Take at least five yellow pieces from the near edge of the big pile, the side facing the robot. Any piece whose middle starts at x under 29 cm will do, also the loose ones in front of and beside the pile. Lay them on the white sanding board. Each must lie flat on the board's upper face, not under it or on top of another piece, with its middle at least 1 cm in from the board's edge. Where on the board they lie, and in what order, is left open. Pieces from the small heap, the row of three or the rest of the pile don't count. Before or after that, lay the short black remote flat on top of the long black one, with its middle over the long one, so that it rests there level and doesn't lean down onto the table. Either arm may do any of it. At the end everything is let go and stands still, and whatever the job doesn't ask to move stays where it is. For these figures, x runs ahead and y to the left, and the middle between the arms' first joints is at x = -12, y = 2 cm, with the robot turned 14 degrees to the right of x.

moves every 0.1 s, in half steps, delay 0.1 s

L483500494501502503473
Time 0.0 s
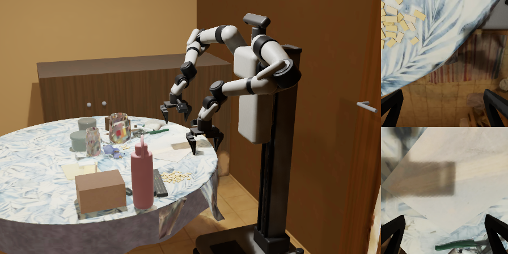C520 R483677747500600501406500467089e513589817 L513677660502600498594499535089e581589628

R506502500 L469502486503504503473
R506502500 L448504479503504503486
L440506478503504499500
L456504486e466504505
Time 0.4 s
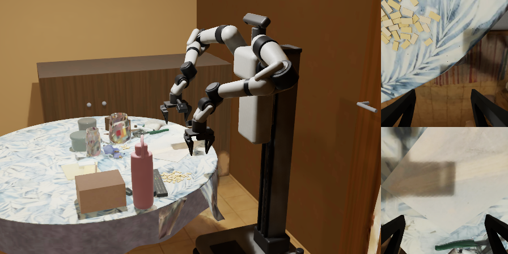C520 R483677747500600501406500467089e513589817 L506678657499600499595501532061e579590628

L455506488e464506506
L442506483500504500500
L428506476
L435512480501504498500
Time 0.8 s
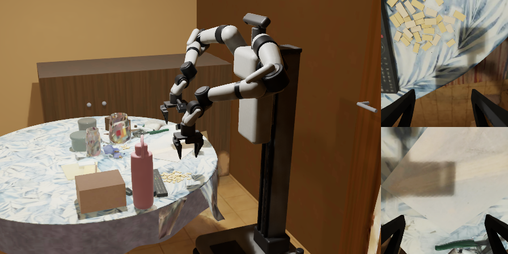C520 R483677747500600501406500467089e513589817 L495680653499600499595501530062e571594629

L437516481
L439520482501504498500
L439522482
L438524484501504498500
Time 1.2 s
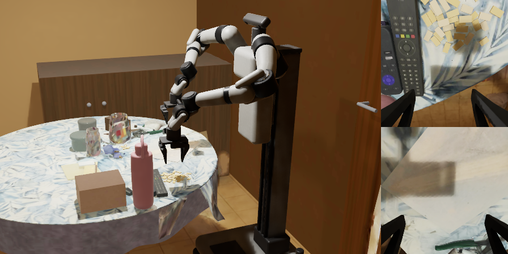C520 R483677747500600501406500467089e513589817 L481683648500600499596501527062e562599631

L440526484
L443528488503504499500
L451528488
L461526490
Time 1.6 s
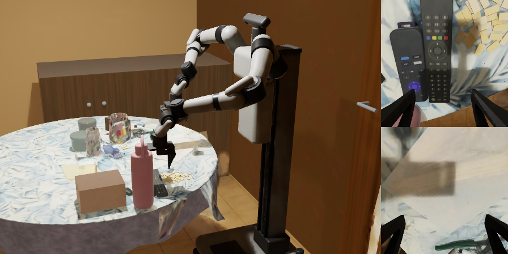C520 R483677747500600501406500467089e513589817 L469688644499600499597501524062e553605635

L470520493501502498500
L476516496
L482514498
L486512497
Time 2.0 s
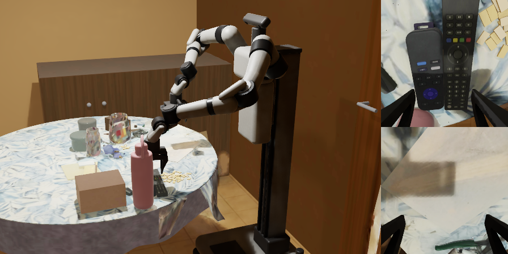C520 R483677747500600501406500467089e513589817 L463692642499600499597501523062e548609638

L491510497
L491508497
L493506495
L492506497
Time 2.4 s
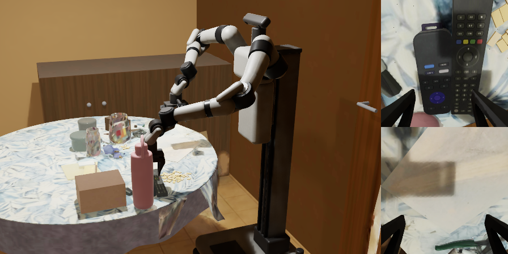C520 R483677747500600501406500467089e513589817 L460694642499600499597501523062e545611640

L493506495
L493506495
L499504497
hold
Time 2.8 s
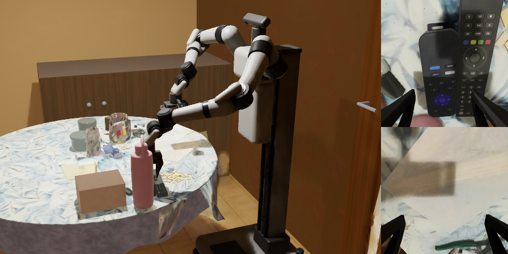C520 R483677747500600501406500467089e513589817 L459696641499600499597501523062e544612641

hold
hold
hold
hold
hold
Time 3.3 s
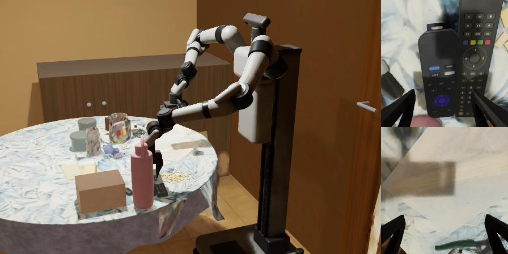C520 R483677747500600501406500467089e513589817 L459696641500600499597500523062e544613641

L497510497
L494520493500496500500
L496520499
L497516503
L496512501
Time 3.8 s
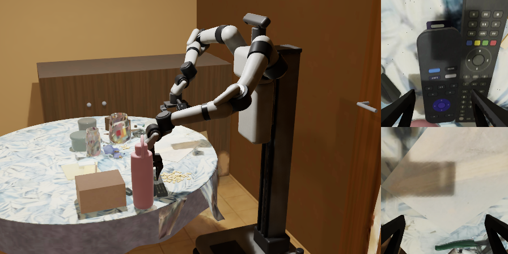C520 R483677747500600501406500467089e513589817 L459699641501600499597499525062e543614643

L496512499
L496508501
L496506501
L494506500
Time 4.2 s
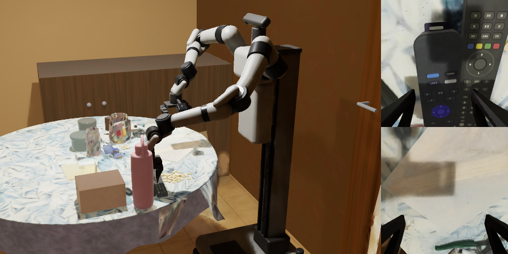C520 R483677747500600501406500467089e513589817 L459701641502600500597499525062e542615643

L496506499
L497508501
L496506501
L496506499
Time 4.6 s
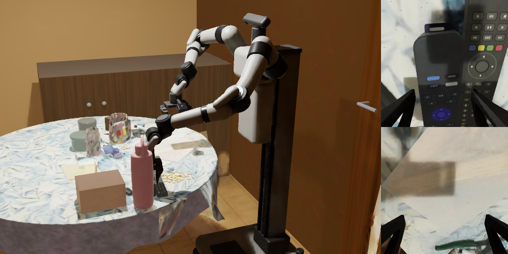C520 R483677747500600501406500467089e513589817 L459702641501600499597499525062e542616644

L496502501499500502475
L496500501499500502475
L496500499499500502487
L496500499499500502493
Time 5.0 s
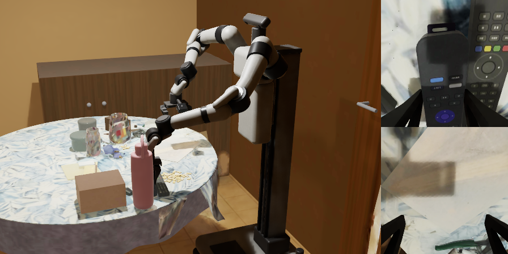C520 R483677747500600501406500467089e513589817 L459702641501600500597499525045e542616644

L496500499499500502493
L498500499500500500493
hold
hold
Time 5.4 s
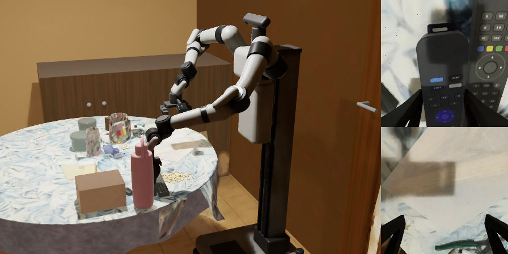C520 R483677747500600501406500467089e513589817 L458702641501600499597499525045e542616644

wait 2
L498496499
L496492499
L494482498
L494476498
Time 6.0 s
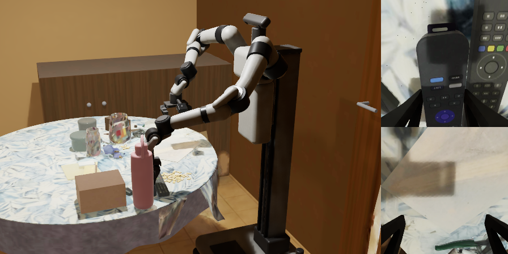C520 R483677747500600501406500467089e513589817 L458702641501600499597499525045e542616644

L505464508
L520458516
L533472521
L536486513500496500490
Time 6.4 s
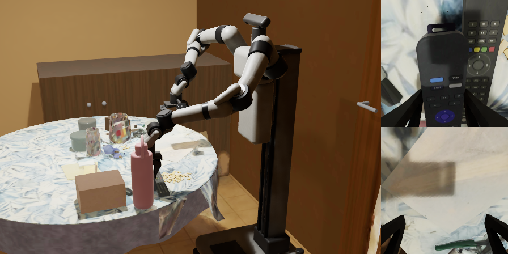C520 R483677747500600501406500467089e513589817 L460697644500600500597500524045e544613641

L533494510
L521494508
L514500507
L512504509
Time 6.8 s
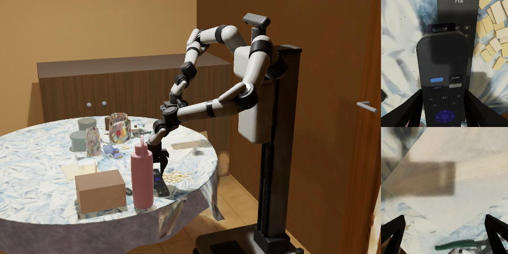C520 R483677747500600501406500467089e513589817 L465696646501600500597499525045e548611638

L512506509
L510504508
L511506506
L507508505
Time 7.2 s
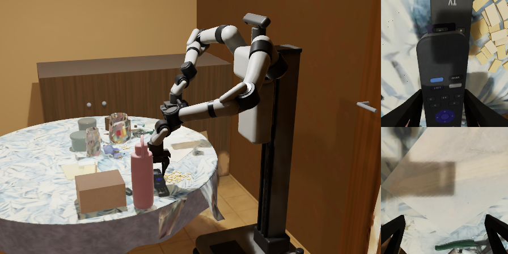C520 R483677747500600501406500467089e513589817 L467697647500600500597500525045e549611638

L505510504
L503508503
L501504503
hold
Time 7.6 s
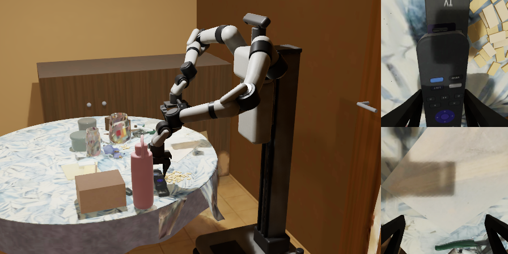C520 R483677747500600501406500467089e513589817 L467698647500600500597500526045e550612638

hold
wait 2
L502500501500500500519
L500500500500500500519
R501504485500500500460 L500490500500500500514
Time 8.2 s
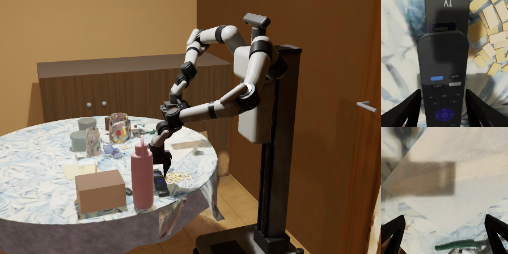C520 R483677747500600501406500467089e512589816 L467698647500600500597500525055e550612638

R502506471500500500460 L502482501
R505512444498490499460e464510459 L509464503
R505518434500480500464e457510448 L514446503
R499512421497478503479 L528442500
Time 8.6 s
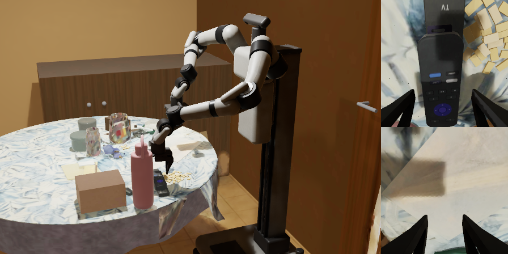C520 R484680741501600502407502464031e508592812 L468694648500600500597500526063e551610636

R499508415497480503493 L540448495
R506516426500482500500 L547458494
R505516427500484500500 L557464489499496497500
R505516427500484500500 L567468486499494497500
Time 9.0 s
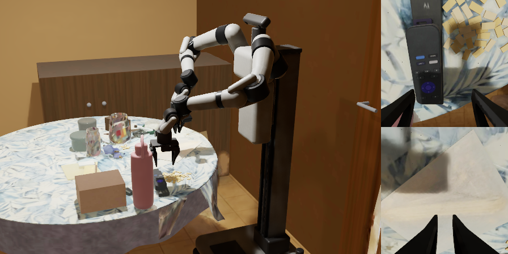C520 R484682726500600500412500452017e500597801 L476685649500600500597500526063e558602633

R505516427500484500500 L571470481499492497500
R506510453500490500500 L542480483498494499500
R505512453500488500500 L542484479499494502500
R505518440500486500500 L556486480499494502500
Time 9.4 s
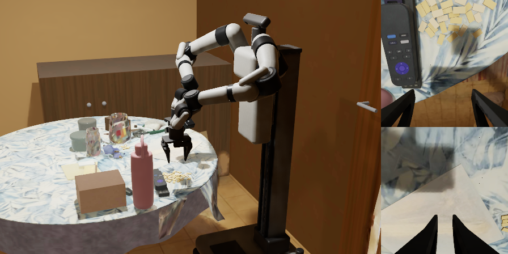C520 R485685714500600500417500445017e496602790 L487680646501600500596499530063e567595630

R508520426500482500500 L575488470501492498500
R514510445500486500500 L548492475498494499500
R512512451501488498500 L542492473498494499500
R506518443501486498500 L554492475500494500500
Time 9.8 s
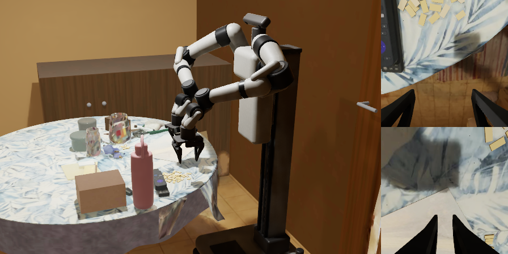C520 R486688702500600500422500438017e493605780 L498678642501600499594499534063e577590628

R505522429500484500500 L569492463500492500500
R514512445498488499500 L545494470
R513514452499488497500 L542496473500496500500
R507522447501486498500 L549496471502496501500
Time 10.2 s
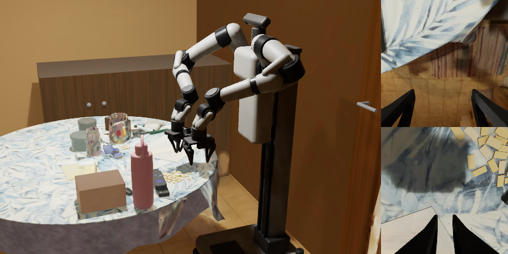C520 R486691692500600500427500432017e492608771 L508677636501600499592500538063e586584629

R506526436500484500500 L566498458501492498500
R515512452498486499500 L543498471500494500500
R513514464501488498500 L533498480502496501500
R507520470503488499500 L532498482502496501500
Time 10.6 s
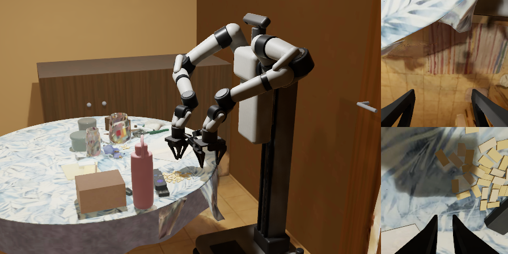C520 R487694682500600499433499426017e493611763 L517677629500600499591500542063e593579630

R504522472502488501500 L539502474501494498500
R512516473501488498500 L533502480501494498500
R509510482501492498500 L519502490
R505510493 L516502491
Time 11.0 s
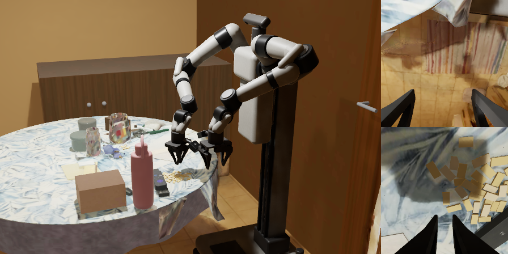C520 R487698677500600500438500421017e493613758 L523677625501600499589500545063e596577632

R503510497 L516502491502498501500
R503510499 L517502487
R503508499 L515502488500496500500
R503506499 L512502491
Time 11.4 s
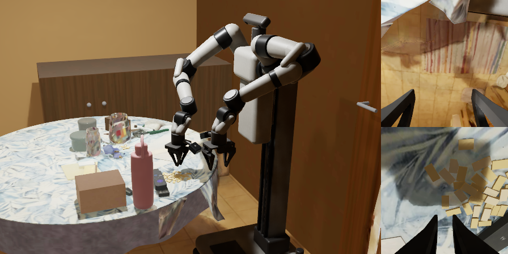C520 R487699677500600501438501421017e494614757 L525677624500600499589500546063e598576633

R505506498 L514502492501496498500
R505508498 L514502492
R503508499 L514502492
R503506499 L510502495
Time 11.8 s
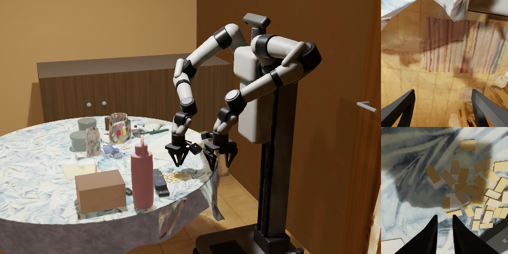C520 R487700677501600501439501421017e494614757 L526677622500600499588500547063e599575633

R501504496 L507502498
R501502496 L504502499
R503502497 L504502499
L504502499
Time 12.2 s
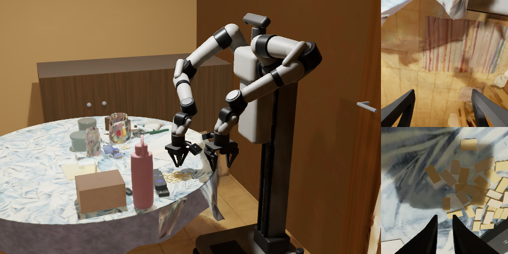C520 R487700677501600501439501421017e494615757 L527677622501600499588500548063e599575633

hold
hold
hold
hold
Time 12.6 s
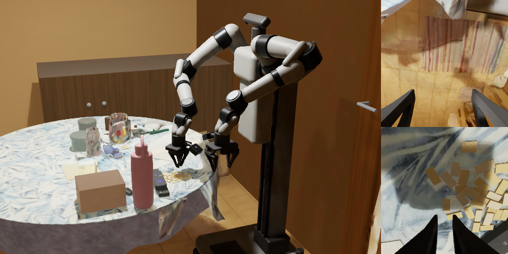C520 R488700677500600501439501421017e494615757 L528677622501600500588500548063e599575633

hold
R501510498
R501518498
R502516501
R502512501
R498510499
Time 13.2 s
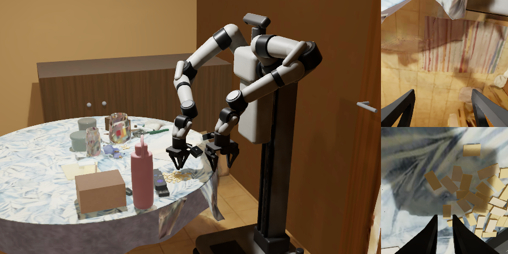C520 R488703677500600501439501421017e494616756 L528677622501600500588500548063e599575633

R498512499
R497514501
R499510502
R499508502
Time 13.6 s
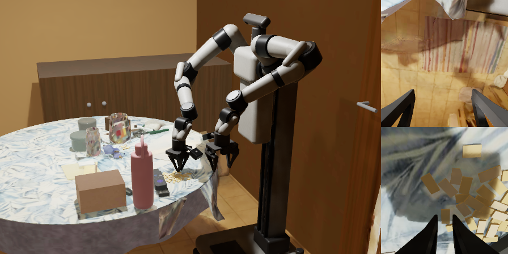C520 R488705676500600501439501421017e495618756 L528677622501600500588500548063e599575633

R497508501
R497506501
R500504500
R498502499499502502491
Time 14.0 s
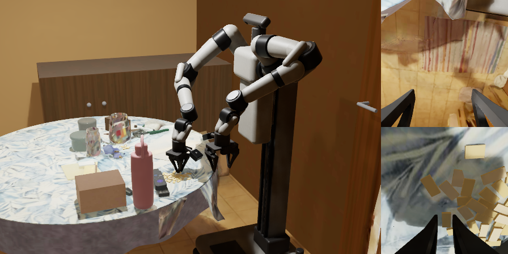C520 R488706676500600501439501421017e495618756 L528677622501600500588500548063e599575633

R498502499500502500491
hold
R499500504
R499502504
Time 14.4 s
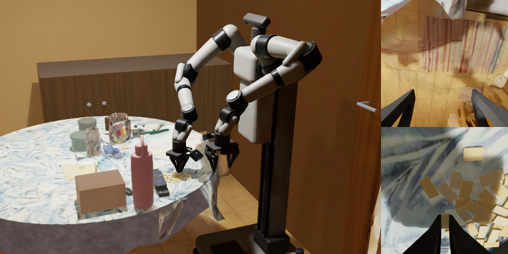C520 R488707676500600500439500421009e495618756 L528677622501600500588500548063e599575633

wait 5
R499490502500500500495
R499478502500500500495
R496466516500498500495
R491460531499498502506
R479468556
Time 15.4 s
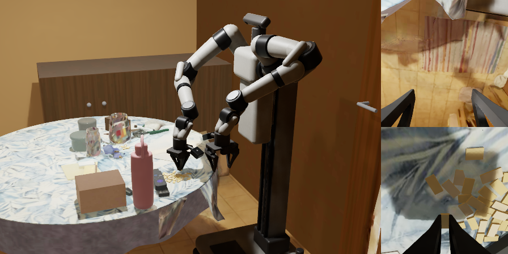C520 R488703677500600500440500420009e494617758 L528677622501600500588500548063e599575633

R476476570
R479484563
R482488560
R487490564
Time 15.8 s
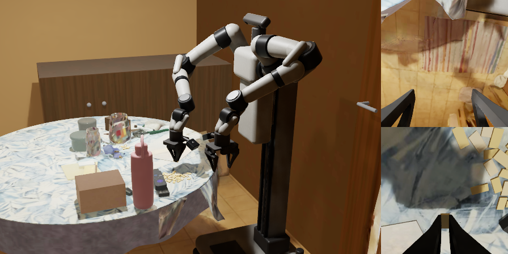C520 R484699690500600501438500421009e493611769 L528677622501600500588500548063e599575633

R483490570498496499500
R480494573
R480496572
R484498567
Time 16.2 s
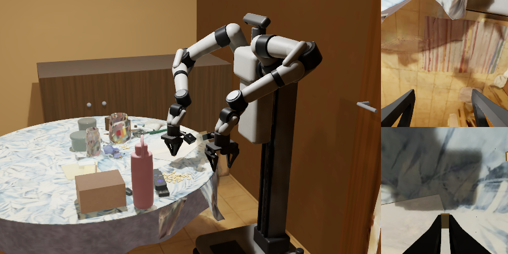C520 R481699704500600500439500421009e493607781 L528677622501600500588500548063e599575633

R484500567
R484502560
R490502552
R492504540499496502500
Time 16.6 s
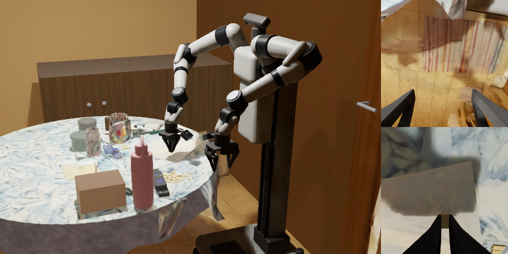C520 R478701718500600501439501421009e496603790 L528677622501600500588500548063e599575633

R494506528
R495506519
R493504514
R497502509
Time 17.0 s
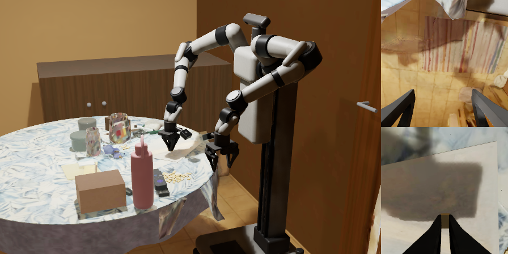C520 R477702723500600501440501420009e497601794 L528677622501600500588500548063e599575633

R497504508
R498508506
R499510504
R501508504
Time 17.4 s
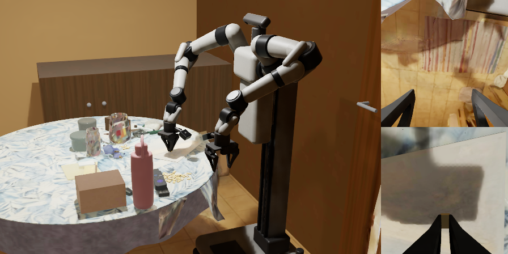C520 R476704725500600501440501420009e498602795 L528677622501600500588500548063e599575633

R501508503
R499506502
hold
R501500496
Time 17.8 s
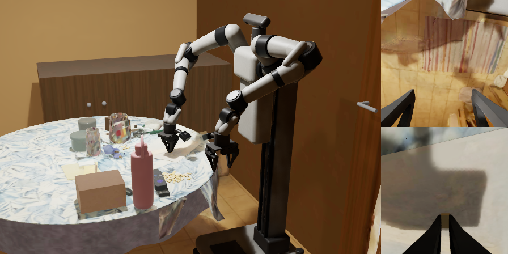C520 R476705726500600501440501420009e498602795 L528677622501600500588500548063e599575633

R499498496497496501517
R501498496497496501517
R500498500498498499511
hold
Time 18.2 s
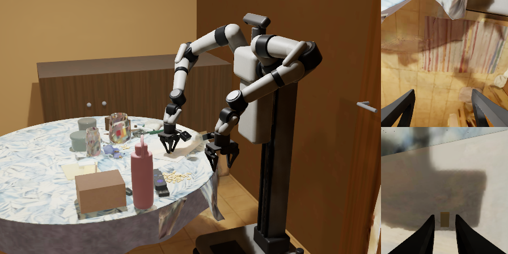C520 R476705726500600500441500419024e498603795 L528677622501600500588500548063e599575633

hold
hold
R501490492
R504482489
R511476470
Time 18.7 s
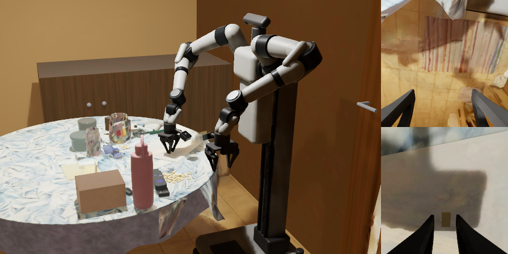C520 R476705726500600500441500419024e498602795 L528677622501600500588500548063e599575633

R515470454
R523476438
R529478421500496500500
R525482430
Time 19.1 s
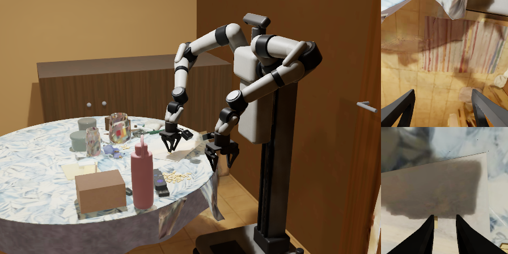C520 R479701718499600501441500419024e496603791 L528677622501600500588500548063e599575633

R525484430
R524488430
R526488422
R519492449
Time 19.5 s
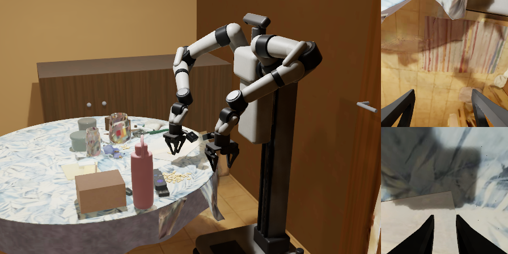C520 R483698704499600500442499419024e494605782 L528677622501600500588500548063e599575633

R520496452
R523500442
R529498427
R526494446
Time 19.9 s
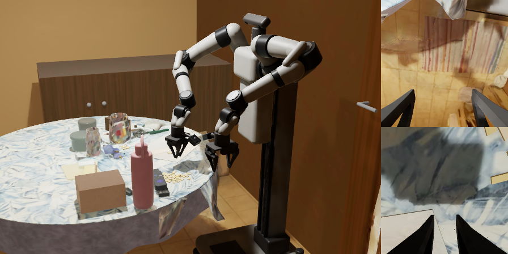C520 R487698694499600501441500419024e493608773 L528677622501600500588500548063e599575633

R521496448
R519500443
R527500427
R529496445
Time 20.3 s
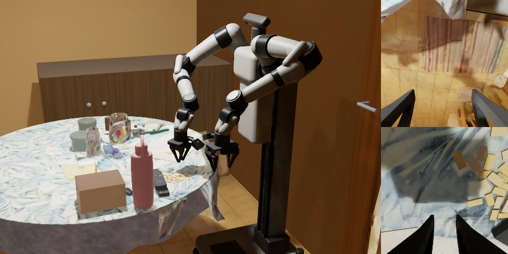C520 R490698683499600501441500419024e493612763 L528677622501600500588500548063e599575633

R524498447499498497500
R517504447
R521504442
R526498452
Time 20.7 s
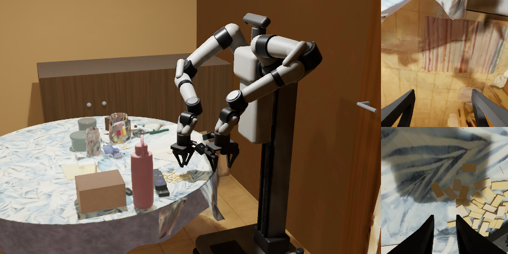C520 R493699673499600501442500419024e495615754 L528677622501600500588500548063e599575633

R520502463
R511508470
R511510474
R516504474
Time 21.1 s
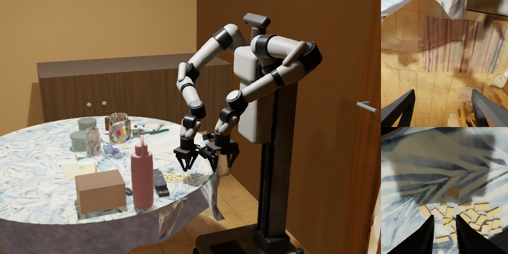C520 R496700665499600500442500418024e497617747 L528677622501600500588500548063e599575633

R515502478
R510502484501498498500
R508502490
R507504492
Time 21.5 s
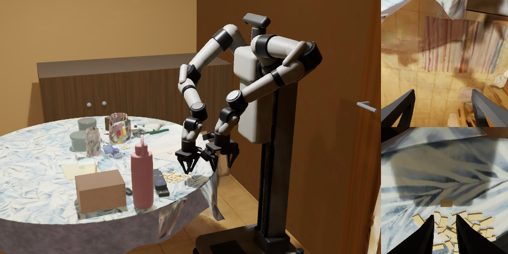C520 R498701662499600500442500418024e498618744 L528677622501600500588500548063e599575633

R507506494
R505510498
R505510498
R506506496
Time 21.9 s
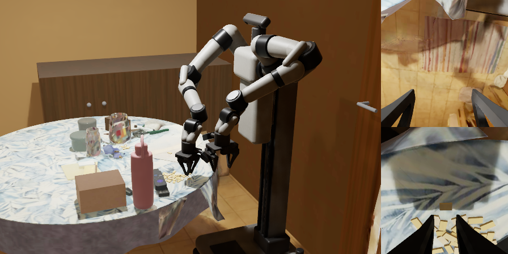C520 R498702662500600501442500418024e499619743 L528677622501600500588500548063e599575633

R505500493
R505498493
R504498495
R504500495
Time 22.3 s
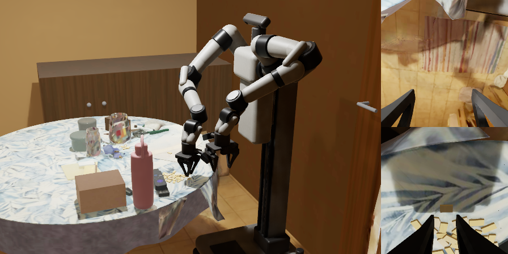C520 R498703662500600501442501418024e499619743 L528677622501600500588500548063e599575633

R503500497
hold
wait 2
R503506499
R501512498500498500500
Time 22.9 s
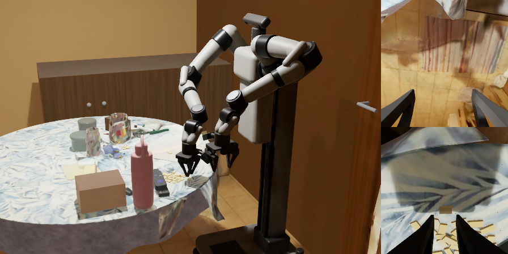C520 R498703661500600500443501418024e499619743 L528677622501600500588500548063e599575633

R501510498
R498508499
R498510499
R500512500
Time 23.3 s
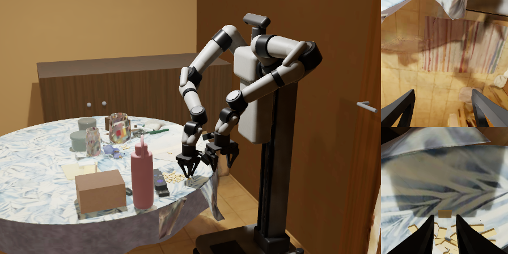C520 R498705661501600500443501418024e500620742 L528677622501600500588500548063e599575633

R500508500
R501506498
R501508498
R500508500
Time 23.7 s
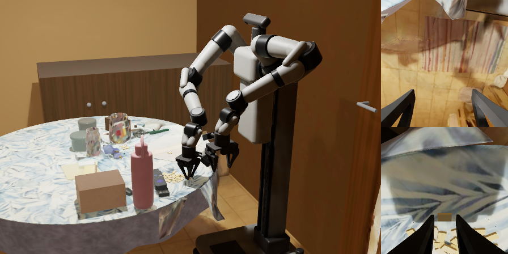C520 R498706661501600500443501418024e500621742 L528677622501600500588500548063e599575633

R500506500
R500502500499500502487
R500502500499500502487
R500502500500500500493
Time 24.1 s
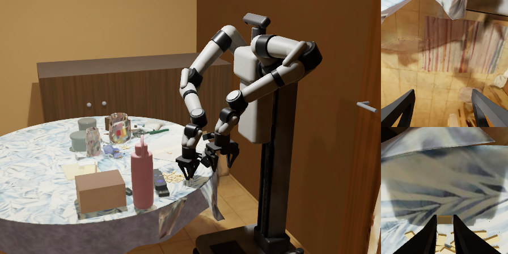C520 R498707661500600500443500418016e500622742 L528677622501600500588500548063e599575633

hold
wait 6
R502490501500500500495
R500478500500500500506
R489470517
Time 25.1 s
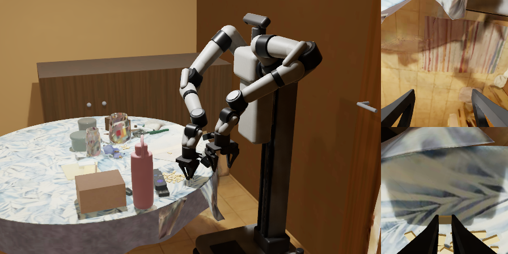C520 R499706660500600500444500417014e500621742 L528677622501600500588500548063e599575633

R477466534
R461478560504506501500
R451482571504508501500
R460486558502506501500
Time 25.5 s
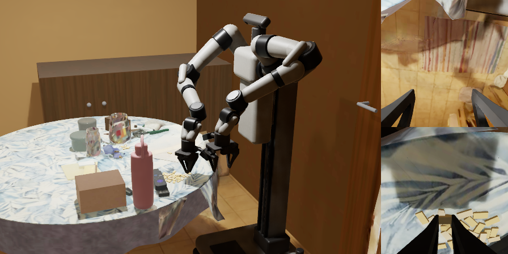C520 R496701666500600499445499417014e497618748 L528677622501600500588500548063e599575633

R459488555
R461490560
R458490563
R453492566502504501500
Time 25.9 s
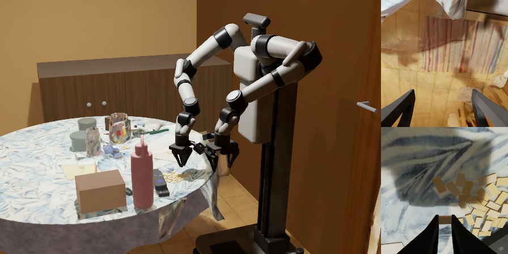C520 R490700678500600500444500417014e494614759 L528677622501600500588500548063e599575633

R455490565
R457490561
R455494565500504500500
R457494565
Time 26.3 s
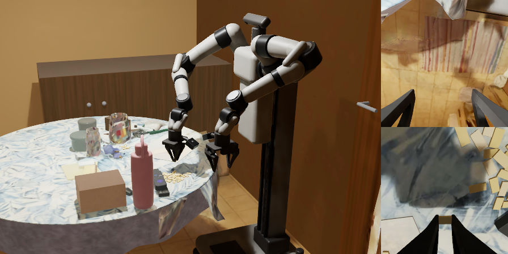C520 R482699690500600501443501418014e492610769 L528677622501600500588500548063e599575633

R458494563
R458496563499504502500
R458498563
R461498560
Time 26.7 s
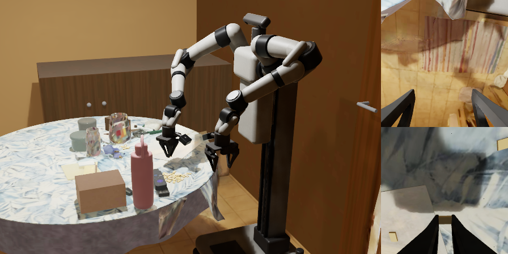C520 R475700702500600501443500418014e493607779 L528677622501600500588500548063e599575633

R459500560500504500500
R461500554
R468502548
R472506541499506502500
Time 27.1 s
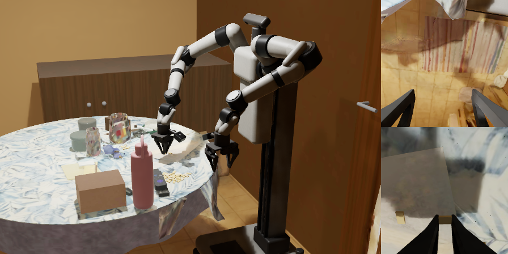C520 R469701713500600501442501418014e494605786 L528677622501600500588500548063e599575633

R476506532
R480506525
R484506522
R488502515
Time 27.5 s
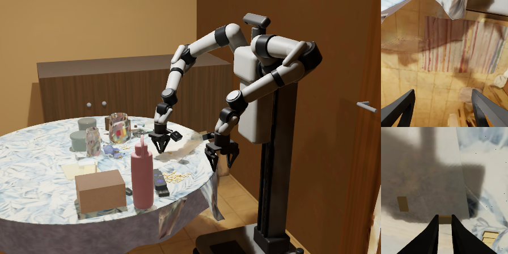C520 R466703718500600500441500419014e495604789 L528677622501600500588500548063e599575633

R488502510
R488504509
R490506509
R492506510
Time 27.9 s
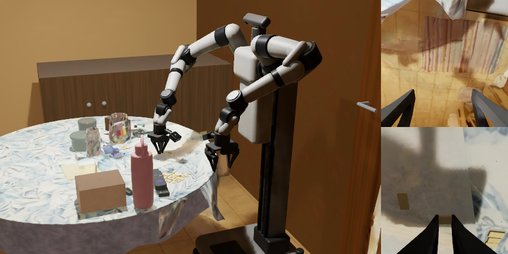C520 R465704720500600500441500420014e495605789 L528677622501600500588500548063e599575633

R490506509
R488504509
R492500505
R492498504
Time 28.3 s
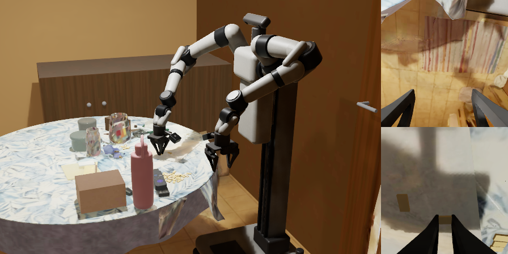C520 R465706721501600500440501420014e495605789 L528677622501600500588500548063e599575633

R492498504499502502514
R492496504500502500511
R492496504500502500506
R494496504
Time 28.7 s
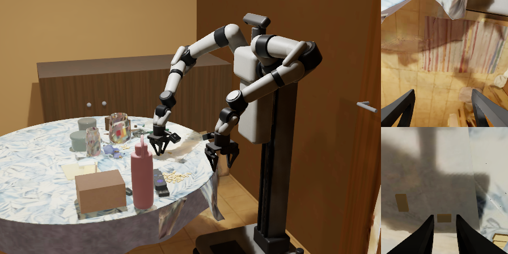C520 R464706720500600500440500420025e495606789 L528677622501600500588500548063e599575633

R499500504
hold
hold
R501490496
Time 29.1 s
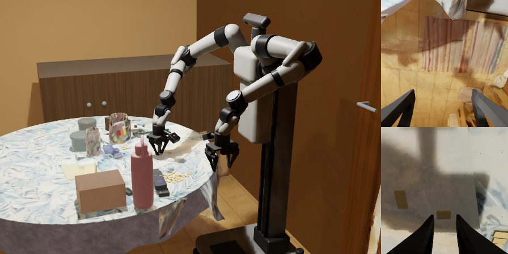C520 R464706721500600500440500420025e495605790 L528677622501600500588500548063e599575633

R503482492
R513476477
R523470460501502503500
R535474445500502500495
R545480429499500497495
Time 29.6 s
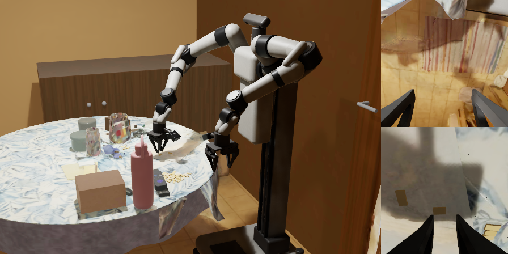C520 R465701717498600501438500421024e495604788 L528677622501600500588500548063e599575633

R540488442499500497495
R540490442
R541492440
R549490431501500498500
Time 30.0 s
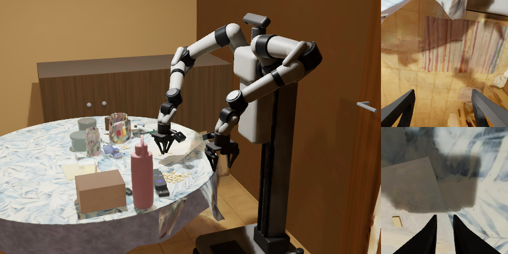C520 R471699706499600500437499422018e493606782 L528677622501600500588500548063e599575633

R549492429
R551496431
R549498431501500498500
R547502434
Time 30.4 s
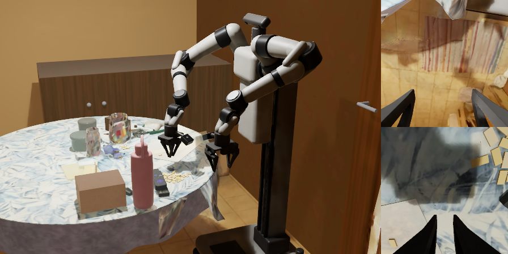C520 R479696692499600500437499422018e492609772 L528677622501600500588500548063e599575633

R549504435
R550502433501500498500
R548504432
R544506437500502500500
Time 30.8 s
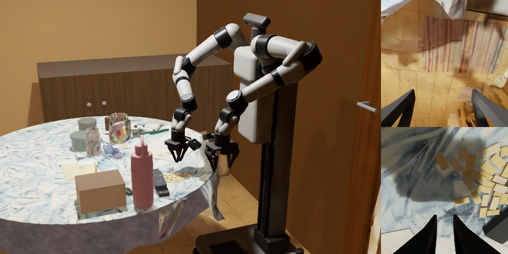C520 R488697680500600500436500423018e493613761 L528677622501600500588500548063e599575633

R541506447
R528504465
R520506473
R517510476
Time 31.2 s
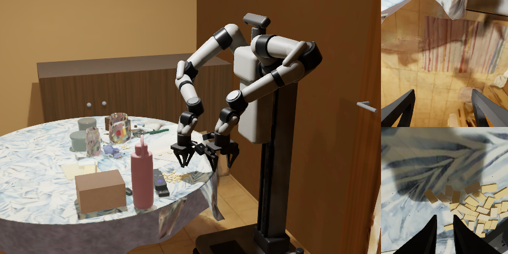C520 R493698670500600500436500423018e495616751 L528677622501600500588500548063e599575633

R521512478
R520508480
R516508485
R513506488
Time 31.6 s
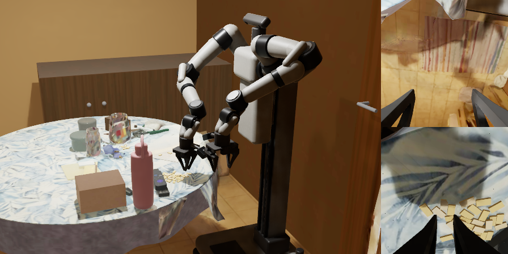C520 R496700666500600500436500424018e497617747 L528677622501600500588500548063e599575633

R512504491
R508506496
R504510499
R504514501
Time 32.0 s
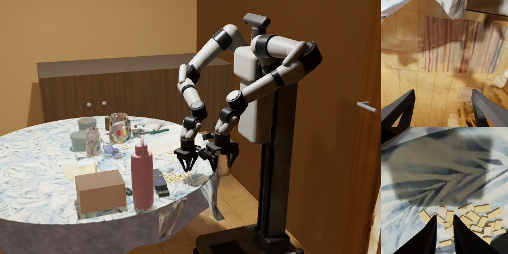C520 R497701665500600500435500424018e498618746 L528677622501600500588500548063e599575633

R505512498
R506506496
R505502493
R505500493
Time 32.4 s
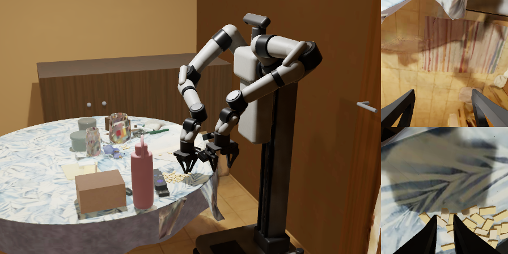C520 R497703666501600501435501424018e498619746 L528677622501600500588500548063e599575633

R507500494
R507500494
R504500495
R503500497
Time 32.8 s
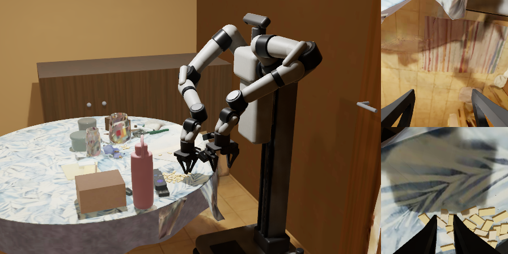C520 R497703666501600501435501424018e498620746 L528677622501600500588500548063e599575633

hold
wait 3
R500506500
R500514500500496500500
R502518501
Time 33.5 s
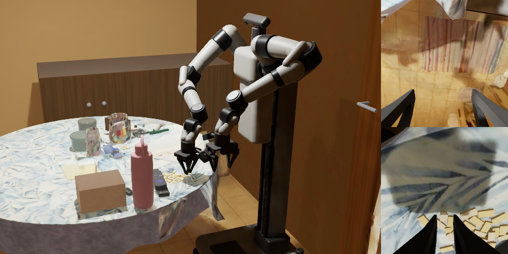C520 R497703665500600500436500423018e498620745 L528677622501600500588500548063e599575633

R499516502
R499510502
R499508502
R497508501
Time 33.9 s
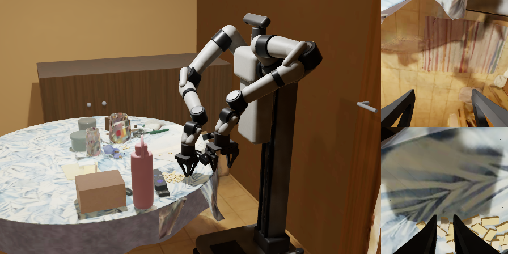C520 R497706665500600500437500423018e499621745 L528677622501600500588500548063e599575633

R497506501
R497502501
R497502503
R494502504
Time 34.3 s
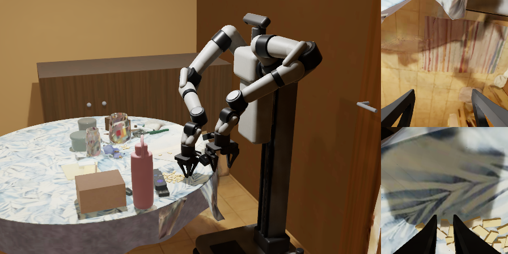C520 R497707665500600500437501423018e499622745 L528677622501600500588500548063e599575633

R494502504
R497504503
R497502503500500500490
R497502503500500500489
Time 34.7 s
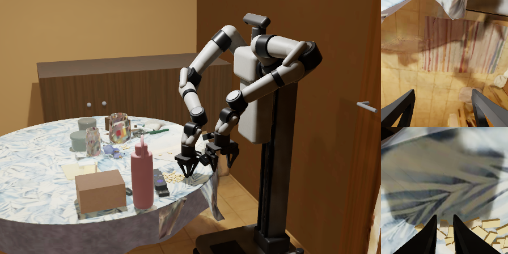C520 R497707665500600500437500422015e499622745 L528677622501600500588500548063e599575633

R497502503
R497502503
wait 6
R500490500500500500495
R499478502500500500495
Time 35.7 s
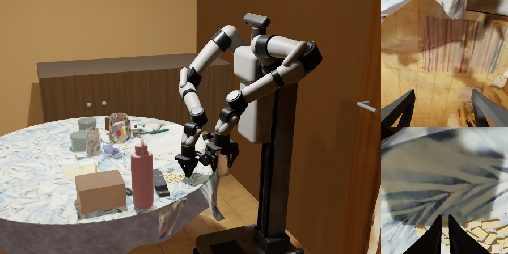C520 R497707665500600500438500422008e499621746 L528677622501600500588500548063e599575633

R494470521502498501495
R493462538502494501506
R486470561503494499500
R485484577504494499500
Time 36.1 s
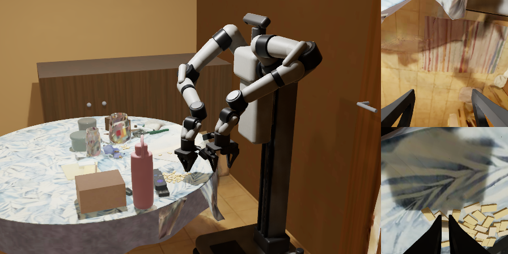C520 R496701669499600498441498420008e496618751 L528677622501600500588500548063e599575633

R485492576504494499500
R487492570503494499500
R487490570500494500500
R487494576500494500500
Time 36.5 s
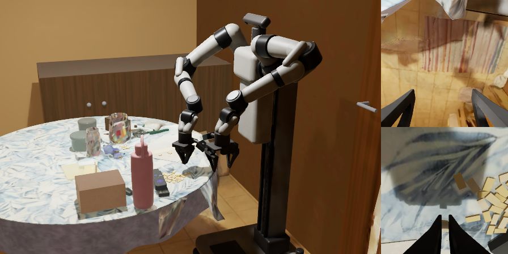C520 R493699683499600500445499417008e493613763 L528677622501600500588500548063e599575633

R490498552
R490498550503498499500
R494498557501494498500
R491500571501494498500
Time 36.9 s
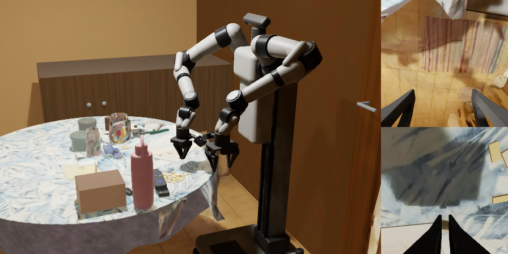C520 R491699695499600499448499415008e493608774 L528677622501600500588500548063e599575633

R486502555
R488502551502498501500
R495502549498492499500
R493506559500492500500
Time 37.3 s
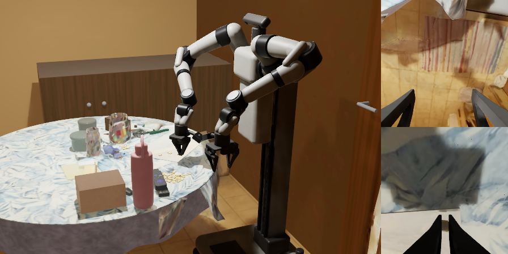C520 R490700706500600500451500413008e494604783 L528677622501600500588500548063e599575633

R487504540
R490504526501498503500
R495506519499494502500
R497508525500494500500
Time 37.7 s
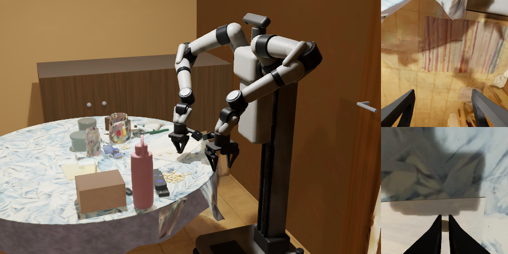C520 R488702715500600500453500412008e496602789 L528677622501600500588500548063e599575633

R493508525
R495504515500498500500
R498506510500496500500
R497508509499494502500
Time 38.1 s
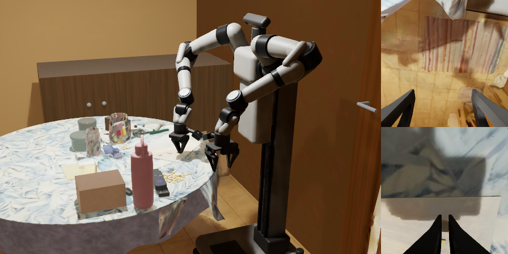C520 R488703719501600500455500410008e497601791 L528677622501600500588500548063e599575633

R497510509
R497510508502498501500
R496510505502496501500
R501510504
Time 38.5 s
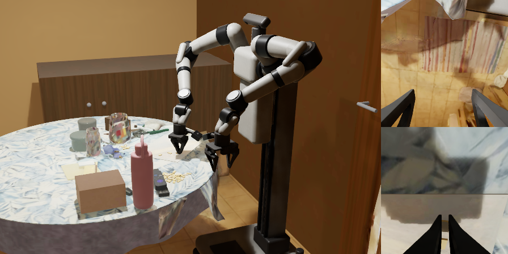C520 R487704720499600500458500409008e497601792 L528677622501600500588500548063e599575633

R502508501
R503506497
R503502499500500500514
R503500499500500500511
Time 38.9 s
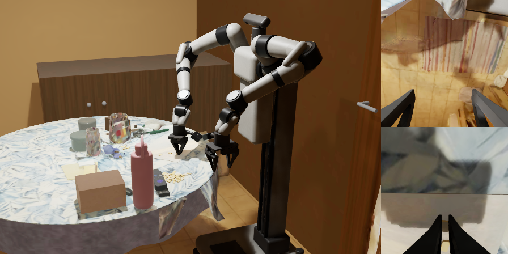C520 R487706721499600501458500409010e497601792 L528677622501600500588500548063e599575633

R503500497500498500506
R501500496
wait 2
R501492496
R503484492
R506476479501496498500
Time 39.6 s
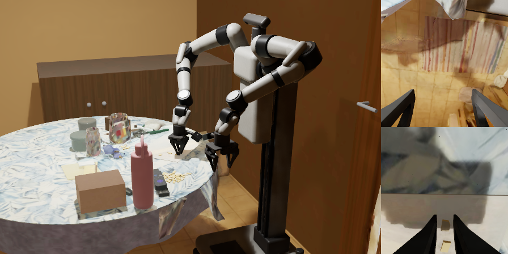C520 R487705721499600500459500409018e497601792 L528677622501600500588500548063e599575633

R509468463501492498500
R515470442500488500500
R521472425498488499500
R517482442498492499500
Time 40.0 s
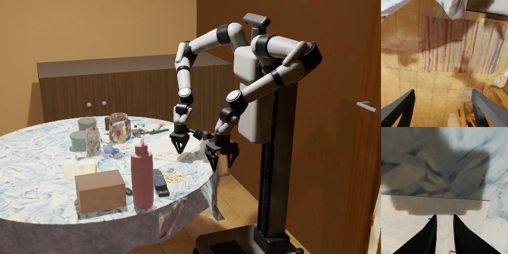C520 R489701714499600501465500406018e496600788 L528677622501600500588500548063e599575633

R514488445500494500500
R513490441503494499500
R513488430502494501500
R521490425500494500500
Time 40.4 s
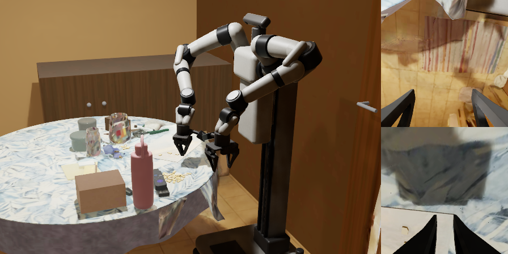C520 R492698701499600500470500404018e493603780 L528677622501600500588500548063e599575633

R524498430501494498500
R521498431501494498500
R521500431501492498500
R520502435500492500500
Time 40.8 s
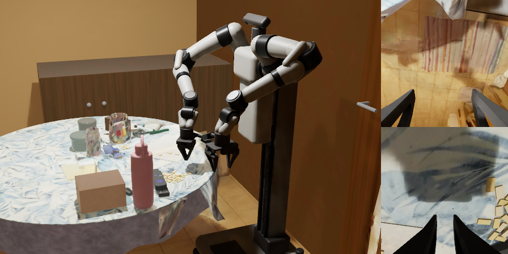C520 R496698688500600500475500403018e492607769 L528677622501600500588500548063e599575633

R519504443500492500500
R514502462
R508504471501496498500
R507508475501496498500
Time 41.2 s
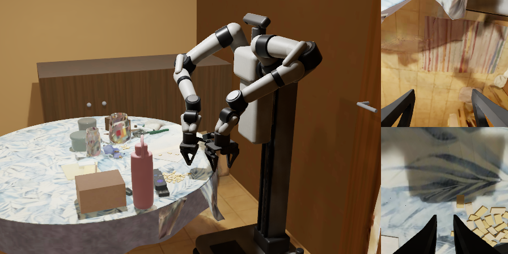C520 R498699678499600500479500402018e493610760 L528677622501600500588500548063e599575633

R509508476501496498500
R510506478501496498500
R507504481500496500500
R505504487
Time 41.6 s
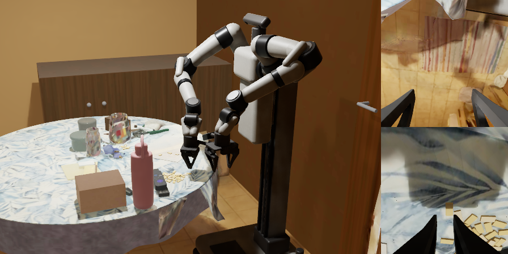C520 R499701674500600500482500402018e494612757 L528677622501600500588500548063e599575633

R503502491
R501504496
R501508498
R503510499
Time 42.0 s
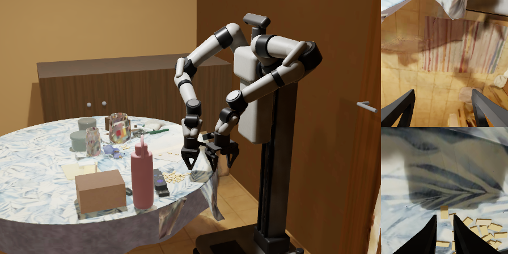C520 R500701673500600500483500401018e494613755 L528677622501600500588500548063e599575633

R503512499
R503506499
hold
hold
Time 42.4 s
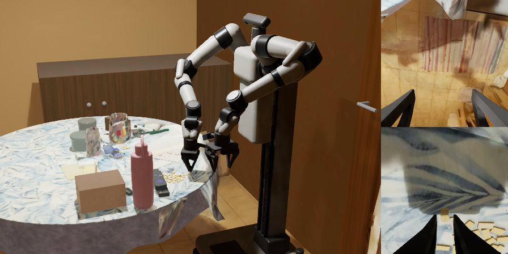C520 R500703673500600500482500402018e494614755 L528677622501600500588500548063e599575633

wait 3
R503506499
R502512501
R501518503
R499518504
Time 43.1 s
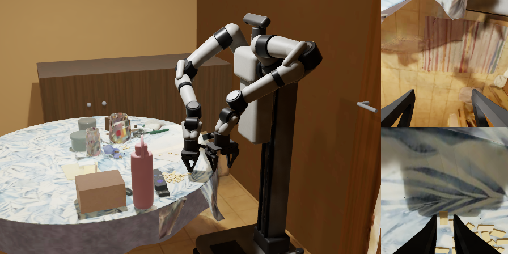C520 R500704673500600500483500402018e495615755 L528677622501600500588500548063e599575633

R499512502
R500508500
R500508500
R500506500
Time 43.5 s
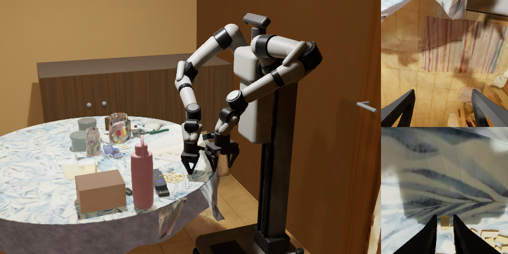C520 R500706673500600500483500402018e495616754 L528677622501600500588500548063e599575633

R497504501
R495502502
R493500502
R493502502
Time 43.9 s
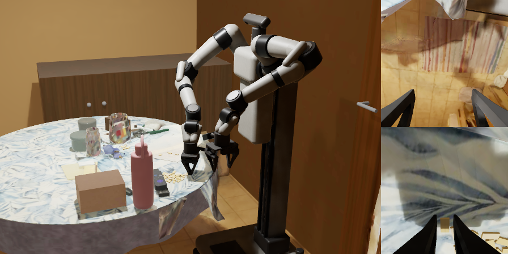C520 R500707673500600500483500401018e495616754 L528677622501600500588500548063e599575633

R493504502
R495504502502500501489
R493504502502500501489
R493504502500500500495
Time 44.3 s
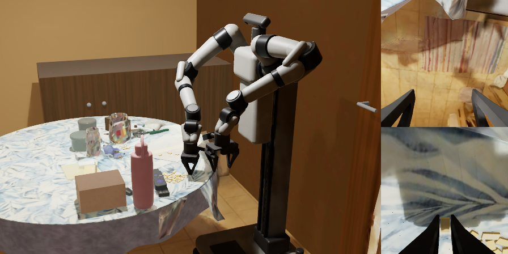C520 R500707673500600500484500401011e495616754 L528677622501600500588500548063e599575633

R495504502
R495504502
R495504502
R495504502
R495504502
R495504502
R495504502
R495504502
R495502502
R495502502
R495504502
R495492502500502500495
R495482502500502500495
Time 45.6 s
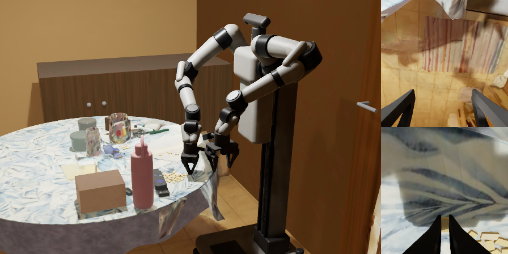C520 R500707673500600500484500401009e495616754 L528677622501600500588500548063e599575633

R488470517500500500495
R476462532501500503506
R459470555504500501500
R456480567
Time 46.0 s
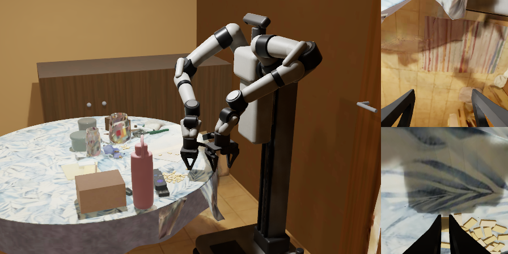C520 R498702676499600499487499401008e494612758 L528677622501600500588500548063e599575633

R460486562
R461488560500500500500
R463490561
R458492568
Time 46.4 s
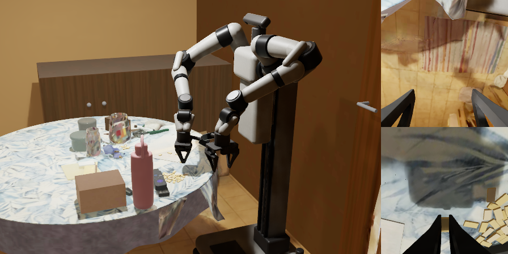C520 R491700687500600500489500401009e492607768 L528677622501600500588500548063e599575633

R456496569502500501500
R458496568
R460498568
R460504568502500501500
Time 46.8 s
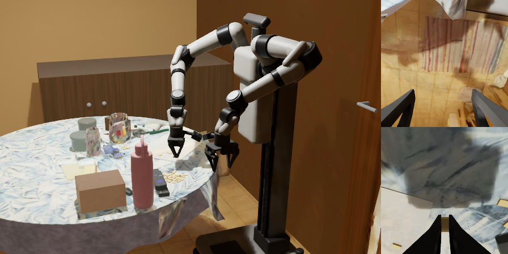C520 R484699699500600500490500401009e493602777 L528677622501600500588500548063e599575633

R464508564500498500500
R468508552
R468510548501500503500
R474510537
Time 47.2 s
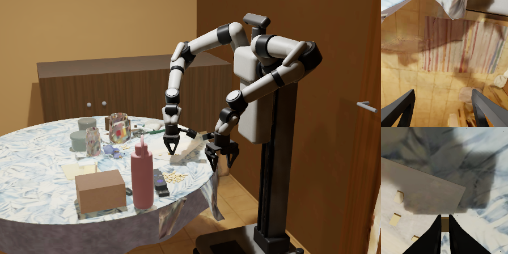C520 R479701710501600499492499400009e494600783 L528677622501600500588500548063e599575633

R481510529
R484510526502500501500
R489506519
R492510516
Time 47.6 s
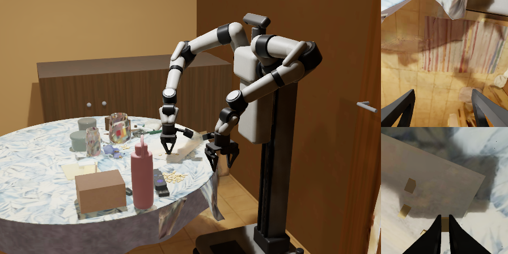C520 R475702714500600499493499400009e494599785 L528677622501600500588500548063e599575633

R493512512
R495514513503500499500
R496512511
R495510509500498500500
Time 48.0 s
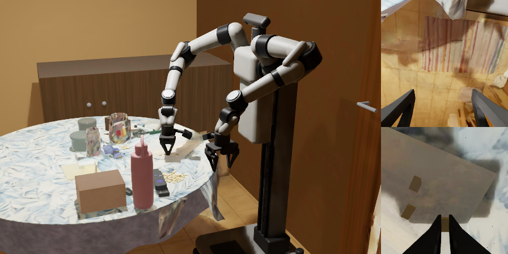C520 R474704716500600500493500400009e494600785 L528677622501600500588500548063e599575633

R497508508
R495506507
R498504506
R499502504502502501514
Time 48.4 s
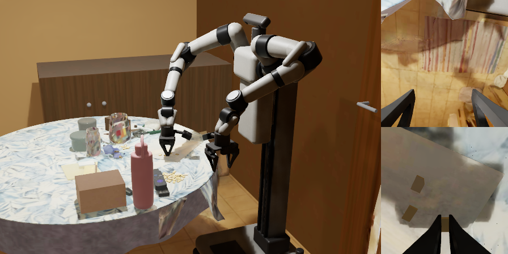C520 R474705717500600500495500400009e494601785 L528677622501600500588500548063e599575633

R499502504500502500510
R499502504500502500505
R499500504
hold
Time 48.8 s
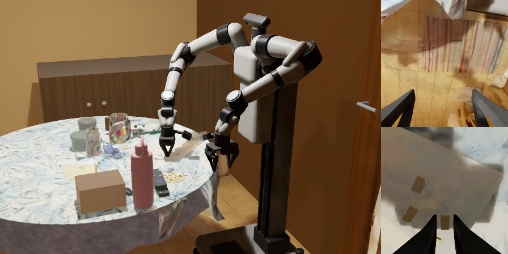C520 R474705717500600500494500400019e494601785 L528677622501600500588500548063e599575633

hold
R499492497
R502482494
R510474478502498501500
R515468465502496501500
R521472448502496501500
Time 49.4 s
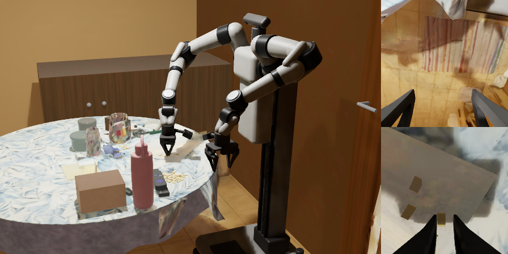C520 R475703715499600501495501400019e494600785 L528677622501600500588500548063e599575633

R533476433500494500500
R528480442
R525484443
R526486439500498500500
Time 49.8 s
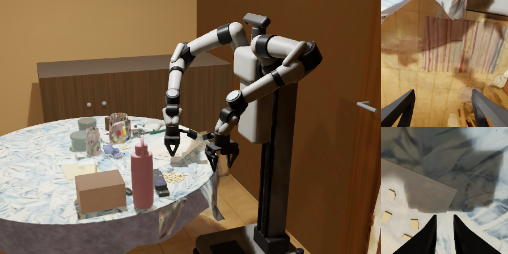C520 R480700705499600501497501400019e493601779 L528677622501600500588500548063e599575633

R534486431
R534490429498494499500
R535496432
R533498433501496498500
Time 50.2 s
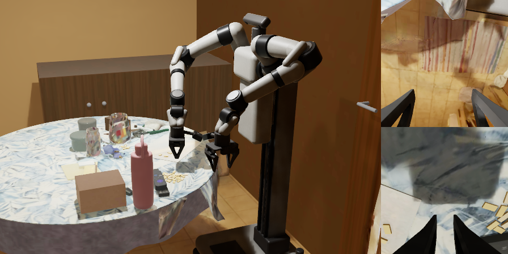C520 R486698692499600500500500400019e492603771 L528677622501600500588500548063e599575633

R534500431
R530502436500496500500
R529502445
R517500466
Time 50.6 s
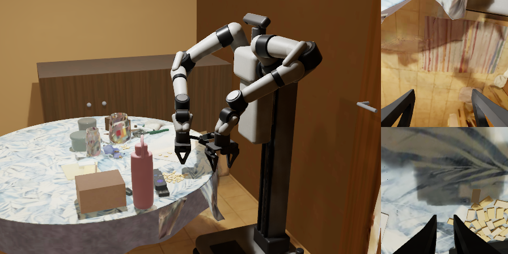C520 R492698680500600500503500400019e492608762 L528677622501600500588500548063e599575633

R510504474
R506508477502498501500
R509508476
R513504477
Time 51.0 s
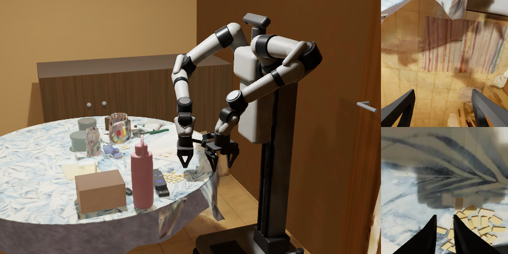C520 R494700675500600500503500400019e493610757 L528677622501600500588500548063e599575633

R509504482
R505504487
R501500492
R499502496
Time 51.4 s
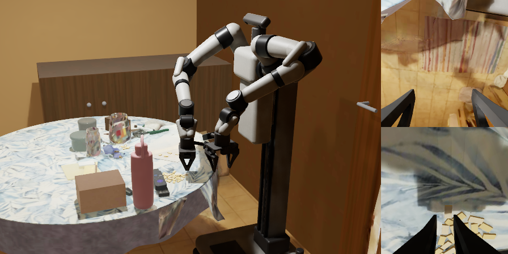C520 R496701671500600500504500400019e494612754 L528677622501600500588500548063e599575633

R496506499
R498510499
R501510498
R503504497
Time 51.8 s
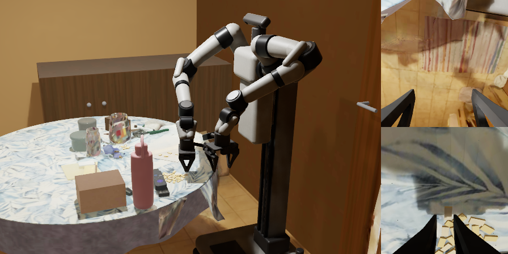C520 R496703672500600501503501400019e494613754 L528677622501600500588500548063e599575633

R501500496
R501498496
hold
hold
R499498496
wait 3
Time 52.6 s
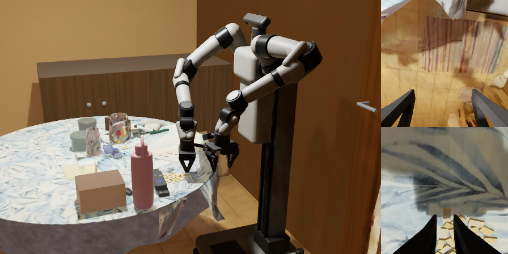C520 R496703671500600501504501400019e494613753 L528677622501600500588500548063e599575633

R503508499500502500500
R505512498500504500500
R504510495
R501510496
R498510499
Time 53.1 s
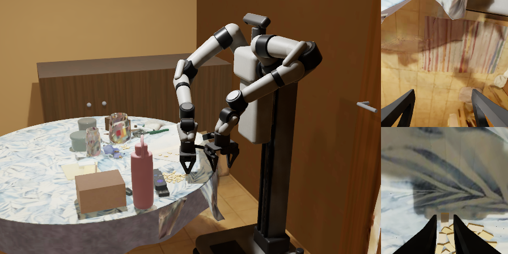C520 R497704670500600500503500400019e495614753 L528677622501600500588500548063e599575633

R497512501
R498508499
R500508500
R503508499
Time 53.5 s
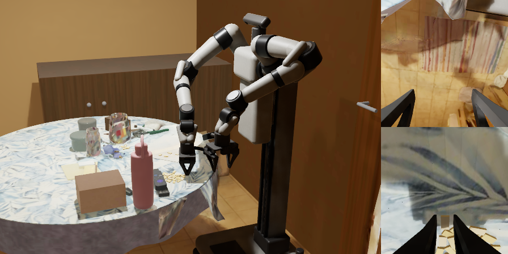C520 R496706670500600500502500400019e495615752 L528677622501600500588500548063e599575633

R500508500
R500506500
R500504500500502500489
R500504500500502500490
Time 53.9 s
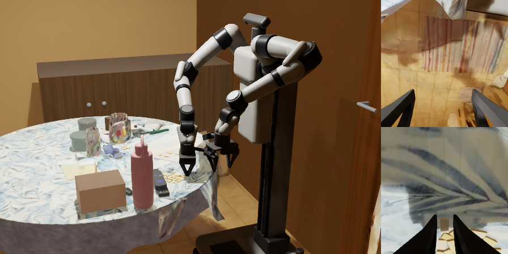C520 R496707670500600500502500400015e495616752 L528677622501600500588500548063e599575633

hold
R499500504
R499498504
R499498504
hold
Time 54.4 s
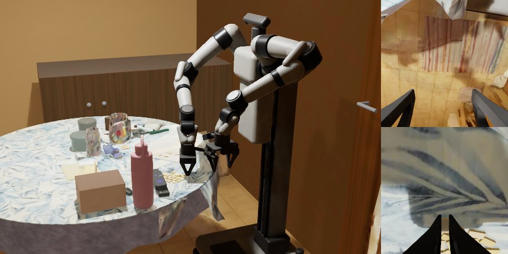C520 R497707670500600500502500400008e495616752 L528677622501600500588500548063e599575633

hold
R497500503
R497502503
R497502503
R497500503
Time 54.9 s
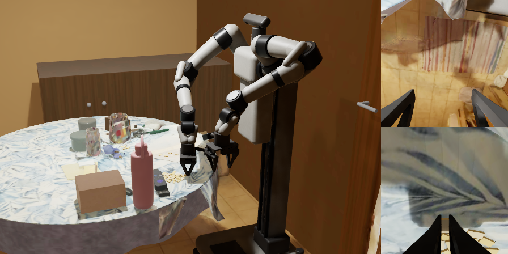C520 R497707670500600500502500400008e495616752 L528677622501600500588500548063e599575633

hold
hold
hold
hold
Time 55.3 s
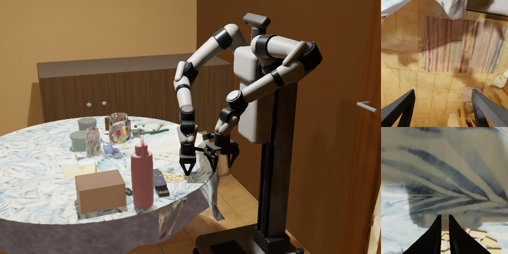C520 R497707670500600500502500400008e495616752 L528677622501600500588500548063e599575633

R501488498500500500495
R500478500500500500495
R493468512500500500495
R486466531502500501506
R476474555
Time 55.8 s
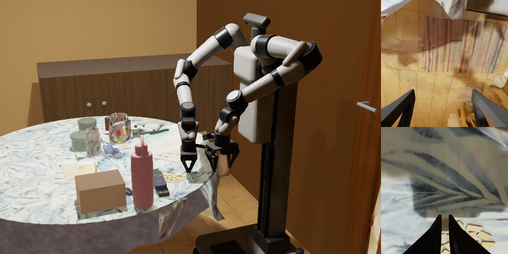C520 R497703671500600499503499400008e494613755 L528677622501600500588500548063e599575633

R471480568
R476488555
R478494554
R480494561
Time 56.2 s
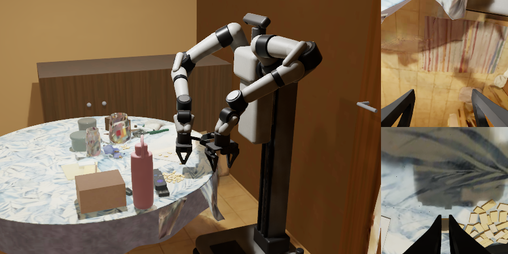C520 R492699682499600500501500400008e492608764 L528677622501600500588500548063e599575633

R481494563
R473500569
R478500566
R480500561
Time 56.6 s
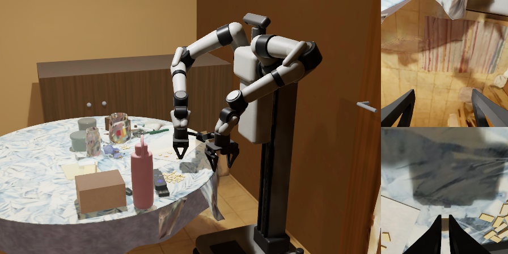C520 R489699695499600500502500400008e492603773 L528677622501600500588500548063e599575633

R479504558
R481506551
R485508546
R485510535
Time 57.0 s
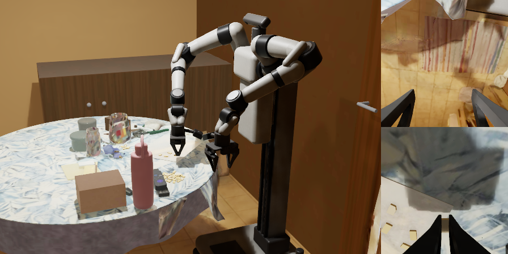C520 R485700706500600501501501400008e493600781 L528677622501600500588500548063e599575633

R490510526
R492512523
R492512521
R495506513
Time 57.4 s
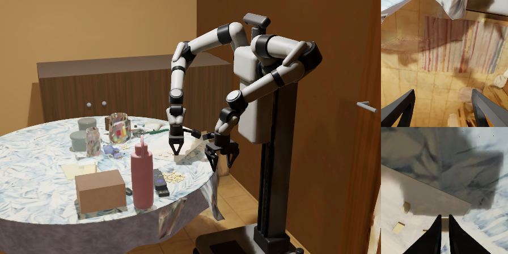C520 R484702711499600500502500400008e494600784 L528677622501600500588500548063e599575633

R497510509
R497512508
R497514508
R500514506
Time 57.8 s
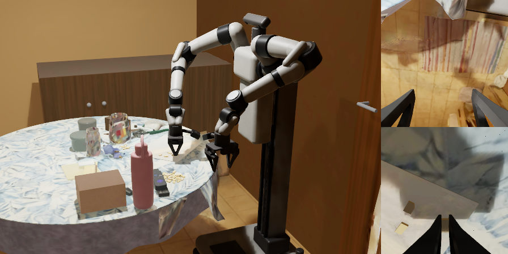C520 R483703712499600500501500400008e494600785 L528677622501600500588500548063e599575633

R501512504
R501510503
R500508500
R500506500501498498514
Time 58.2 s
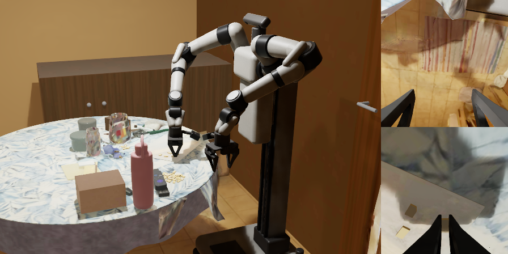C520 R482705713499600500501500400008e494601785 L528677622501600500588500548063e599575633

R502502501501498498514
R500500500500500500509
hold
hold
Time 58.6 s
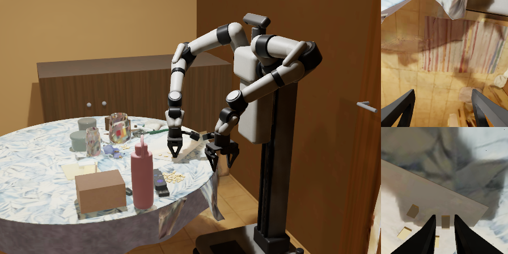C520 R482705714500600501501501400021e494601785 L528677622501600500588500548063e599575633

hold
R501492498
R502486501
R501470503
R496456505
R491442514
R493432519
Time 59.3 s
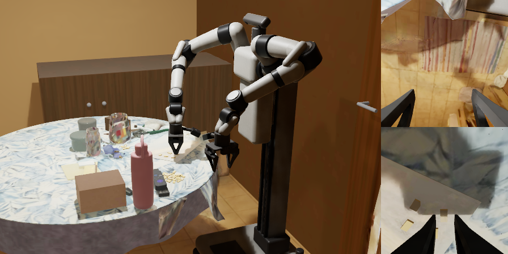C520 R483700714500600500502500400021e495597786 L528677622501600500588500548063e599575633

R492428521
R490432522
R492444523
R494452521
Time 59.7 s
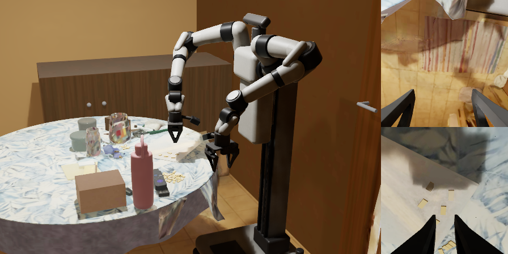C520 R482687717499600500502500400021e498589791 L528677622501600500588500548063e599575633

R497472514
R496486505
R501496503
R502496501
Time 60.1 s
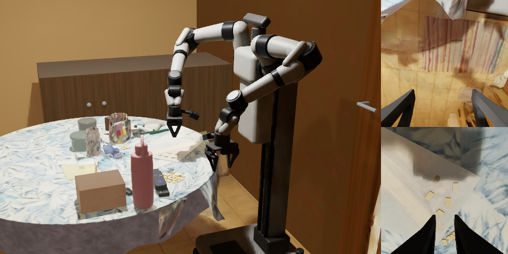C520 R482683719499600500502500400021e499585794 L528677622501600500588500548063e599575633

hold
hold
hold
hold
hold
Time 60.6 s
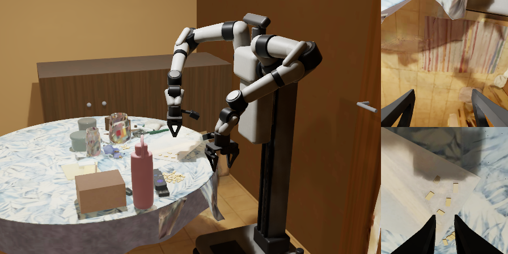C520 R482682719499600501502501400021e499585794 L528677622501600500588500548063e599575633

hold
hold
hold
hold
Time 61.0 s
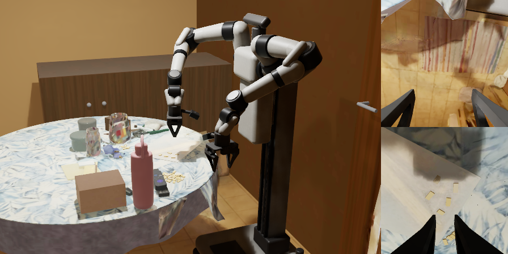C520 R482682719499600501502501400021e499585794 L528677622501600500588500548063e599575633

hold
hold
hold
hold
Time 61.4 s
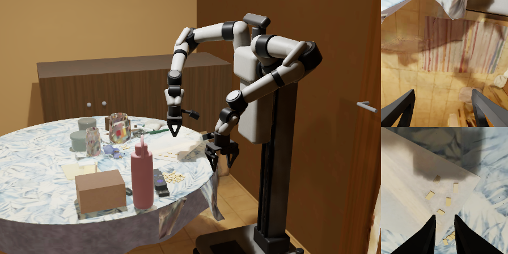C520 R482682719499600501502501400021e499585794 L528677622501600500588500548063e599575633

hold
hold
hold
hold
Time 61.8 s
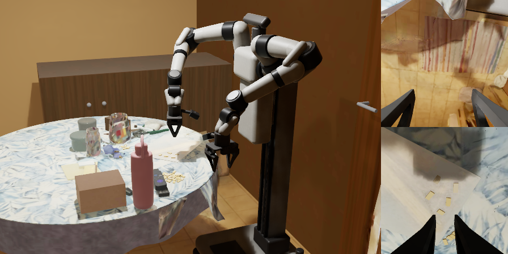C520 R482682719499600501502501400021e499585794 L528677622501600500588500548063e599575633

done
